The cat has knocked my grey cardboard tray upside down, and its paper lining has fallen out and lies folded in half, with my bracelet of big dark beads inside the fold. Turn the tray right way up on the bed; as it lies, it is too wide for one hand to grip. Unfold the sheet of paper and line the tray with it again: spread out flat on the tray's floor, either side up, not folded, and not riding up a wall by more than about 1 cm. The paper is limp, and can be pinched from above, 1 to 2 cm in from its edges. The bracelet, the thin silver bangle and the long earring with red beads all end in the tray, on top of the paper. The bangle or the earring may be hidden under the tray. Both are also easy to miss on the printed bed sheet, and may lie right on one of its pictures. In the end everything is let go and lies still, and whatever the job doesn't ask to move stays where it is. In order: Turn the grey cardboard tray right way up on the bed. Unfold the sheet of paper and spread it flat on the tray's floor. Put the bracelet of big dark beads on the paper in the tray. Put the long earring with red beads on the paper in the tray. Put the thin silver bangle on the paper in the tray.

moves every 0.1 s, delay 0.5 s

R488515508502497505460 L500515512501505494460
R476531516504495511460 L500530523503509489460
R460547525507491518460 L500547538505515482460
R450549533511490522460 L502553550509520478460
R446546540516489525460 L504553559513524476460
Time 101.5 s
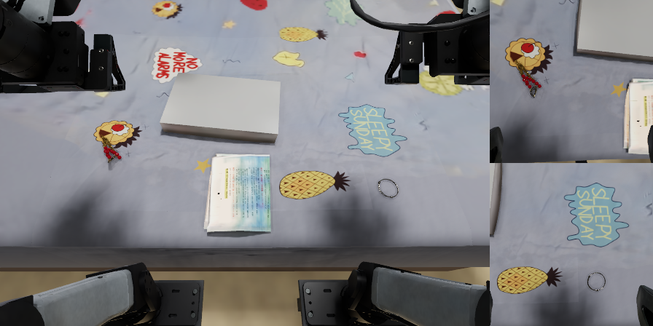C561 R564565322500589546600501500098 L443566319501589546600498500098

R444542545518490526470 L505551562516525475470
R444540547519490527485 L506548562518526474485
R443538549520489528500 L506547560518525473500
R447539548518490525500 L506546553517522477500
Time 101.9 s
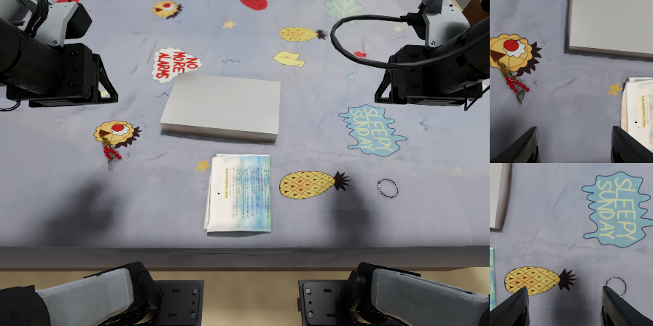C561 R558580325489590542599510504040 L442578323515589542599486495040

R451538545516492522500 L506542547516518481500
R460529539515495515500 L504530539516512488500
R468524533513497510500 L502523534514507493500
R480508525511499506500 L502510523511504496500
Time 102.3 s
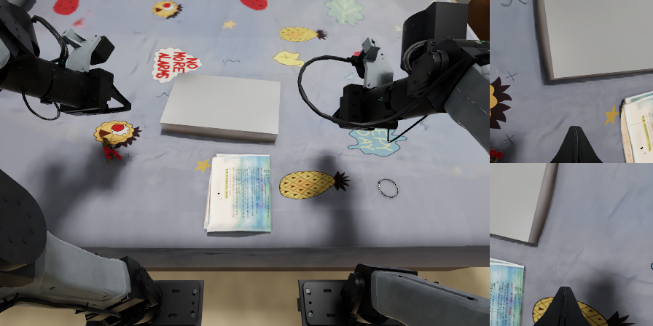C561 R542601333464581546593532515000 L441600339546580540589461476000

R488497518509499505500 L502500515509502497500
R494490511507499504500 L502494509506501498500
R495492506504499503500 L503493506505501497500
R495496502502499503500 L504494503503501497500
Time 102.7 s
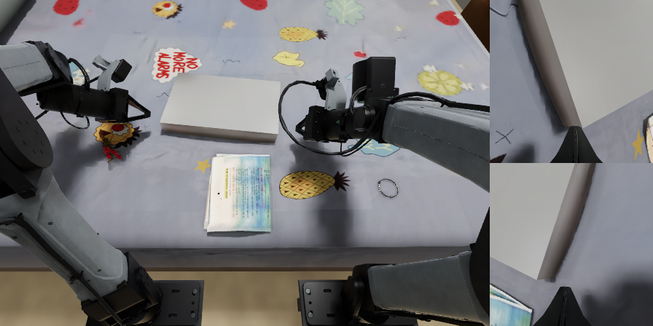C561 R529620341448571548585547523000 L442619351564567537576448461000

R495497501 L504494502502501496500
R496498500 L503495501501501497500
R497500499 L503496501
R498501498 L501498500
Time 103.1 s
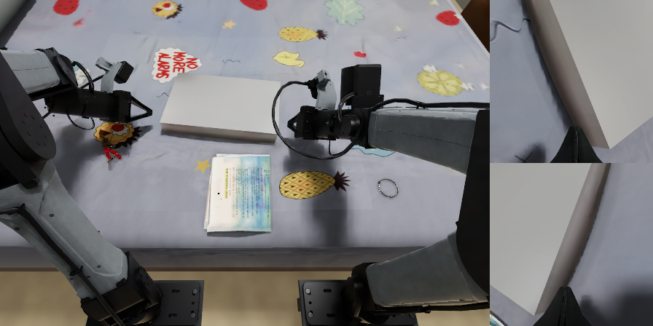C561 R526621346446565553584547527000 L441622355565565540576451457000

R498502498
R499502499
hold
hold
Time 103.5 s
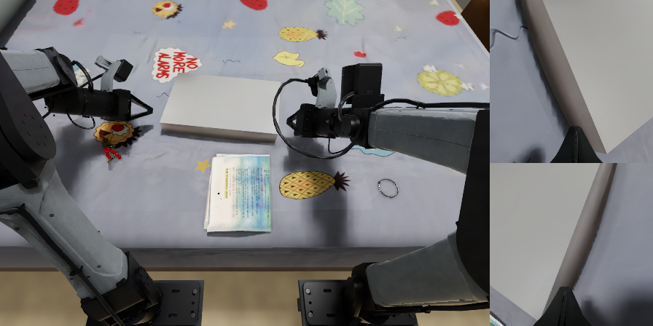C561 R525620347445563554583548528000 L442621355566563541575450456000

hold
hold
hold
hold
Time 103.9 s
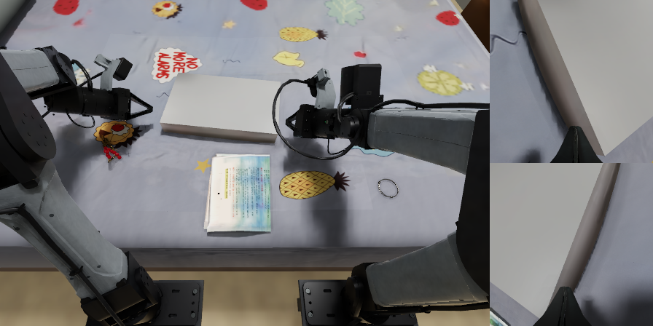C561 R525620347444563554582549528000 L442620356567562542574451455000

hold
R499506500 L501507500
R496512500 L504513500
R491517501 L508518499
R487518501 L513522497
R487511504 L516519497
R488505506502502498500 L516513498
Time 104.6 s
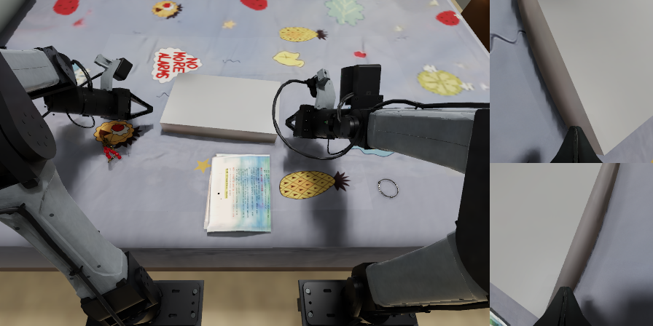C561 R525621347444563553582549528000 L442620356567562541574450455000

R489500508503503498500 L515507499
R488499507502503498500 L515503499
R484499506 L519501497
R482498504 L523498495
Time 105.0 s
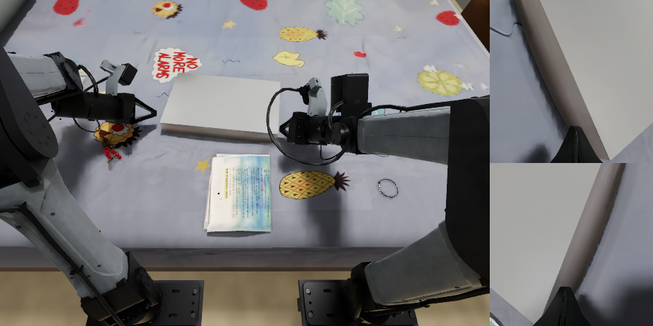C561 R521626345442564551581551529000 L444624355567562541574450454000

R482496503502498502500 L523496494
R483494502502496503500 L522496493499502498500
R483482504504495503500 L523485495499503497500
R483471507505494503500 L523474496500504496500
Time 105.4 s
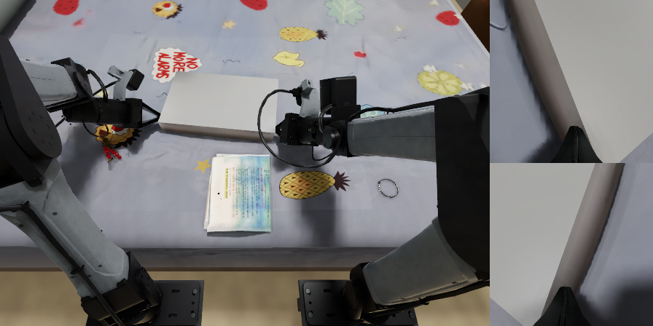C561 R519628347445565553583549527000 L446627356566562542575451455000

R484454516508494502500 L524457505502504496500
R485437524511494503500 L524441514505504495500
R486426534514493503500 L526434523506504495500
R488424538514493503500 L527435527506504494500
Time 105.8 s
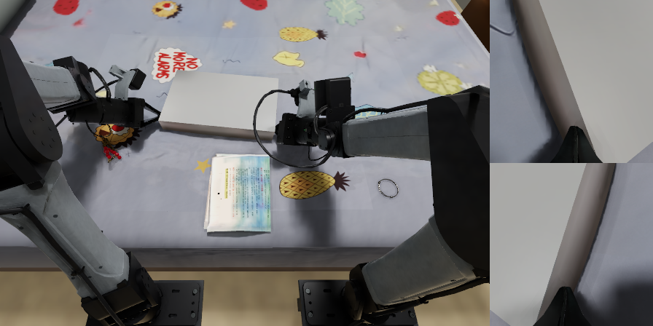C561 R519629348449567555586547522000 L446628357563563545577454456000

R491433543513493502500 L530444531504504493500
R492443544512492502500 L532453534503505492500
R492455541509492501500 L532464534501505491500
R491461536507492501500 L531471532499505491500
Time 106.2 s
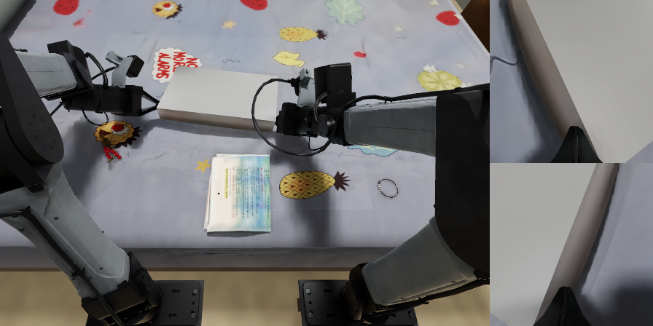C561 R518622353451567556586545522000 L446619362562562548578457454000

R487451518505491501500 L528462514497504491500
R484440503504491502500 L526449499497504492500
R483439493503491502500 L525446488497504493500
R482442488502492503500 L525450486496505494500
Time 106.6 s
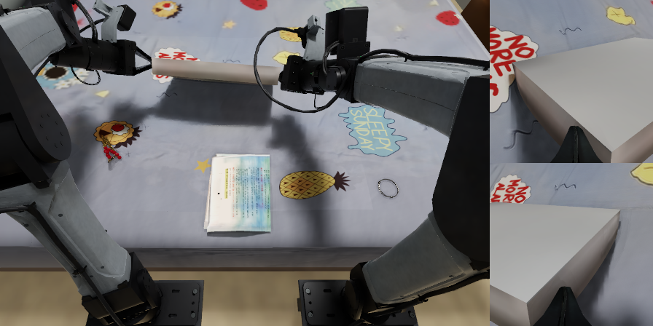C561 R520603369451558565587542527000 L447600377561557555579464450000

R482456487502492503500 L525469486496505494500
R482466487503492503500 L525485487495506494500
R482472488504492503500 L524501489494505493500
R481472490506492503500 L524500491495505494500
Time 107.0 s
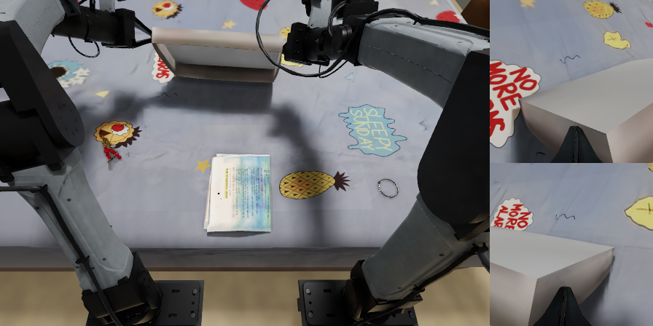C561 R521592378452557566587540529000 L448589385562555556578463450000

R481468492508492504500 L523499493497505494500
R481467493508492504500 L523498493497506494500
R481469494508492504500 L522498494498505495500
R481472495507492504500 L522498494498505495500
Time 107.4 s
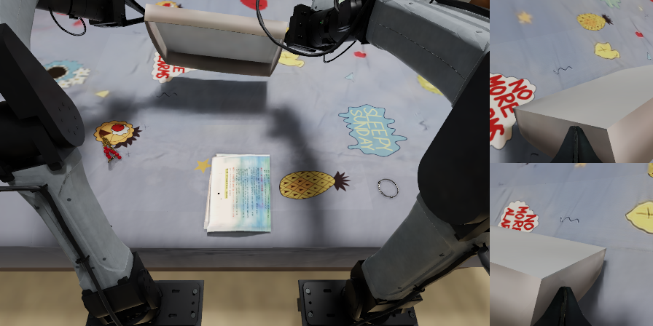C561 R521587377452560564587540527000 L448579384562555556578464449000

R481473495507492504500 L522498494498505495500
R481473495507492503500 L522498494498505495500
R481473495507492504500 L522498494498505495500
R481473495507492504500 L522498494498505495500
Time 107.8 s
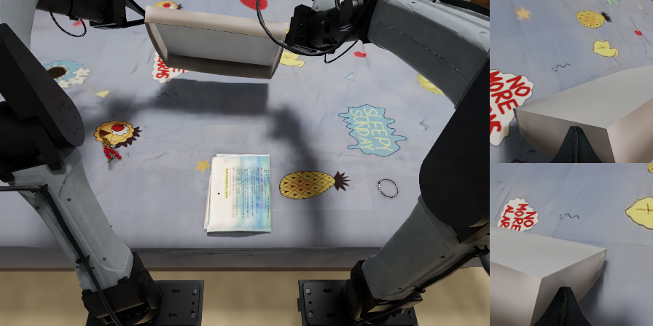C561 R521586376452561564587541527000 L448579383562555555578462450000

R481474496507492504500 L522498494498505495500
R481474496507492504500 L522498494498505495500
R481473484504490504500 L522498479495504495500
R482473473501489505500 L522498464491502495500
R482473473501489505500 L521494465492502495500
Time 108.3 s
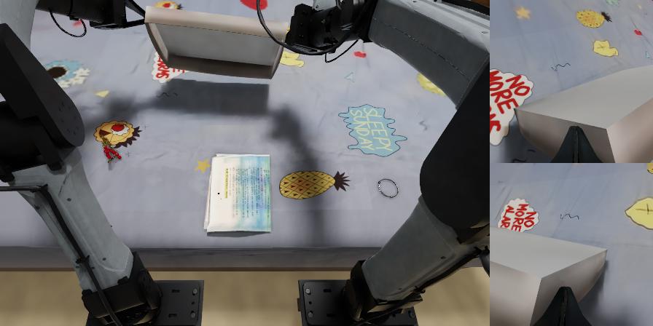C561 R521586376452561563587541527000 L448579383562556555578462450000

R481473468500487506500 L520481460495501497500
R480479463497486506500 L519474456496500497500
R480486456493484507500 L518478447493499497500
R479488461493485507500 L517479456495500497500
R478488458492485508500 L516483456494500497500
R478489456491484508500 L516487453492499497500
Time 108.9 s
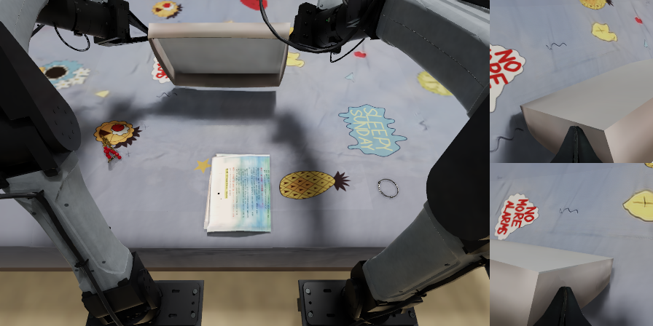C561 R523584372453563562588541525000 L449585376562560550578455456000

R478488451490484509500 L516490447490498496500
R478485458493485509500 L515488455493499496500
R478488458493485509500 L515491455493499496500
R479492456491485510500 L515497453491498496500
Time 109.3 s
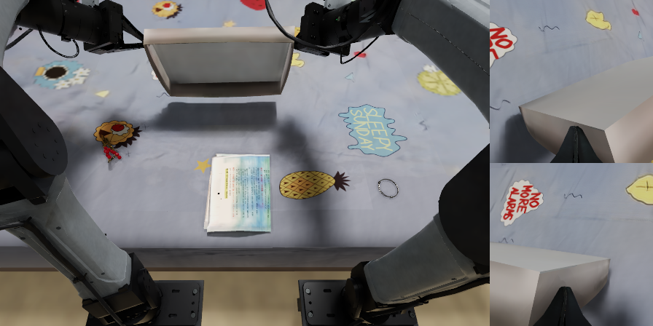C561 R524582365452566558587542526000 L450582366560563549580454461000

R479495458491485510500 L515501455490498496500
R479506464493486510500 L515508466494499496500
R478517470496488510500 L513516477497501496500
R478526477497489511500 L512526486499502495500
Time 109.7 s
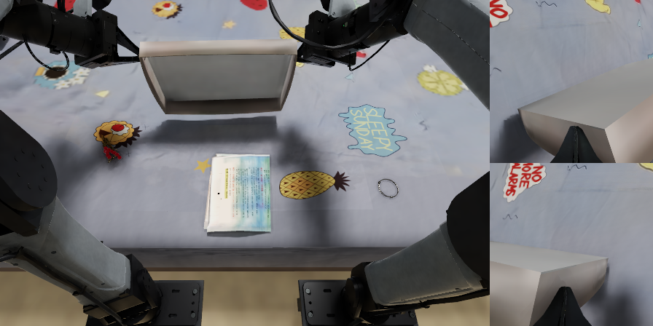C561 R524582356449572548586544525000 L451580353558567546582451469000

R477525485500489511500 L511527494502502495500
R476511506502490512500 L510517511503502496500
R476501522501490512500 L510507527503503496500
R478503532498491510500 L511503538500503496500
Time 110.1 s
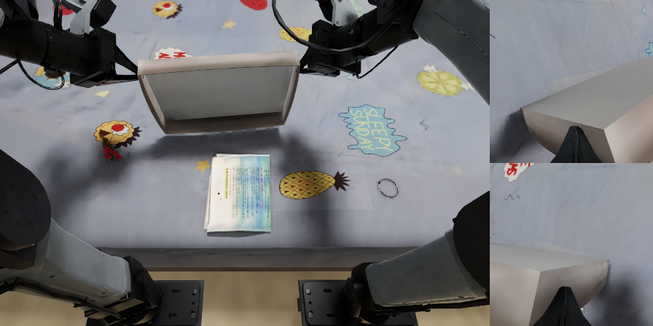C561 R525584349448575542585545525000 L451583344556571543583449476000

R479504538496491510500 L511506545498503496500
R480503529496492510500 L512506536497502496500
R481508525495492509500 L513509532497502496500
R482513523495493508500 L514512530497502496500
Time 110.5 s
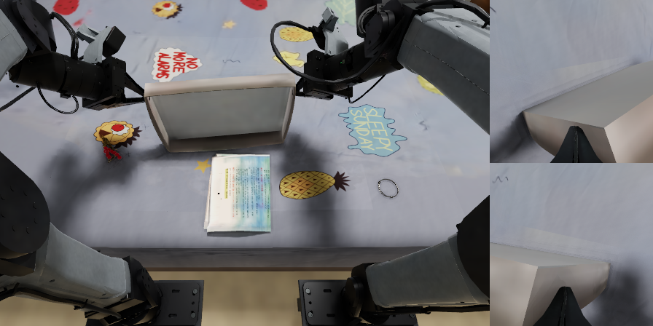C561 R524595347447576537585547525000 L451594341556573540583448479000

R482518527494493508500 L513515534497502496500
R483515517494494507500 L514511524497503496500
R484520514495494507500 L515514522499503497500
R484524514495495507500 L515516523500503497500
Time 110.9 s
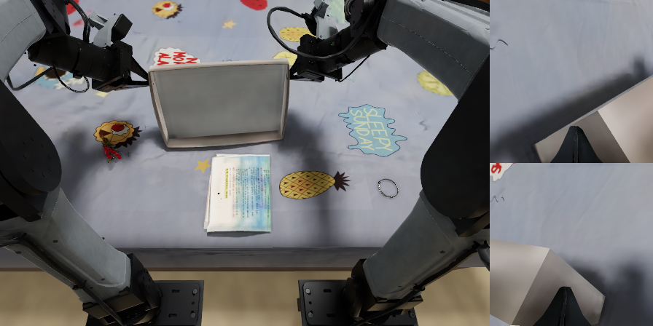C561 R523598361445575536583549526000 L450597356557573539582447479000

R484530520496495507500 L515521528501503497500
R485538522497495506500 L515528530502503497500
R485541519498495506500 L515531528503503497500
R485540516498495506500 L516528527504503497500
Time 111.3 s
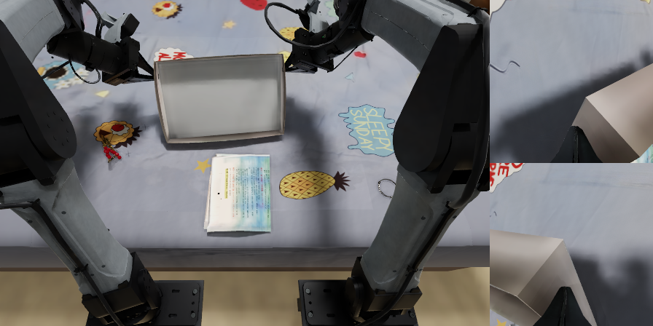C561 R522603372443575534582550526000 L449604366557573537582446481000

R486540513499495506500 L515527526506503498500
R486538510500495505500 L516525523507503498500
R486531505500495505500 L516518518506503498500
R486528502500495505500 L515518513505503498500
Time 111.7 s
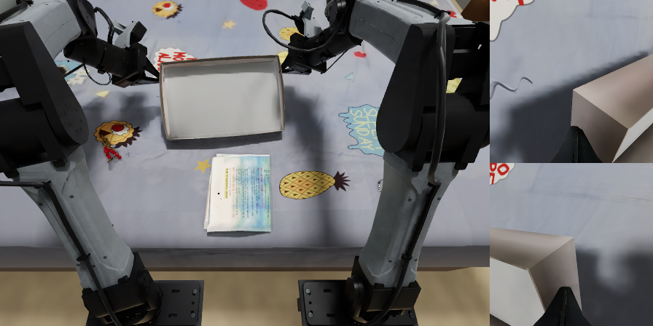C561 R521612380443575534582551526000 L448613373558574535582445483000

R486527498500495505500 L516519509504503497500
R486528496499495505500 L516520506503503497500
R485527494498495504500 L516517504502502497500
R486525493497495504500 L516514504502502497500
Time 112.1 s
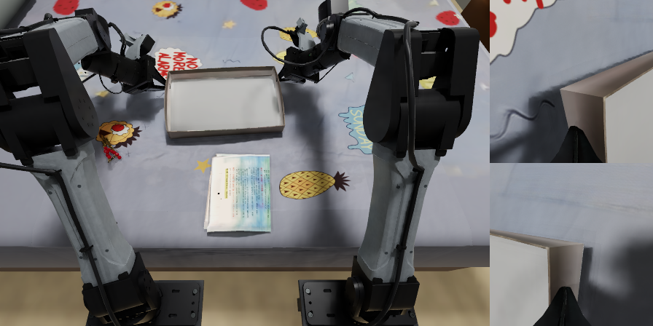C561 R521623386442574534581552527000 L448624379557573536582445481000

R486527491496495504500 L516511503502503497500
R485529489496495504500 L517512501502503497500
R486531487495495504500 L517515500501503497500
R486533486494496503500 L517518499500503497500
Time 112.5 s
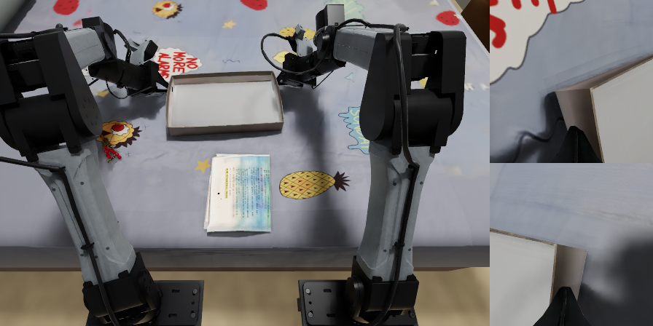C561 R521628388441572537581551529000 L448629381557573539582446480000

R486533485493495503500 L517518498499503497500
R485532485492495503500 L517517497498503497500
R486531484491496503500 L517517496498503497500
R485529483491496502500 L517516496498503497500
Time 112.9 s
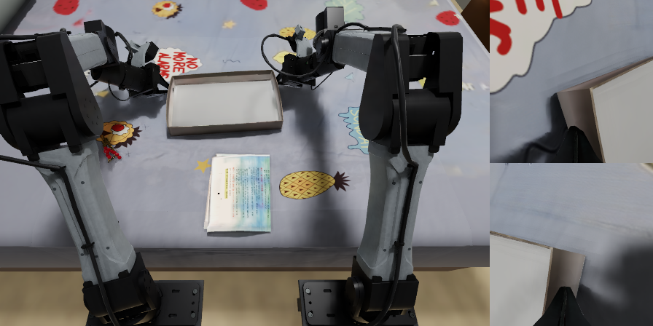C561 R521629390441570539581551531000 L448631383557571541582447479000

R485528482491496502500 L516515496497503497500
R485528482491496502500 L517515495497503497500
R485528482491496502500 L517514495497503497500
R485528482491496502500 L517514495497503497500
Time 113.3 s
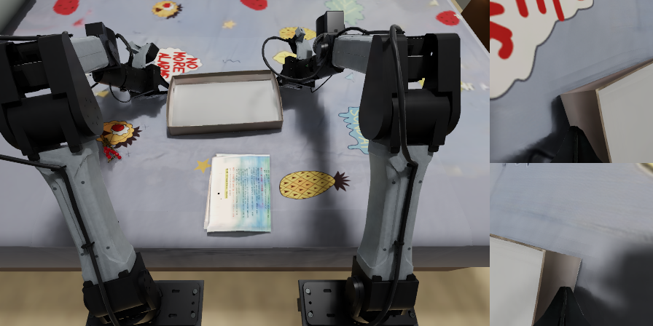C561 R521630391440569540580550532000 L448632383557571542582447477000

R485528482491496502500 L517514495497503497500
R485527482491496502500 L517514495497503497500
R485527482490496502500 L517514495497503497500
R485527482490496502500 L517514495497503497500
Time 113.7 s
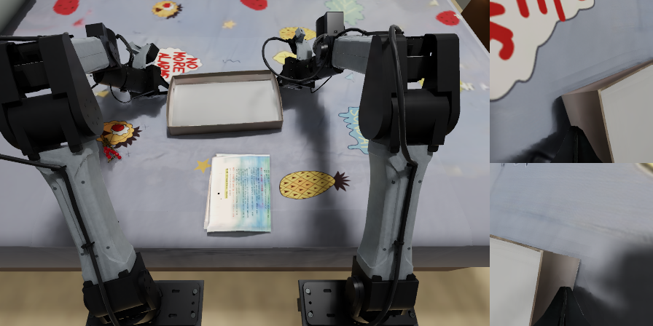C561 R521631391440569541580550532000 L448632384557570542582447477000

R485527482490496502500 L517513495497503497500
R500526483490496502500 L503512494497503497500
R515524484491496502500 L488512492497503497500
R525513482491496502500 L474504491497503497500
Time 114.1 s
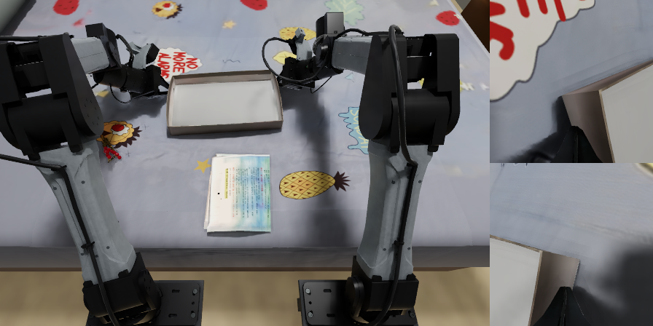C561 R521631391440569541580550532000 L448632384557570542582447477000

R536498483492497502500 L460496489497501498500
R528471478494499500500 L460472485
R518446475497501499500 L464448483
R501431464499503495500 L470435477500500502500
R488419455503504493500 L472427471502500502500
R479439443504508485500 L465432462506500502500
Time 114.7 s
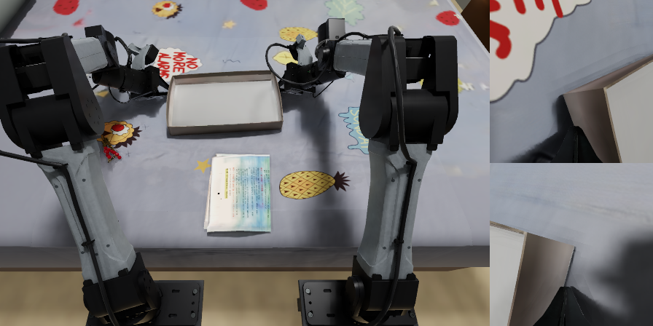C561 R522634388436569535577554534000 L447633383561569539579444474000

R477466437503513478500 L457440456510498503500
R480491435502518473500 L450452451511497503500
R485500442503521471500 L450463449511498503500
R490498448506524470500 L453469451512499503500
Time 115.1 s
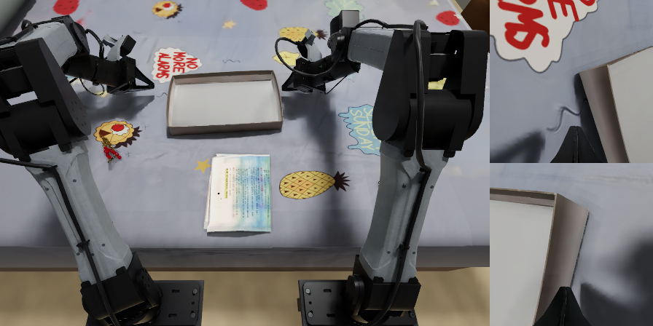C561 R525627381435570530576557531000 L437624380561569538579443477000

R493494451509525470500 L456471452512500503500
R494492451510526470500 L460471454512501503500
R497493448510528470500 L464470456511501504500
R500497448510529469500 L478474469509502504500
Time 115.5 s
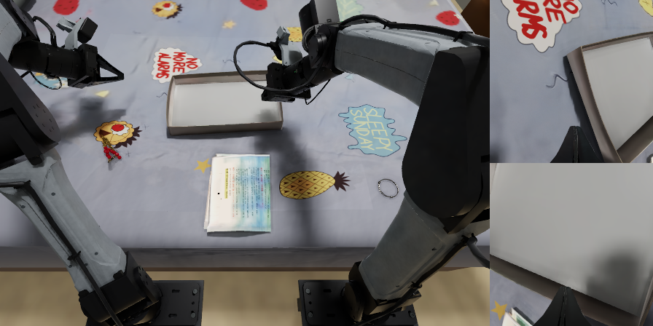C561 R508611353448579531584543533000 L424606368560566545579445474000

R503500447510530468500 L490478482507502504500
R505507457511527475500 L499482491505502504500
R506516465511523482500 L502484495504501504500
R513523476510519487500 L500485495503500504500
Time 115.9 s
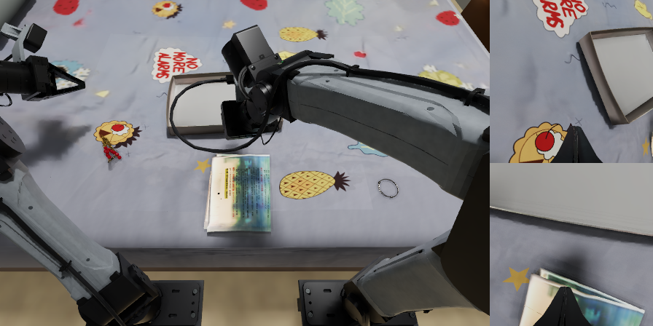C561 R493611331472588538594518528000 L409600354559561553580447472000

R512524484510516491500 L500485495503500504500
R515516497509513493500 L500488496502500503500
R516505507509510495500 L499494496
R516495516510509496500 L498501498
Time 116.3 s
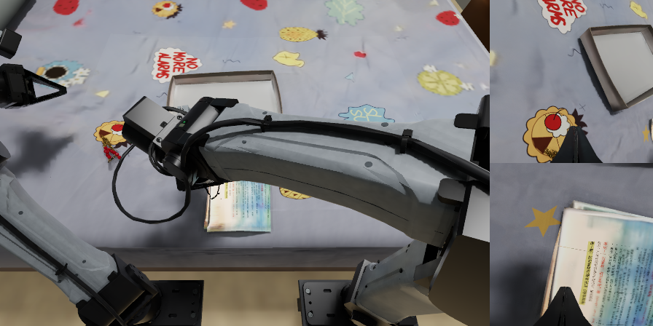C561 R483614310495591542598497518000 L404598349559559555580449469000

R515492518510507496500 L498504499
R516493518509506495500 L499504500
R516493517509505495500 L499504500
R514494515508504495500 L499504500
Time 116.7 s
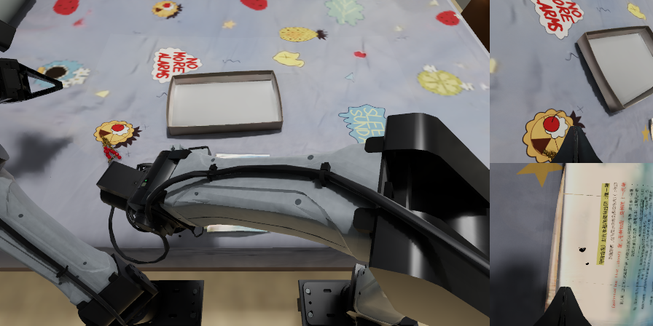C561 R481624297507590542599489508000 L405593348558559557581453466000

R513495512506503495500 L499504500
R510496509505502496500 L499503500
R506497505503501497500 L499503500
R503498502 L499503500
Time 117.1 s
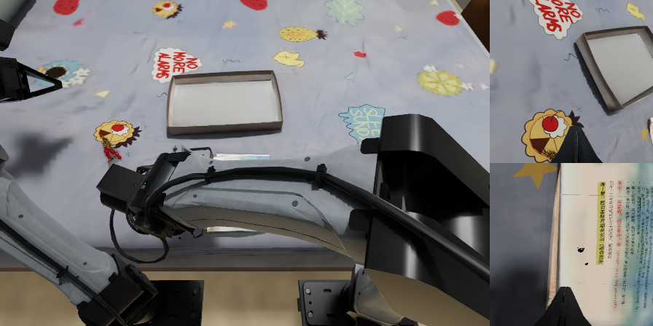C561 R481624298508589544599489505000 L405593348558559557581453466000

L499503500
L499503500
L499503500
L499503500
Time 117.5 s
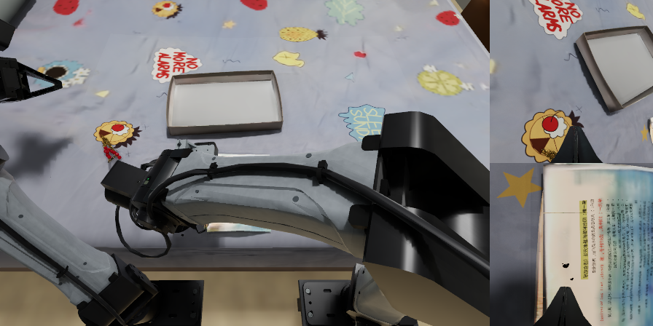C561 R484623301512586549599486501000 L405593348558559557581453466000

L499503500
L499503500
L499502500
L500502500
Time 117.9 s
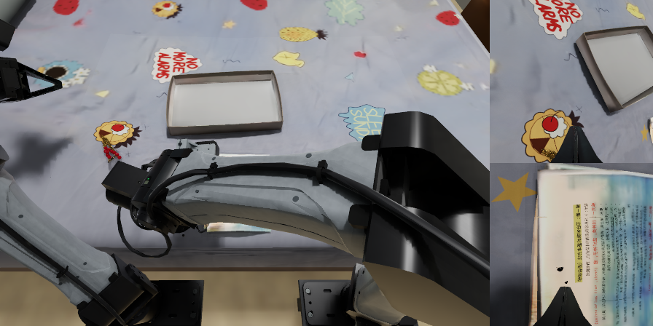C561 R485622301513586550599484501000 L405593348558559557581453466000

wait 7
R497510504499500501532
R495520509499500501532
R494527511499500501521
R495531510
R496528506
R496523505
R497516503
R498511501
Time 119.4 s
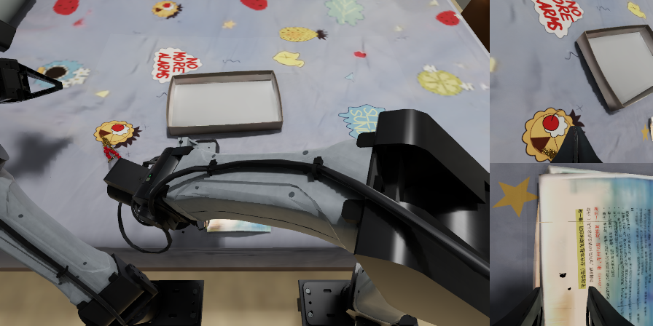C561 R484624303513586550599485499031 L405594348558559556581453467000

R498508499
R499507498
R500507498
R501507498
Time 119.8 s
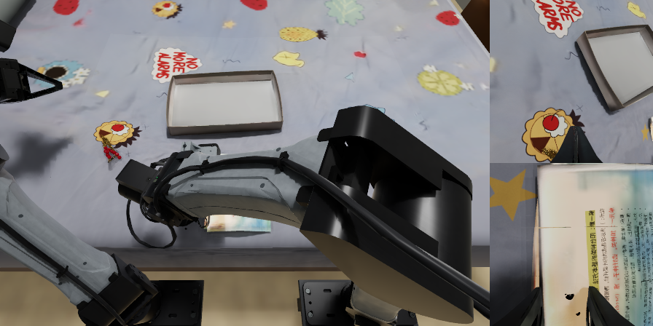C561 R484631305514586550599485499032 L405594348558559556581452467000

R501507498
R501505498
R501503498
R501502498
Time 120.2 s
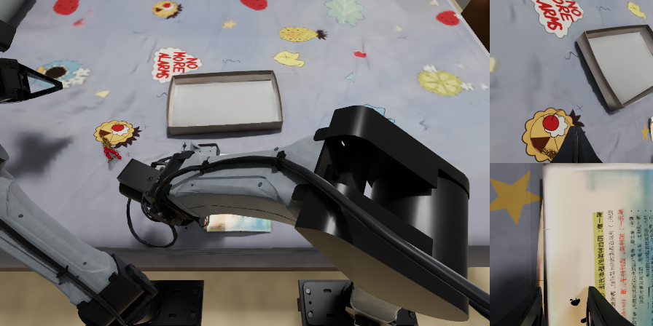C561 R483632306512586550599486499032 L405594348558559556581452467000

R501502498
R501501498
R501501499
hold
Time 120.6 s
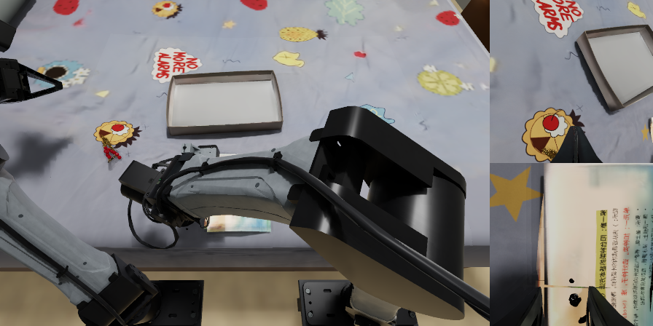C561 R483633306512586550599486500032 L405594348558559556581452467000

hold
R501501499499500500469
R501501499499500500469
R500501499499500501487
R501500499499500500492
R501500500500500500492
R501500500500500500492
hold
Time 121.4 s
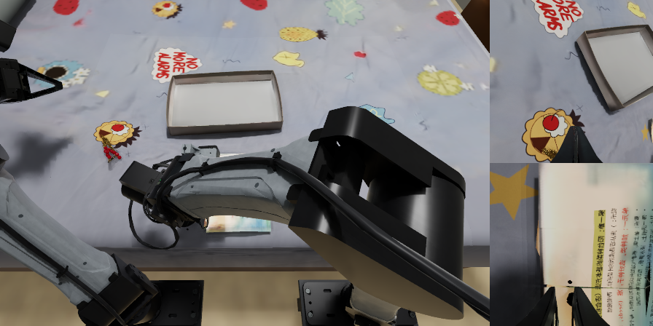C561 R483633306512586550599486501011 L405594348558559556581452467000

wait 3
R503494500499500505492
R505488501499500510492
R508480501498499517492
R507473503498498521492
R504462505499497530492
R498452507500497537492
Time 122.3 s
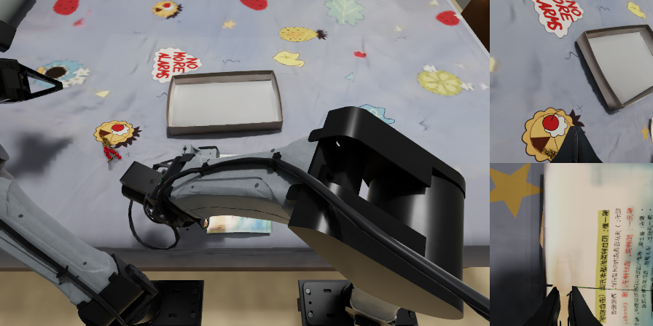C561 R483634306512586549599486501009 L405594348558559556581452467000

R496440508501496545492
R493432509502496550492
R490429508502495548492
R488427506503494545492
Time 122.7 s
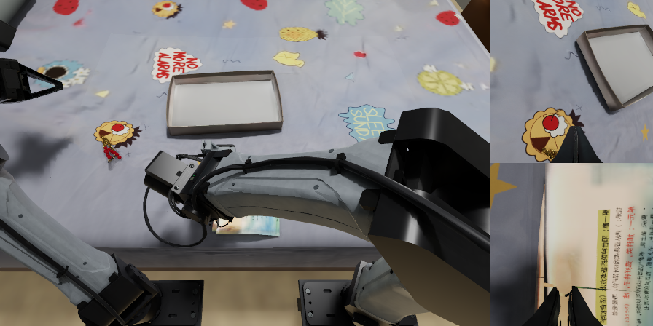C561 R490631305501590544600499500009 L405594348558559556581452467000

R484426503503493541492
R486426501503493538492
R484426501504494533492
R483424502504495530492
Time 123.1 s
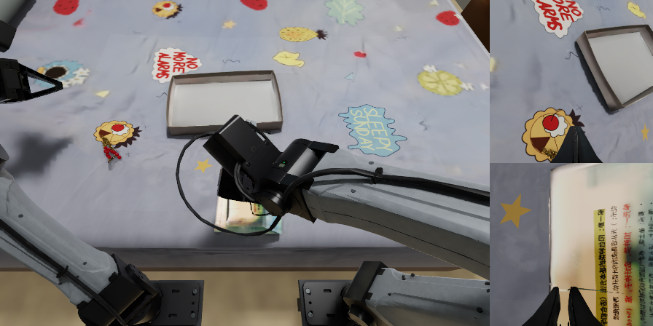C561 R495620305472587541595532496008 L405594348558559556581452467000

R478418508506496525492
R477412513507497522492
R475412518507498518492
R475418521506499515492
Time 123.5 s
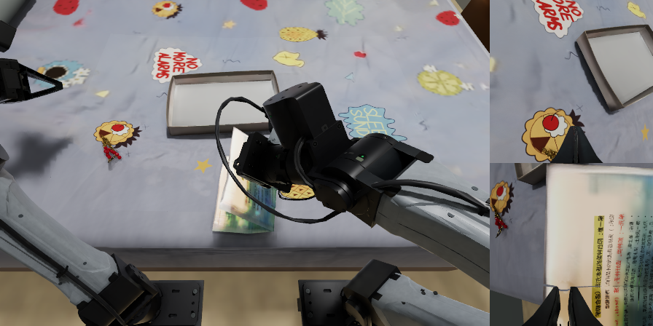C561 R496601307439569539573568494008 L405594348558559556581452467000

R470428528505500513492
R466434534505500513492
R460440541506500514492
R456443545507499514492
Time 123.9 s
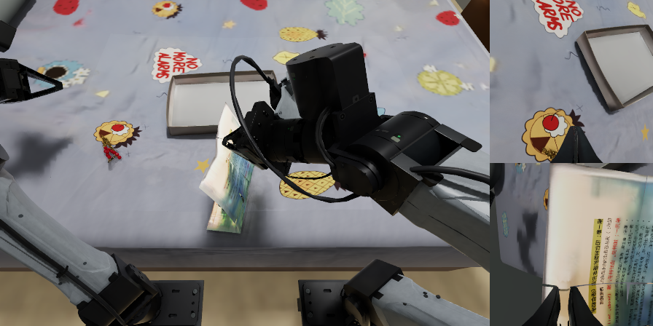C561 R491583309425555536558581495008 L405594348558559556581452467000

R450446550508499516492
R445446554510499518492
R441452557511499519492
R439456559512499520492
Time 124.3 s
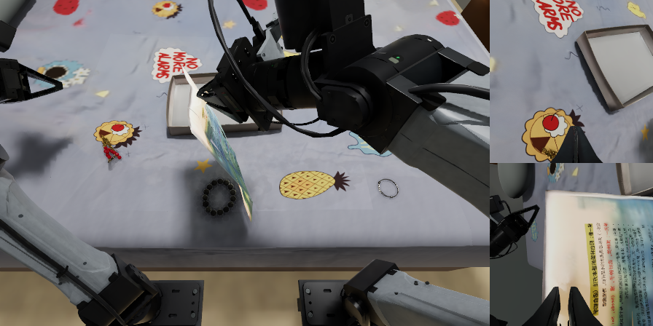C561 R483567319421549536550586494008 L405594348558559556581452467000

R441459557512499520492
R444459554512499520492
R452457544512499518492
R459456535512498517492
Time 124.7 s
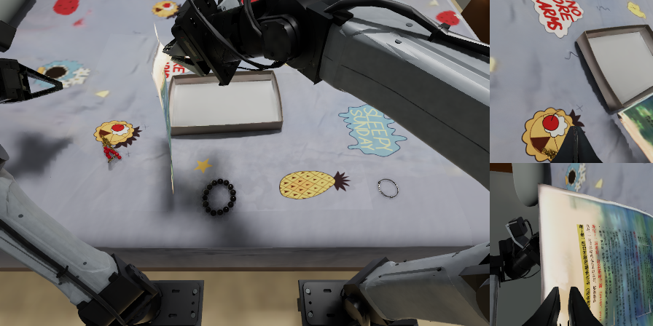C561 R468562335417543536543590492008 L405594348558559556581452467000

R465457527512498515492
R467459525511498514492
R476463515510499512492
R484468505509499509492
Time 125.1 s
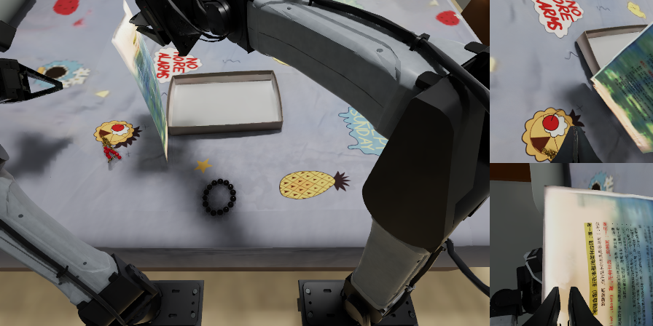C561 R451563355413534537534594492008 L405594348558559556581452467000

R491470498508499508492
R492468497509499507492
R492468497509499507492
R492468497509499507492
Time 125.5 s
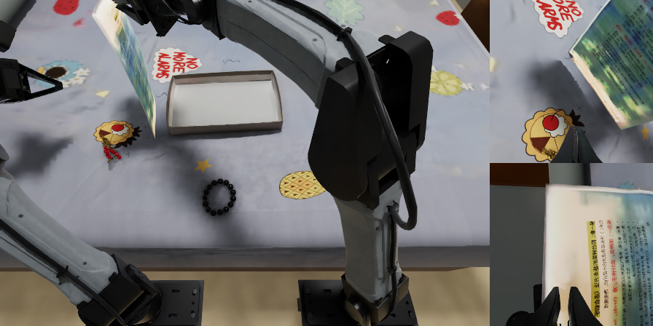C561 R442560366411525537525597496008 L405594348558559556581452467000

R493471498508499507492
R495479499506500505492
R498490501503500503492
R500497502
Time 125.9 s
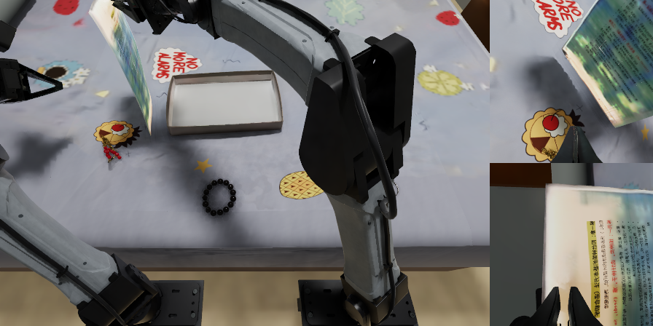C561 R440560367410524537524597496008 L405594348558559556581452467000

hold
R501502501
R501503501
R501503501
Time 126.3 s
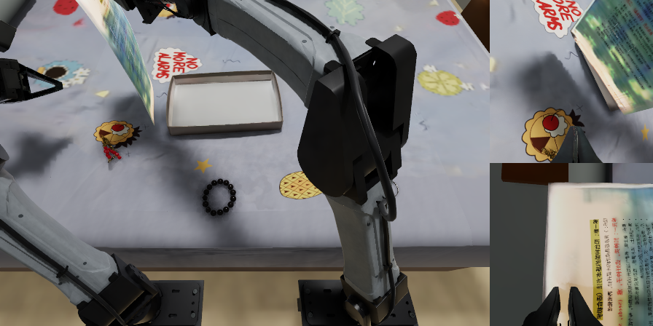C561 R438553366409516537519598502008 L405594348558559556581452467000

R501503501
R501503501
R501503501
R501503501
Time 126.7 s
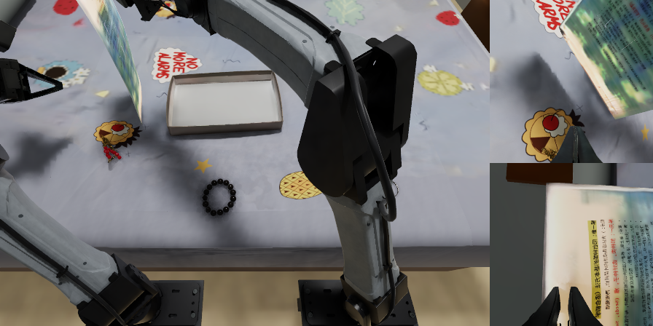C561 R438552366408515537517598503008 L405594348558559556581452467000

R501503501
R501502501
R500502500
R500502500
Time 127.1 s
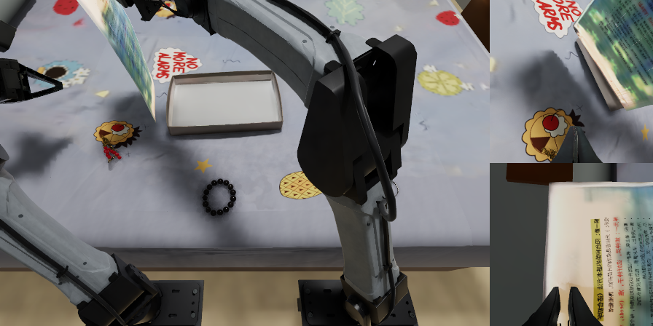C561 R438552366408515537517598503008 L405594348558559556581452467000

hold
hold
hold
hold
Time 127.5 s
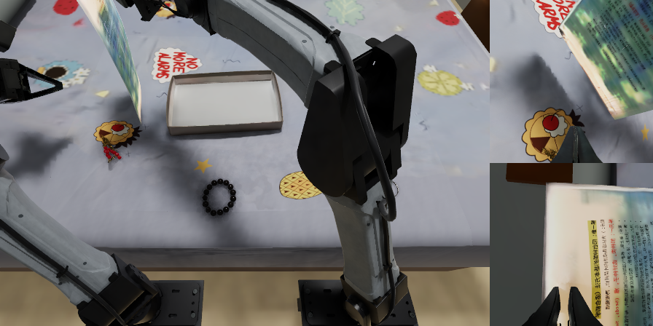C561 R438552366408515537517598503008 L405594348558559556581452467000

hold
hold
hold
hold
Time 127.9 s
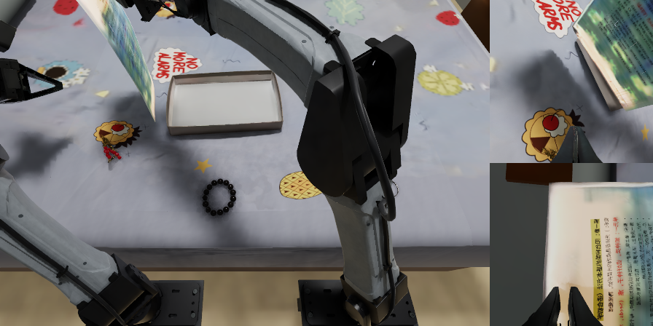C561 R438552366408515537517598503008 L405594348558559556581452467000

hold
hold
hold
hold
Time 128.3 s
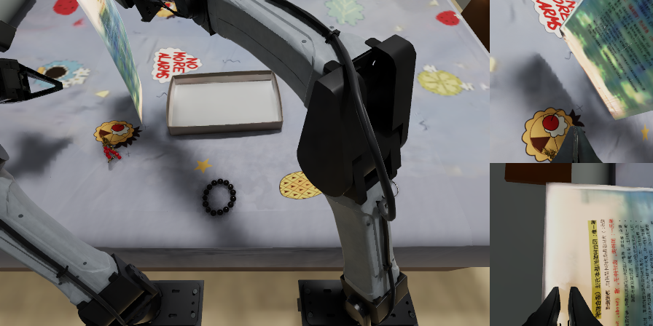C561 R438552366409515537518598503008 L405594348558559556581452467000

hold
hold
hold
hold
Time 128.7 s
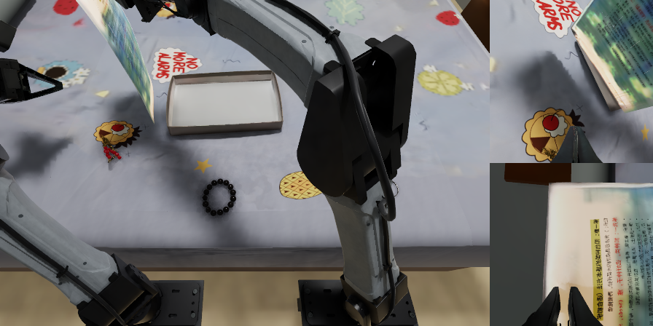C561 R438552366409516537518598503008 L405594348558559556581452467000

hold
hold
hold
hold
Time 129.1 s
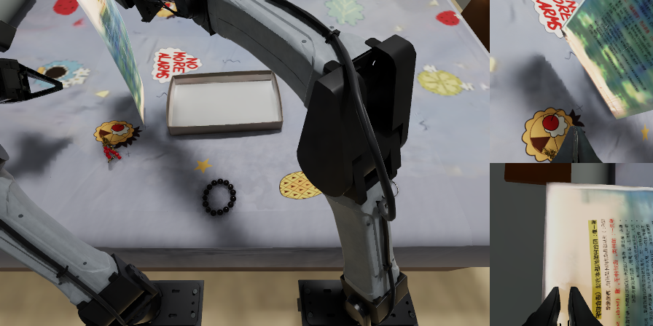C561 R438552366409516537518598503008 L405594348558559556581452467000

hold
hold
hold
hold
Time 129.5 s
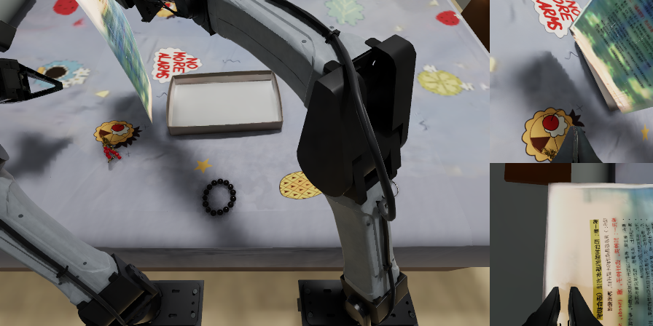C561 R438552366409516537518598503008 L405594348558559556581452467000

hold
hold
hold
hold
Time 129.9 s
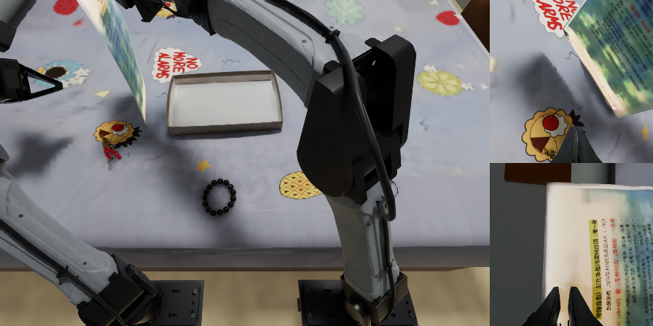C561 R438552366409516537518598503008 L405594348558559556581452467000

hold
hold
hold
hold
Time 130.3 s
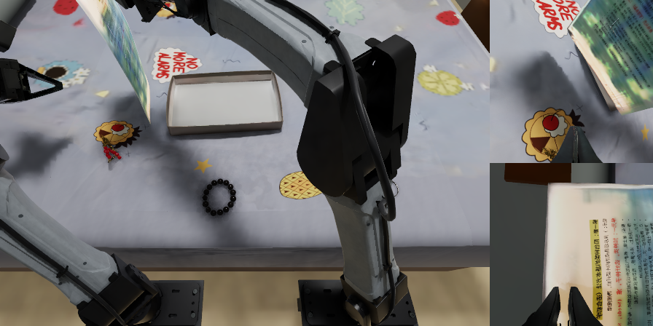C561 R438552366409516537518598503008 L405594348558559556581452467000

hold
hold
hold
hold
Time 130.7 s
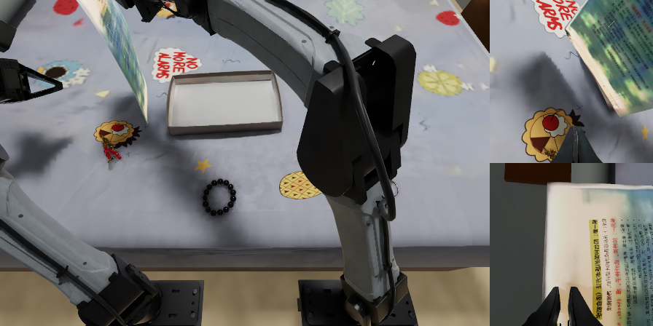C561 R438552366409516537518598503008 L405594348558559556581452467000

hold
hold
hold
hold
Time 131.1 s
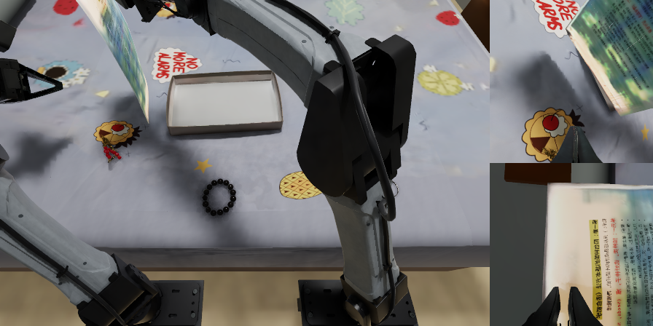C561 R438552366409516537518598503008 L405594348558559556581452467000

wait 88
R500512500501502500492
R500523500502504500492
R507538501502505498492
R514536499504506498492
R532522498508504496492
R549511500511503494492
R561506503512502491492
R566509505511501489492
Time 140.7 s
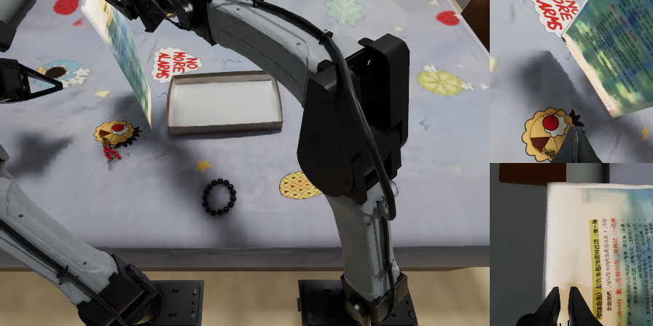C561 R438561367409518538520598500008 L405594348558559556581452467000

R563518502510499487492
R558529496507497486492
R556537493505496484492
R557539493504496484492
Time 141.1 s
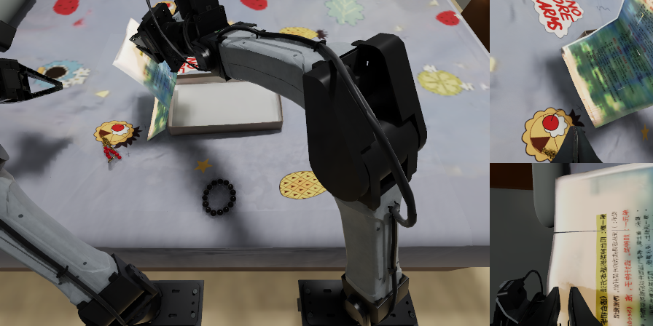C561 R446581366413528540530595497008 L405594348558559556581452467000

R558537493504496484492
R558536493504496484492
R558536492504495483492
R557537492504495483492
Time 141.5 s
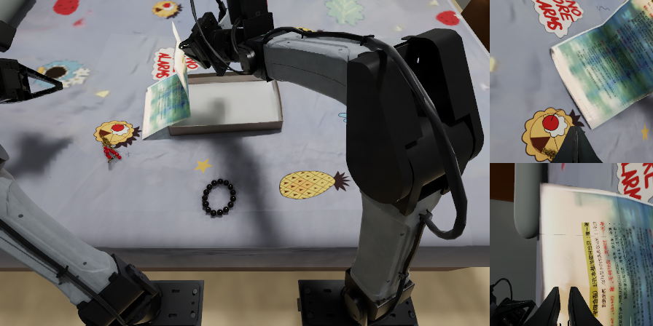C561 R465587370418535545540592502008 L405594348558559556581452467000

R553536492503495483492
R549536491502495483492
R541532491501495479492
R536532491500496475492
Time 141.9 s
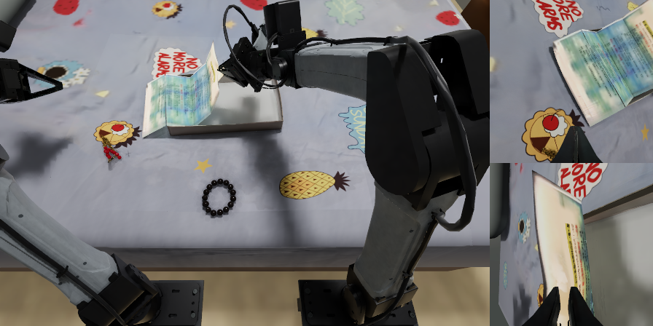C561 R487605372425549545556583503009 L405594348558559556581452467000

R532531491498497473492
R531528493498498472492
R523520495498499479492
R515516494498500486492
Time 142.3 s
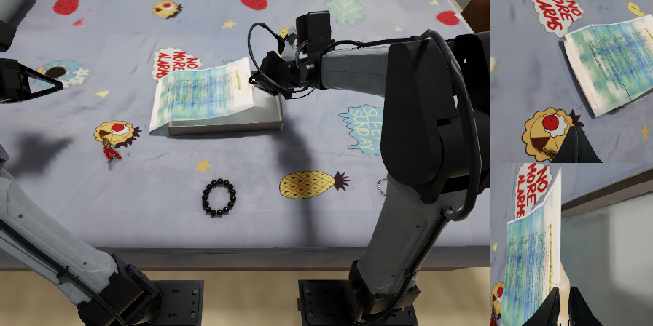C561 R505614373433558547568573508009 L405594348558559556581452467000

R509512494497500492492
R506509495497500495492
R505508494496500497492
R504508495496500498492
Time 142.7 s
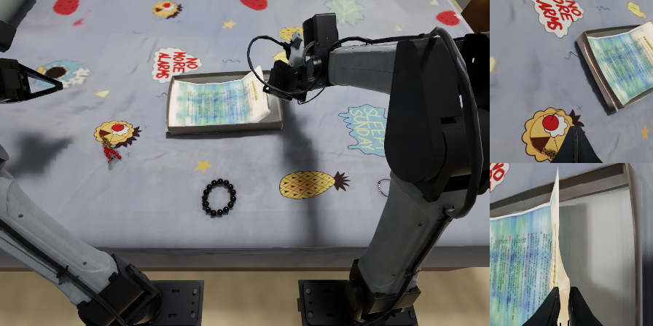C561 R513620372446570547583555512009 L405594348558559556581452467000

R503506496497501499492
R501504497
R501502499
hold
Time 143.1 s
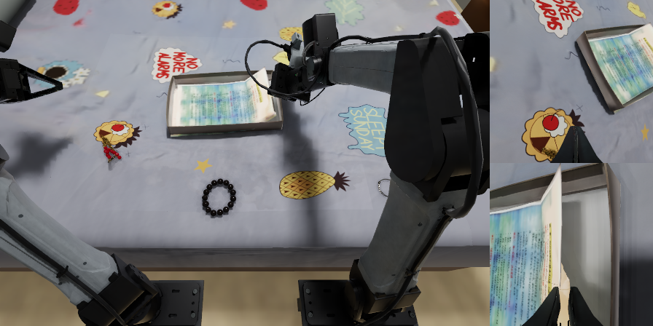C561 R516622372452574547587549513009 L405594348558559556581452467000

hold
hold
R500500503499503500492
R500500506500506500492
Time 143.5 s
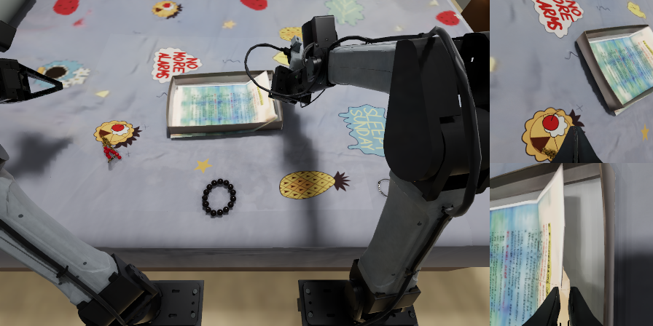C561 R516623371453576545587547511009 L405594348558559556581452467000

R500500506500506500492
R501499506500504500492
R499497505
R498497505
R498497504
R498497503
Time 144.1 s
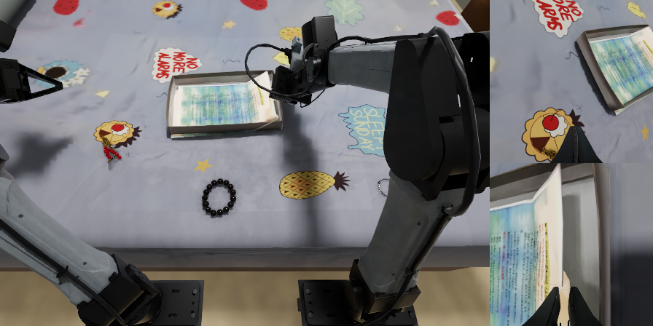C561 R517624371455577545588547508009 L405594348558559556581452467000

R498497503
R498498502
R498498502
R498499501
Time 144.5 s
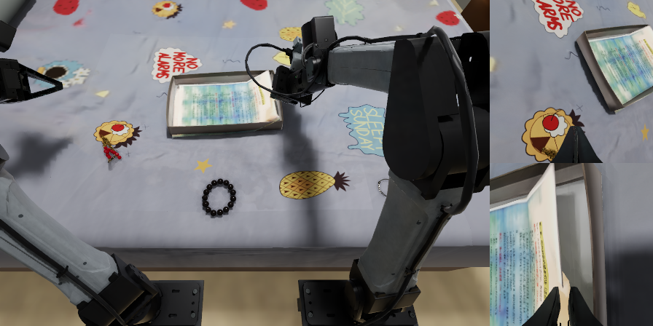C561 R518624372456577546588547506009 L405594348558559556581452467000

R498499501
hold
hold
hold
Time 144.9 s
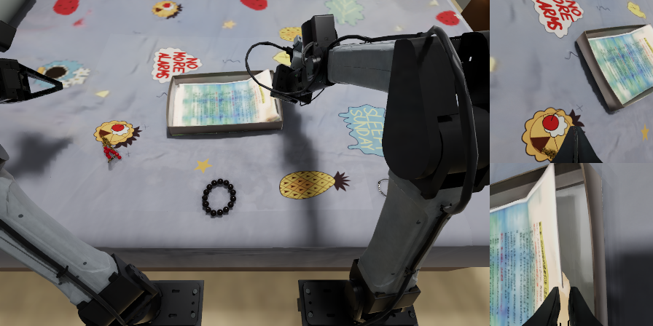C561 R518624372456577547588547506009 L405594348558559556581452467000

hold
hold
hold
R500500500500500500514 L503508496492493504540
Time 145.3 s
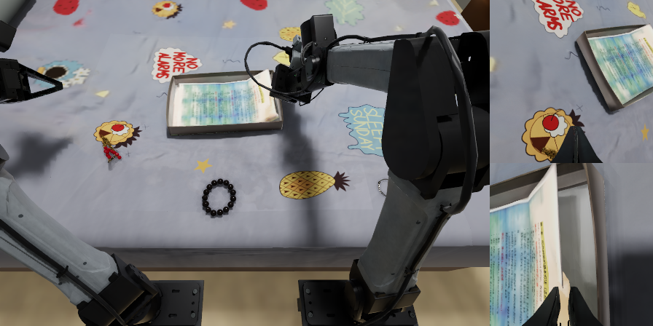C561 R517623372456577547588547506009 L405594348558559556581452467000

R500500500500500500511 L507515491484486508540
R505489494500500500509 L509521485476478513535
R509478489 L508516487474474520511
R513467481 L504517488472471523506
R516454475 L499522487471468523500
R506457460499491494500 L495527485469466523500
R495471445495483486500 L494529483468465523500
R481492429489474478500 L493525482469465523500
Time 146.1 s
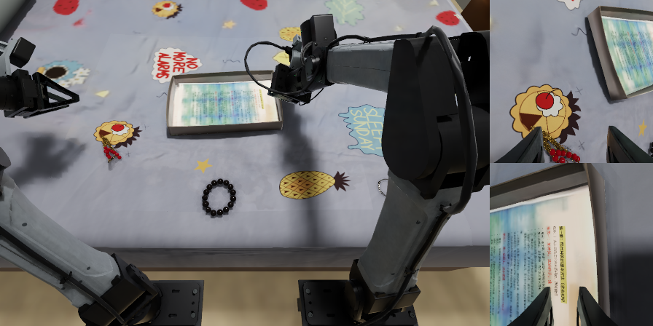C561 R517623373456577547588547506020 L408600344553568551584449482044

R470505419486468473500 L494521481470466524500
R468508415486466470500 L497523476478474518500
R473506414487466469500 L501529473486482512500
R478503417488466468500 L498524478492489508500
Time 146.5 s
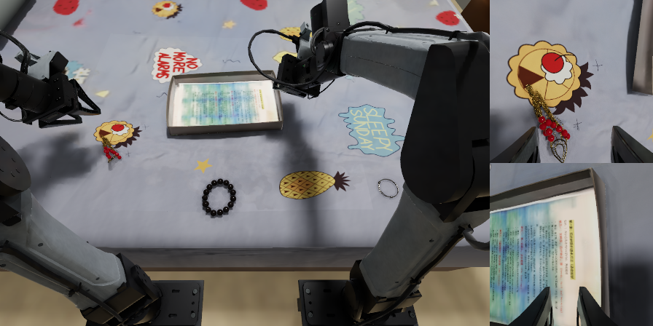C561 R519613367457577547589545508020 L416608338525591532592467521049

R481502419488467467500 L495509490498494507500
R485505426490474473500 L489493504504496508500
R490513432491481478500 L490490506504498507500
R497521443492491484500 L492492503503498506500
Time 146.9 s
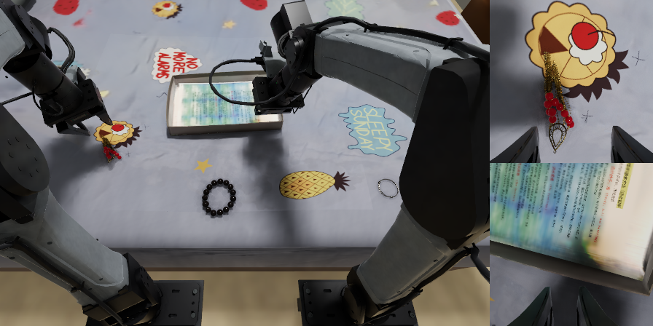C561 R506615345466591524591525534020 L420615334505599510587491549049

R501526451494498488500 L493493502502499506500
R507519467495502492500 L494493502502499505500
R510510482497503495500 L496496501501500503500
R510501494499504497500 L499499501
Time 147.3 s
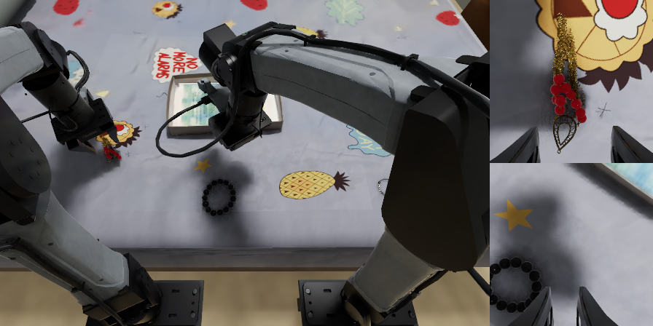C561 R492615323484598509577507563020 L420621329503600503584496554049

R511500496499503497500
R512500495499502497500
R513500495499502497500
R512500494498501497500
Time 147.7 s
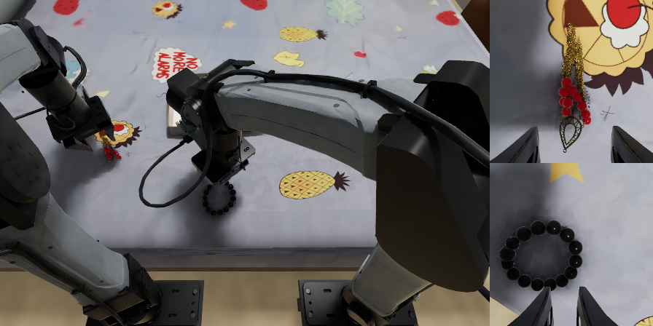C561 R489621309494600503572503569020 L419619329498600504583499556049

R509498495
R506496498
R504497498
R502499499
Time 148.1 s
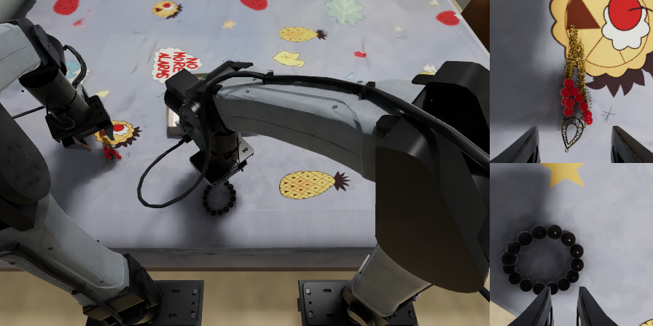C561 R488622309494600504574502568020 L419619329497600504583500556049

hold
hold
hold
R499513503501500500517 L500511502501499500500
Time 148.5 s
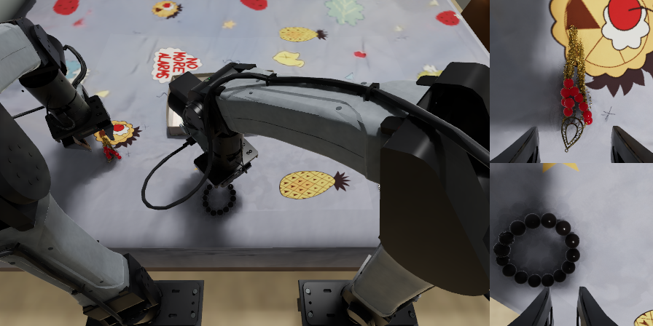C561 R491622308496600503574501567020 L419619329497600504583500555049

R498526507501500500517 L500521503501498500500
R497534508501500500509 L500529502
R494537511 L501533500499497499500
R493538509 L500534501
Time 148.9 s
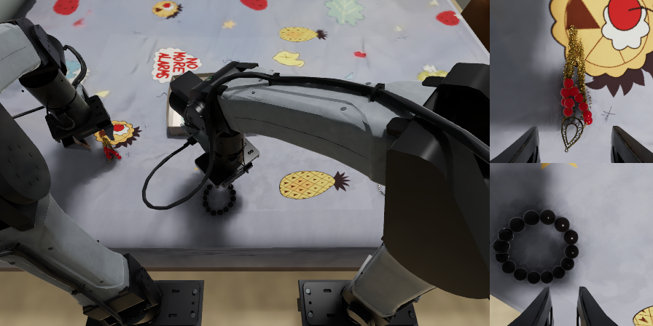C561 R491621308496600503574501567020 L419619329497600504583500555049

R493536508 L500533501
R494525507 L500524500
R494515507 L500516500
R494509506 L501510500
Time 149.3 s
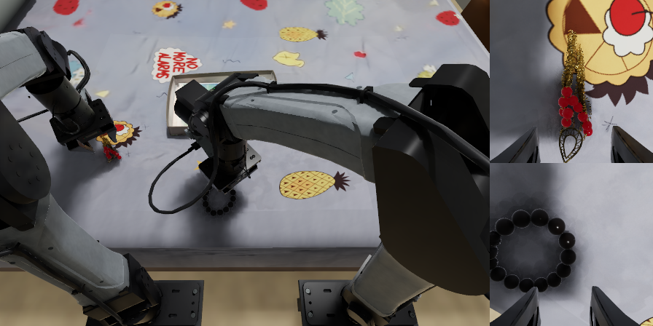C561 R492627308497600503575501566036 L418623330497600506583499556049

R496508504 L501509498
R497508503 L502509496
R499507501 L502509495
R499505501 L502508495
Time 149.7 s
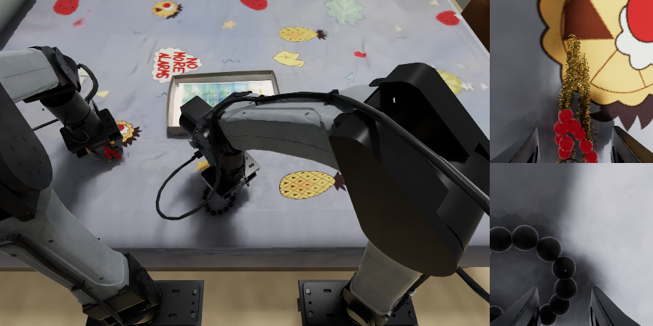C561 R492635309497600503575501566036 L418630331497600506582499557049

R500504500 L502506497
R500504499 L502505497
R500504499 L502505497
R500504499 L502505497
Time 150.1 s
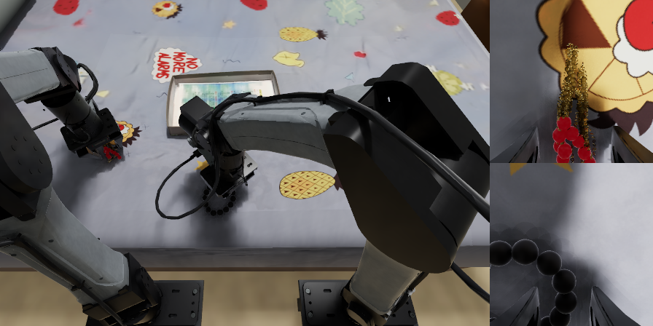C561 R491636310495600504575501566036 L418631331496600507582499557049

R500504500500500499471 L502505497498500499460
R500504499500500499471 L501505497498500499460
R500504498499500499486 L503504498499500498476
R500502498499500500494 L503503497499501498486
R500502498499500500494 L503502497499500498486
R500502498499500500494 L502502497498500499486
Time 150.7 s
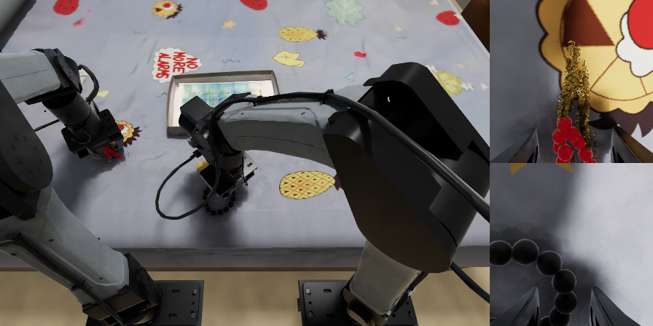C561 R491636310495600504575501567036 L418631331496600507582499558049

R500502498 L502503497
R500502498 L502503497
R500485503 L502502497
R499467508 L502502497
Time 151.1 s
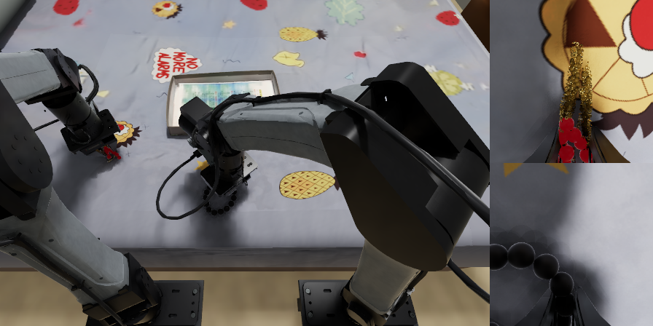C561 R491636310496600505575500567014 L418631331496600506582500558021

R498445516 L506488500
R499429520 L510474505
R502428526 L514455509
R506434528498500499490 L515439514
R507454544503500501490 L514435513
R508472556508499503490 L514439508
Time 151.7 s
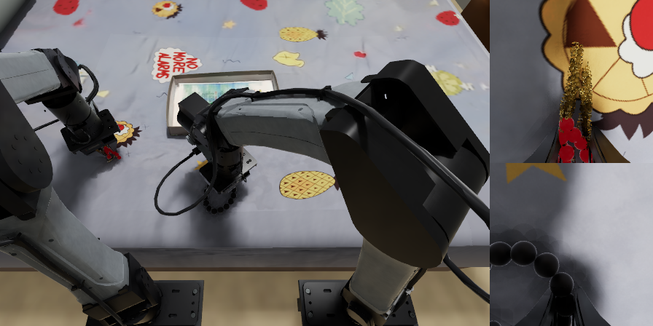C561 R490633312497600504574499567014 L418631331496600506581500558021

R505487567512499506490 L510458499
R500492577515499508490 L506474495
R493493585518499510490 L502487492
R489490589521498512490 L500489496
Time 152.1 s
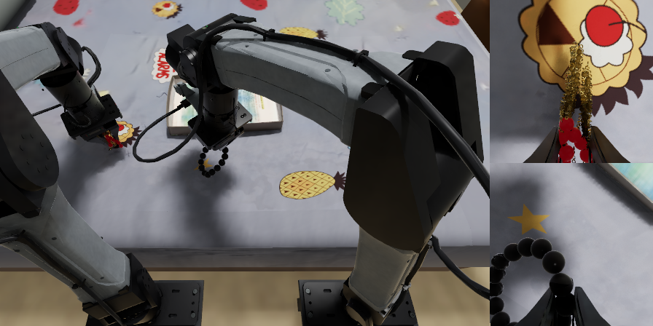C561 R487613324493599509575499566014 L421623334497600505582500557021

R489501580517498510490 L499489500
R492512568513498508490 L499488501
R495528545504497504490 L499489502503500501490
R497539526497497501490 L498490503503500501490
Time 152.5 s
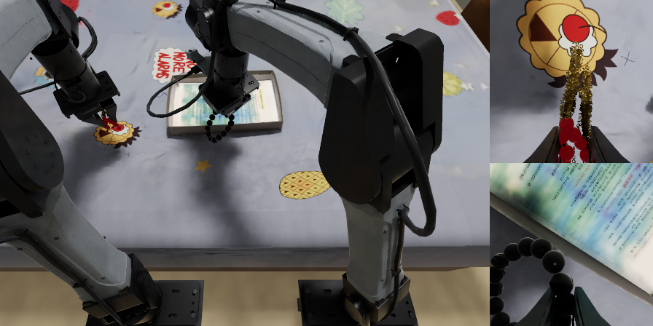C561 R490611347489598518577497564014 L425611337497600505582500558021

R496531513497497501490 L499492502
R495519506499498502490 L499493501
R494500503501499504490 L499495500
R494498503502499504490 L499496500
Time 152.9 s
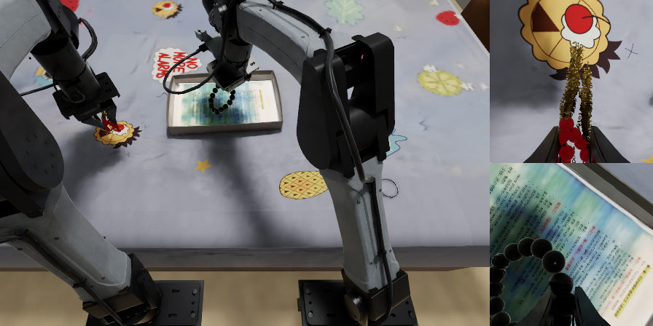C561 R490618371484594530578493563014 L425610336498600503582500558021

R494498503501499504490 L500496500
R494497503501499503490 L500497500
R495497503502500503490
R495497503502500503490
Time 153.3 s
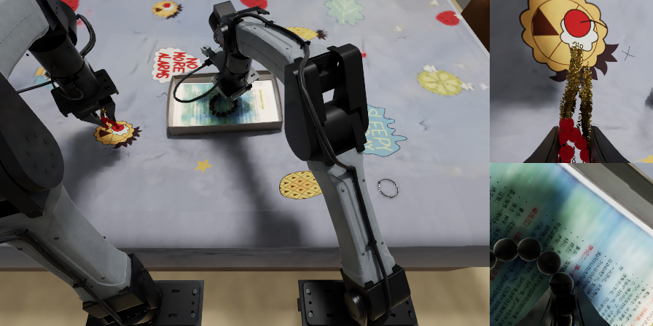C561 R490631375486596526577494564014 L425609337497600504582500558021

R495497503501500503490
R495497502501500503490
R495497502501500503490
R495497502
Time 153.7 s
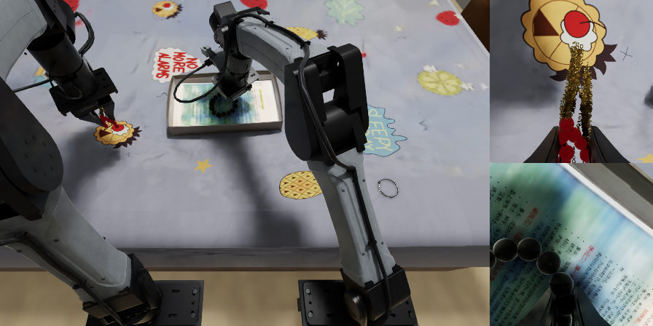C561 R490631375486596526576494564014 L425608337497600505582500558021

R496497502
R497498501
hold
hold
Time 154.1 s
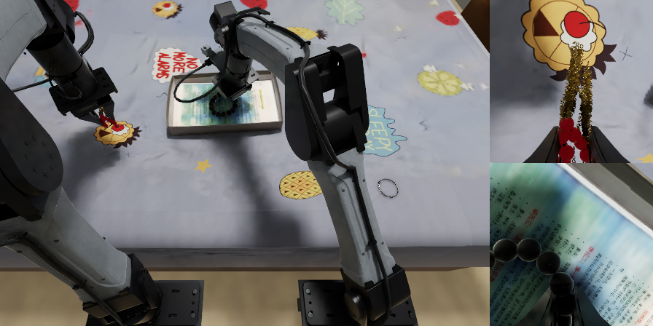C561 R490631376485596526576495564014 L425608337497600505582499558021

R501500498
R502500498
R502500498
R502499498500500499521 L515503512501503500490
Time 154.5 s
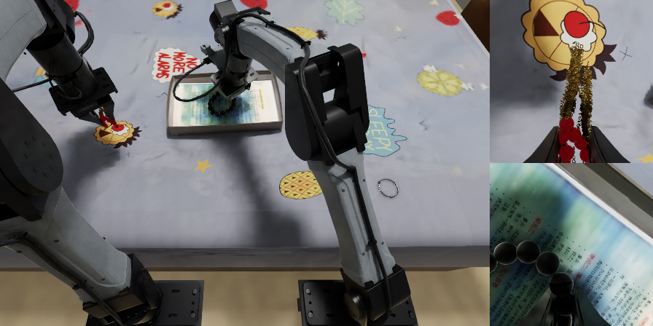C561 R489630377483595527576496565014 L425608337497600505582499558021

R501499498500500499521 L530504524502505500490
R504483494500500499516 L549506540503507500490
R505464492 L560510550503507500490
R515447483501502500500 L563515554502506499490
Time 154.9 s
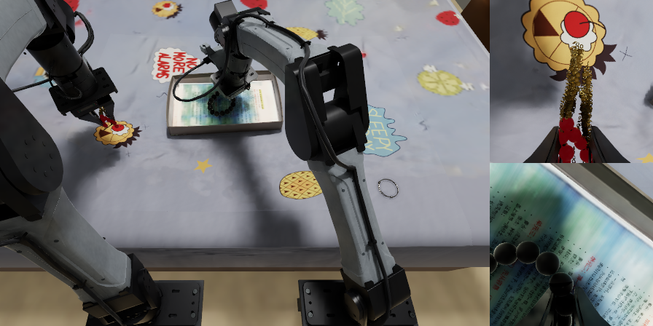C561 R489630377482595527576496565014 L425608337497600505582499558021

R522430478502503500500 L562517553501505499490
R540434468501509501500 L553525547500504500490
R557450461499514500500 L547535540497503500490
R571475455496519499500 L532550524493500501490
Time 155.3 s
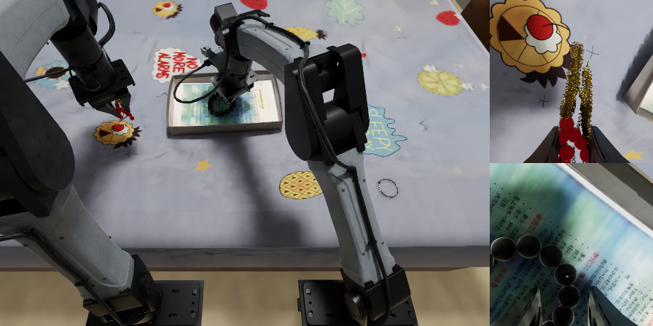C561 R489632375483595525576497565034 L436607344497600509586498551021

R572488458495520499500 L520561516491498501490
R568491461497520499500 L508555506492497502490
R565489463498519499500 L502544505496497501490
R565487462499519499500 L500528504
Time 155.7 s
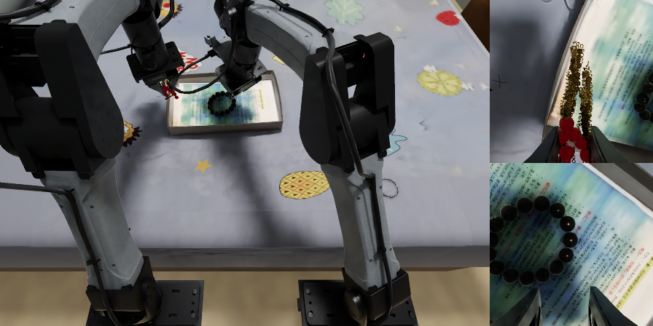C561 R496619367485596523579498562034 L456611361499599513591495542021

R566487462499519498500 L500520502
R566489460498519498500 L500515501
R566491458497518498500 L500515499497499501490
R567493456496518497500 L500515498497499502490
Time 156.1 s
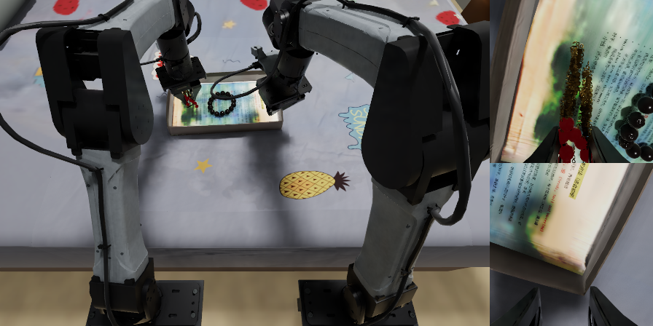C561 R520618351491598515590501544034 L463625366499600506591498541021

R567494454495517497500 L500515497497500502490
R564497454495514497500 L500512497497500501490
R561499454495510497500 L500506498
R555503456496504497500
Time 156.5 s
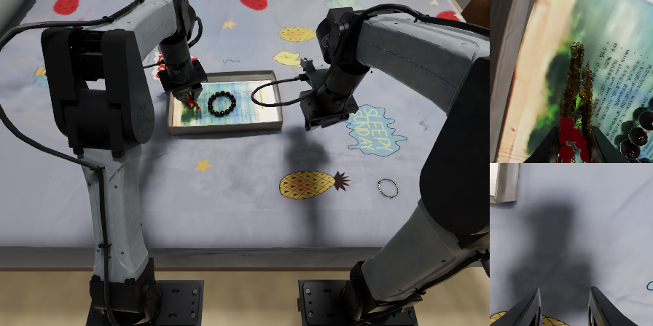C561 R542617338495599512597502522034 L463627368499600508591498542021

R551506460498499498500
R544507465499495498500 L500498501
R540507471501493497500 L500498501
R525502484502492497500 L500498501
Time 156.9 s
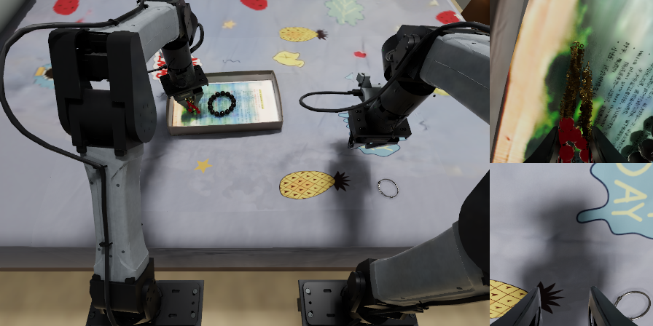C561 R564617325497600508600503499034 L463631367498600505590499543021

R512497493503492497500 L500498502
R504493500503493497500 L500498502
R501493500502494497500 L500498502
R500493499501496498500 L500498501
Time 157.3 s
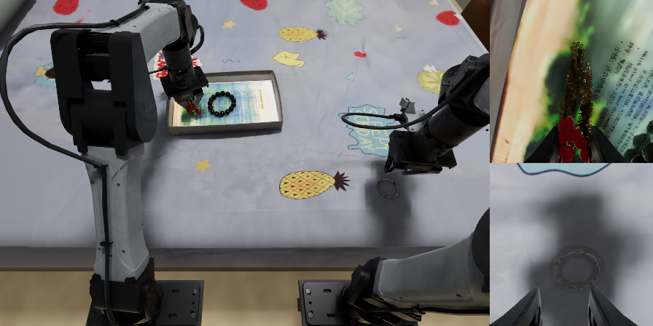C561 R581622312498600504600503491034 L463631367498600504590500543021

R500493499501497498500
R500494499
R500496498
R499499498
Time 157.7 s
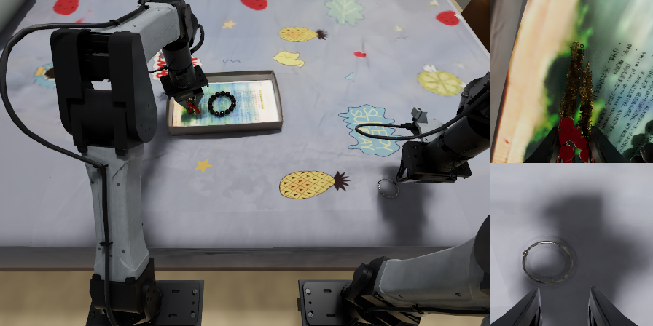C561 R586623310498600505600502494034 L463631367498600505590500543021

R499500498
hold
hold
hold
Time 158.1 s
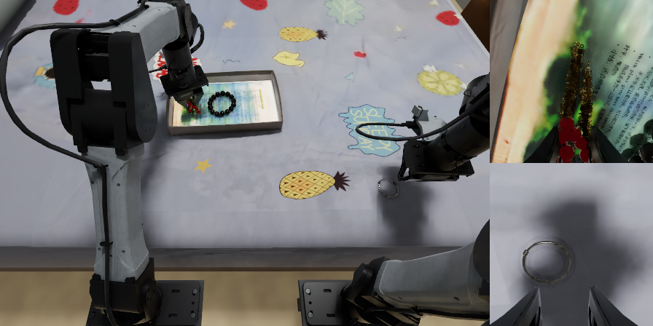C561 R586622310500600507600501497034 L463631367498600505590499543021

hold
hold
R501509500500500500494 L500500500500500500521
R502518499500500500494 L500500500500500500521
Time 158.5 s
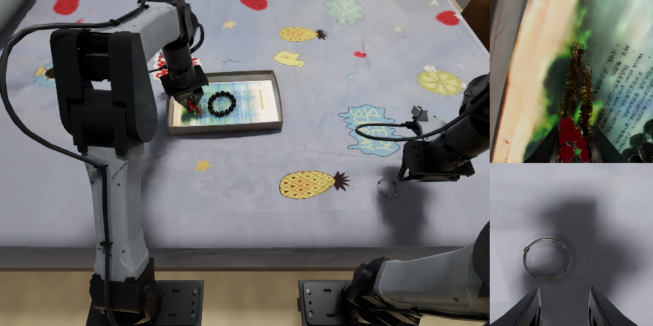C561 R586621309500600506600500497034 L463631367498600505590499543021

R503526499 L500484496502500500517
R504530500 L499468491504500500500
R506526503 L495449484506500500500
R507521505 L491431477509501500500
R507516506 L473427470514511502500
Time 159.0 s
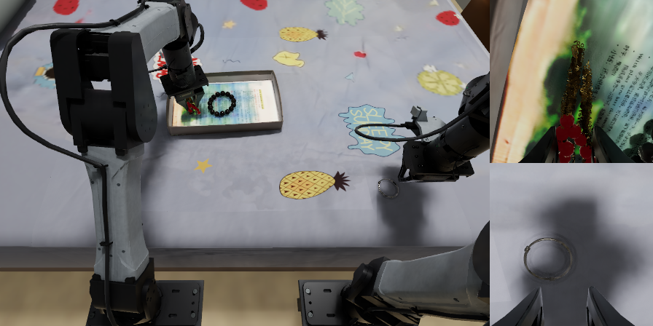C561 R586622309500600506600501497030 L463631367498600505590499543033

R506515504 L457433464517521504500
R504516502 L442445462518529506500
R503517500 L435451468521532507500
R503514500 L444459477521533506500
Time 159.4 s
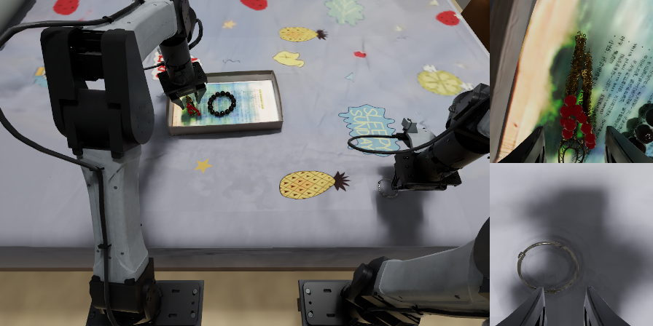C561 R585629308499600505600501498028 L463627366498600506590499543041

R503511500 L456464481520533505500
R503508501 L478476493515526503500
R503507500 L494487499510519502500
R502506499 L504495504506512500500
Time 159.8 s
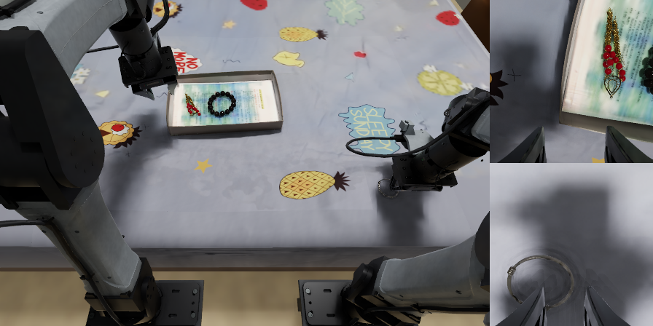C561 R586632309500600506600500498028 L450604352498598522596496527041

R502504499 L507498503504508499500
R501503499 L506497503504505499500
R501503498 L505497503504503499500
R500503498 L504497502504502499500
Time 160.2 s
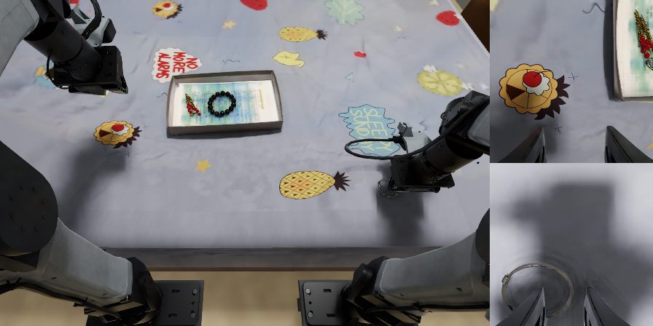C561 R586634309501600507600500498028 L433594345499593536600500504041

R500503498 L503496502503501499500
R500503498 L502495501
R500503498 L501496501
R500503498 L500498500
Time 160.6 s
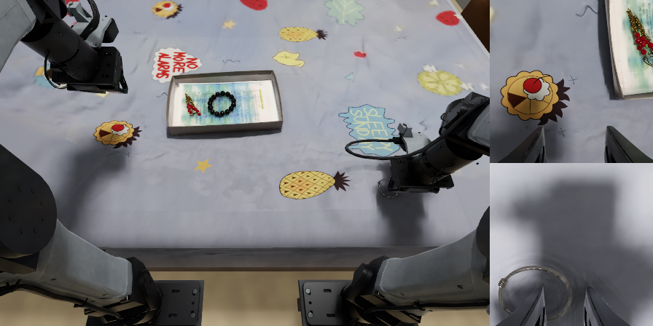C561 R586634309500600507600500498028 L434594345501593538600500497041

R500503498
R500503498
R500503498498500501472
R500503498498500501472
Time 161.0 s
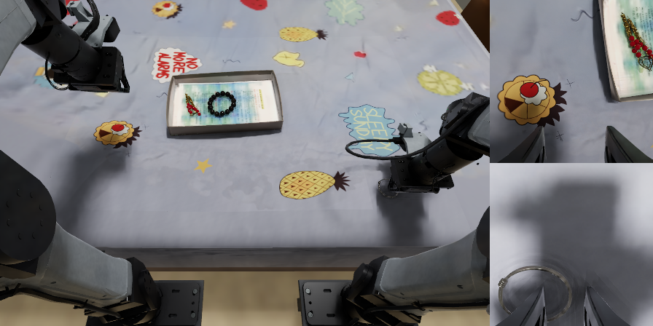C561 R586634309500600507600501498028 L435593346503592540600499495041

R502503498498500499490
R502502498
R502502498
R502502498
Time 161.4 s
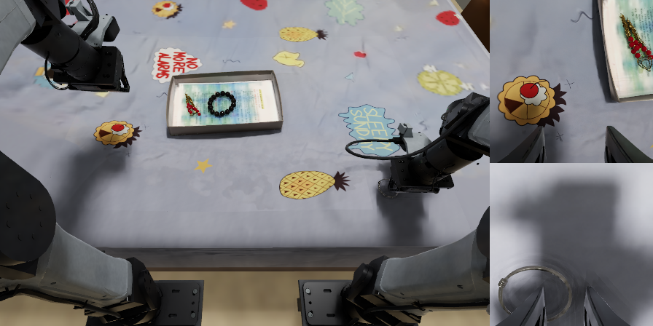C561 R586634309499600507600501498020 L435593346503591540600499495041

R502502498
R502502498
R495489504
R488477510
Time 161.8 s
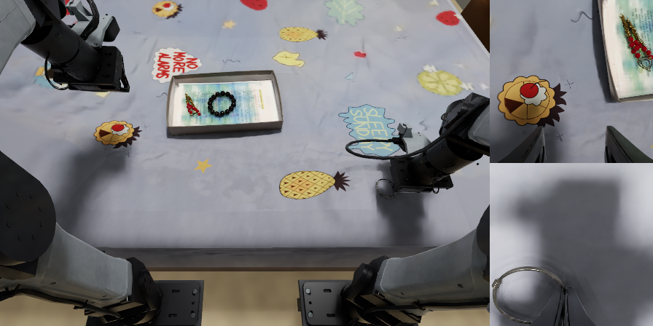C561 R586634309498600507600502498003 L435593346503591540600499495041

R481460518
R473446524
R472443521
R472446514500504501497
R481462503499505501497
R488475497499504501497
R493485494499503501497
R495486497
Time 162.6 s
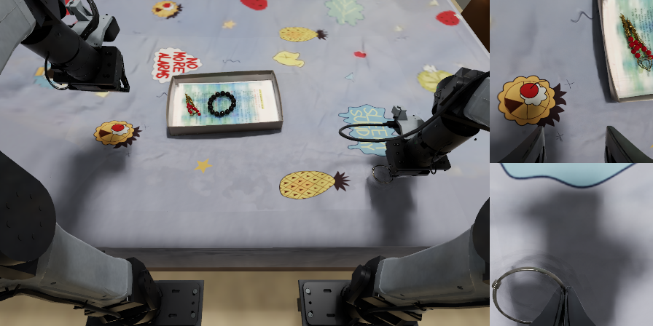C561 R581625316500600506600500501003 L435593346503591540600499495041

R496486500
R497486502503501499497
R497487503503501499497
R498491502
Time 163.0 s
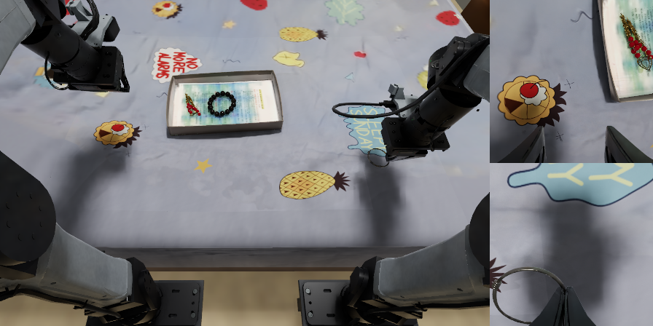C561 R576617319499600504600501499003 L435593346503591540600499495041

R499496501
hold
hold
hold
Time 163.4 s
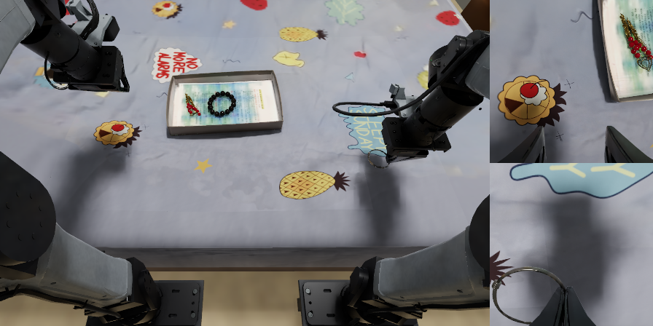C561 R576616318499600504600501498003 L435593346503591540600499495041

hold
R483501514
R467502528501499500498
R449503543502498501498
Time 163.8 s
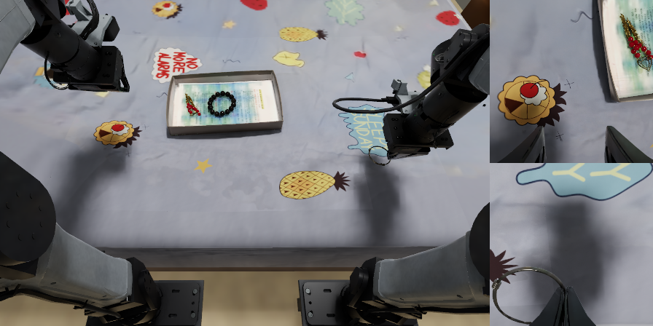C561 R575614318499600505600501497003 L435593346503591540600499495041

R443508550
R442510553501502501497
R442510555502504501498
R441509555502504501498
R442509555502504501498
R442510554501504500498
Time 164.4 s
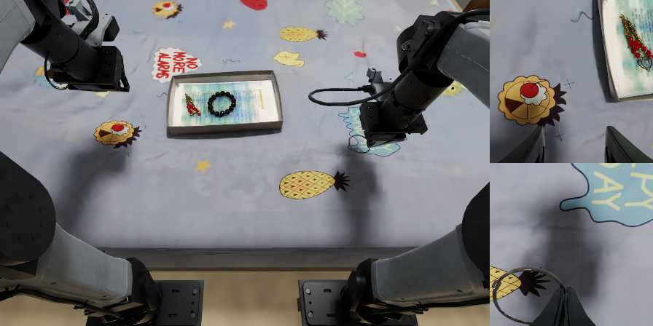C561 R563613327500600507600500503003 L435593346503591540600499495041

R443512551500504500498
R445516547499503499498
R447520544498503499498
R459534534497503498498
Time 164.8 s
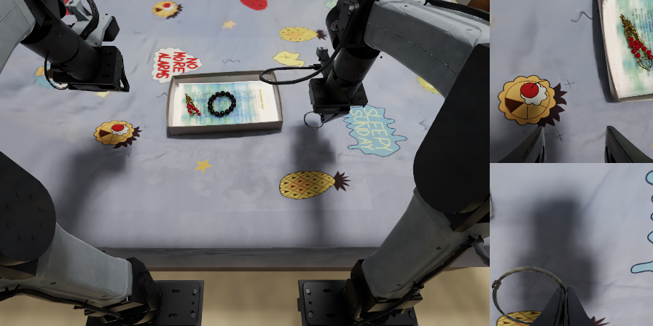C561 R541614345497599510600502507003 L435593346503591540600499495041

R469547525495503497498
R488550510494503497498
R498545505495503497498
R504530502497503497498
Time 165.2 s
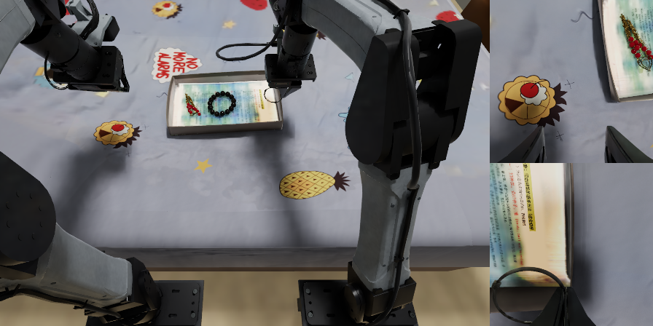C561 R519614364495599515600504508003 L435593346503591540600499495041

R504520504
R504517504
R503517503
R503517503
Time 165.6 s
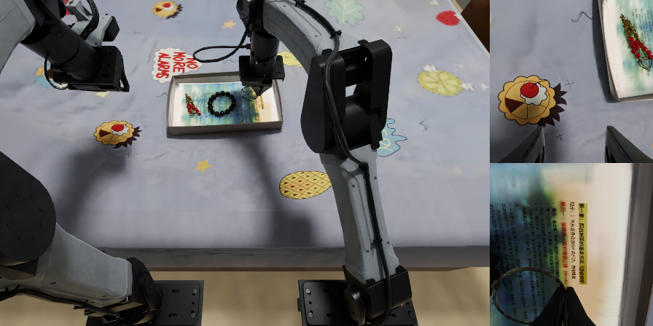C561 R508624371495599513600504507003 L435593346503591540600499495041

R503517503
R503515502
R502509502
R502503501
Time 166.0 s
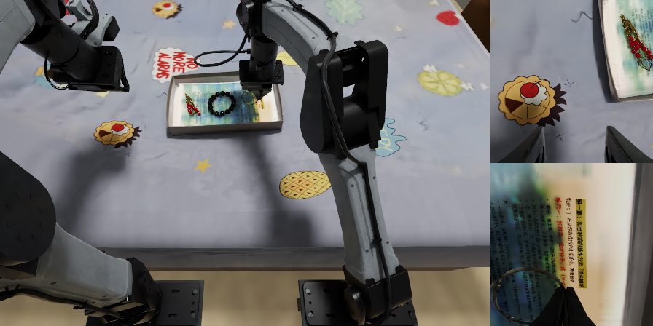C561 R508626371496599512600503505003 L435593346503591540600499495041

hold
hold
R502500499
R501500498
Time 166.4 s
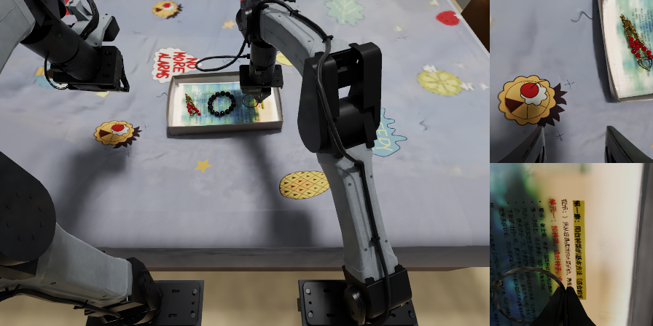C561 R508630371498599510600502505003 L435593346503591540600499495041

hold
hold
hold
hold
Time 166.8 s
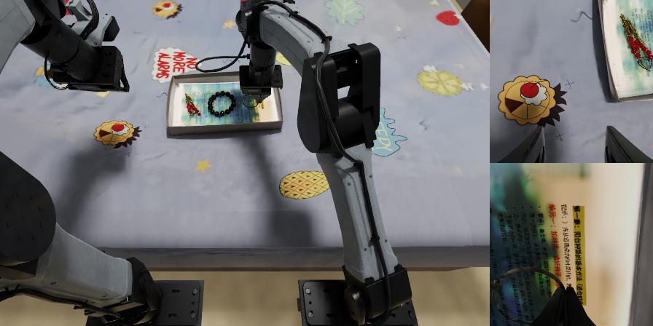C561 R508630372498599511600502505003 L435593346503591540600499495041

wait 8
R500498501501500501524
R500498501501500501524
R500498501501499501517
R498495502
R498494502
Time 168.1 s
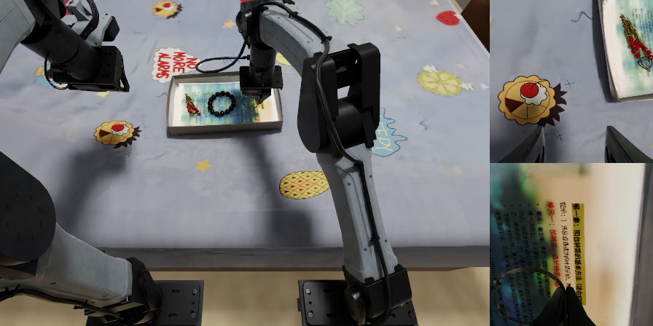C561 R508631372498599511600501505003 L435593346503591540600499495041

R499495501
R501478495502500501500
R503461490504499502500
R512442483507500502500
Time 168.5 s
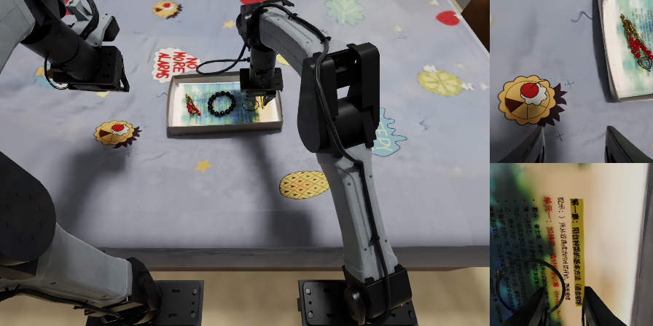C561 R509632371499600510600501505026 L435593346503591540600499495041

R520432477509500503500
R540442470510501501500
R557456467511503499500
R569470466511504498500
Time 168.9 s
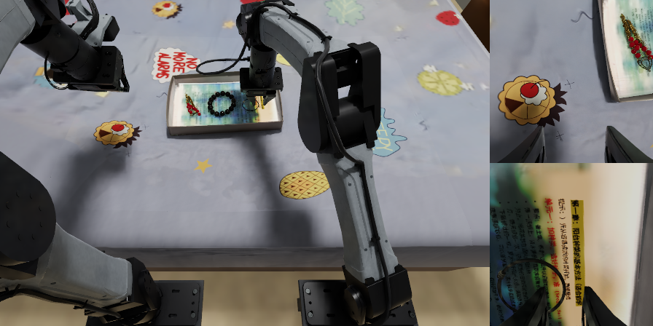C561 R509630371498599511600501505026 L435593346503591540600499495041

R571474471512503497500
R569473474514502497500
R568472474514501496500
R563474475512500496500
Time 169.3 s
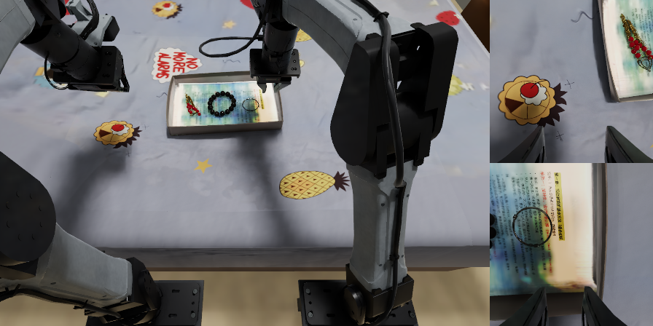C561 R516610361496598519600504504026 L435593346503591540600499495041

R556477477511499496500
R533488489507497497500
R512498498503496499500
R498504506500495500500
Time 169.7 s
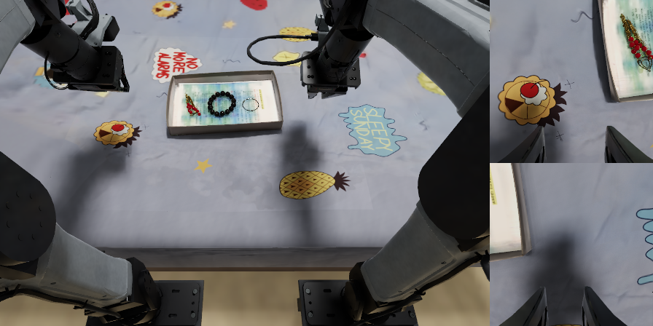C561 R541600348498596529600503497026 L435593346503591540600499495041

R496506506499496501500
R496506506499497501500
R497507506
R497506506
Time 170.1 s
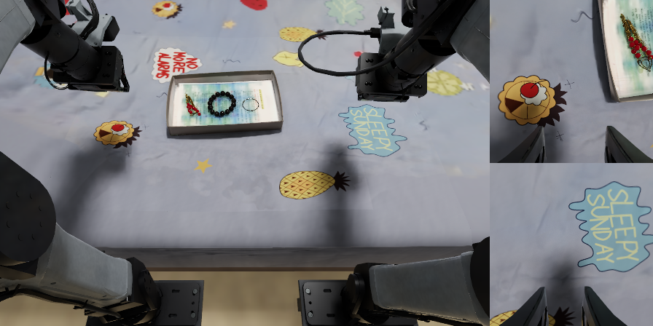C561 R559592339504592540600499492026 L435593346503591540600499495041

R498505505
R499503503
R499500501
hold
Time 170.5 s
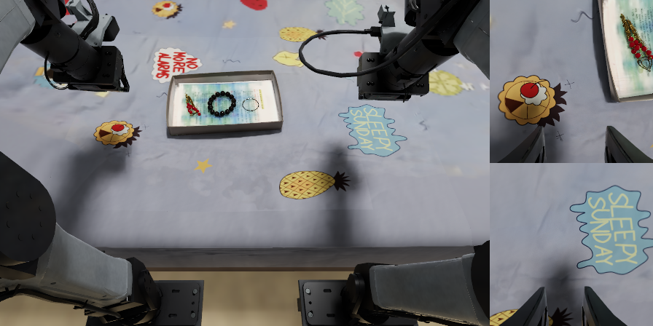C561 R559591339503591541600499495026 L435593346503591540600499495041

hold
hold
hold
hold
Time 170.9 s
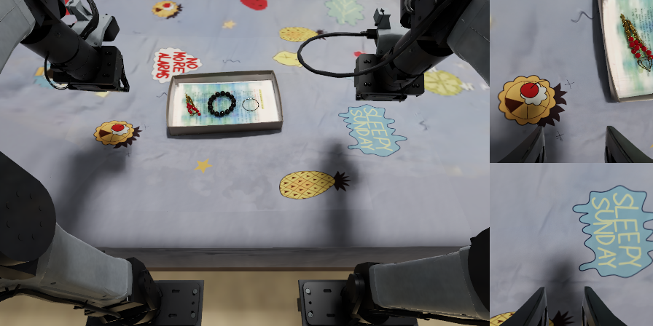C561 R559593341502592540600500496026 L435593346503591540600499495041

hold
hold
hold
hold
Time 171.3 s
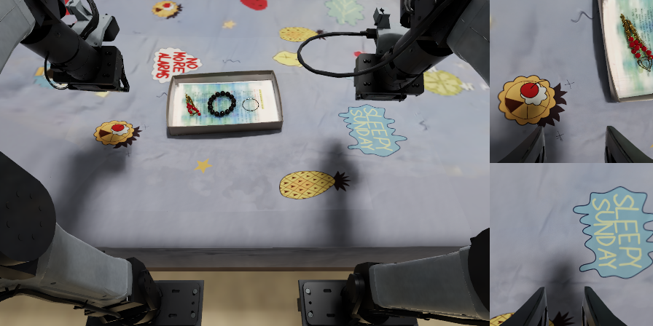C561 R558593341502592540600500496026 L435593346503591540600499495041

hold
hold
hold
hold
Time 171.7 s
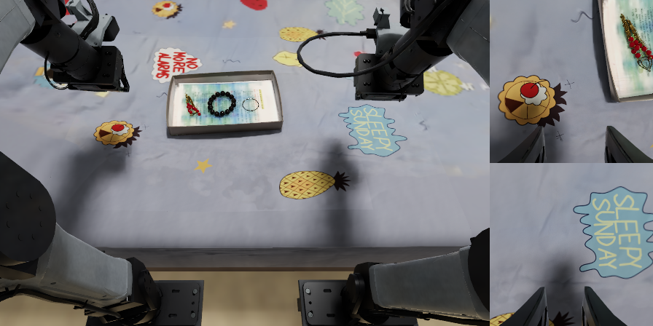C561 R558593341502592540600500496026 L435593346503591540600499495041

done
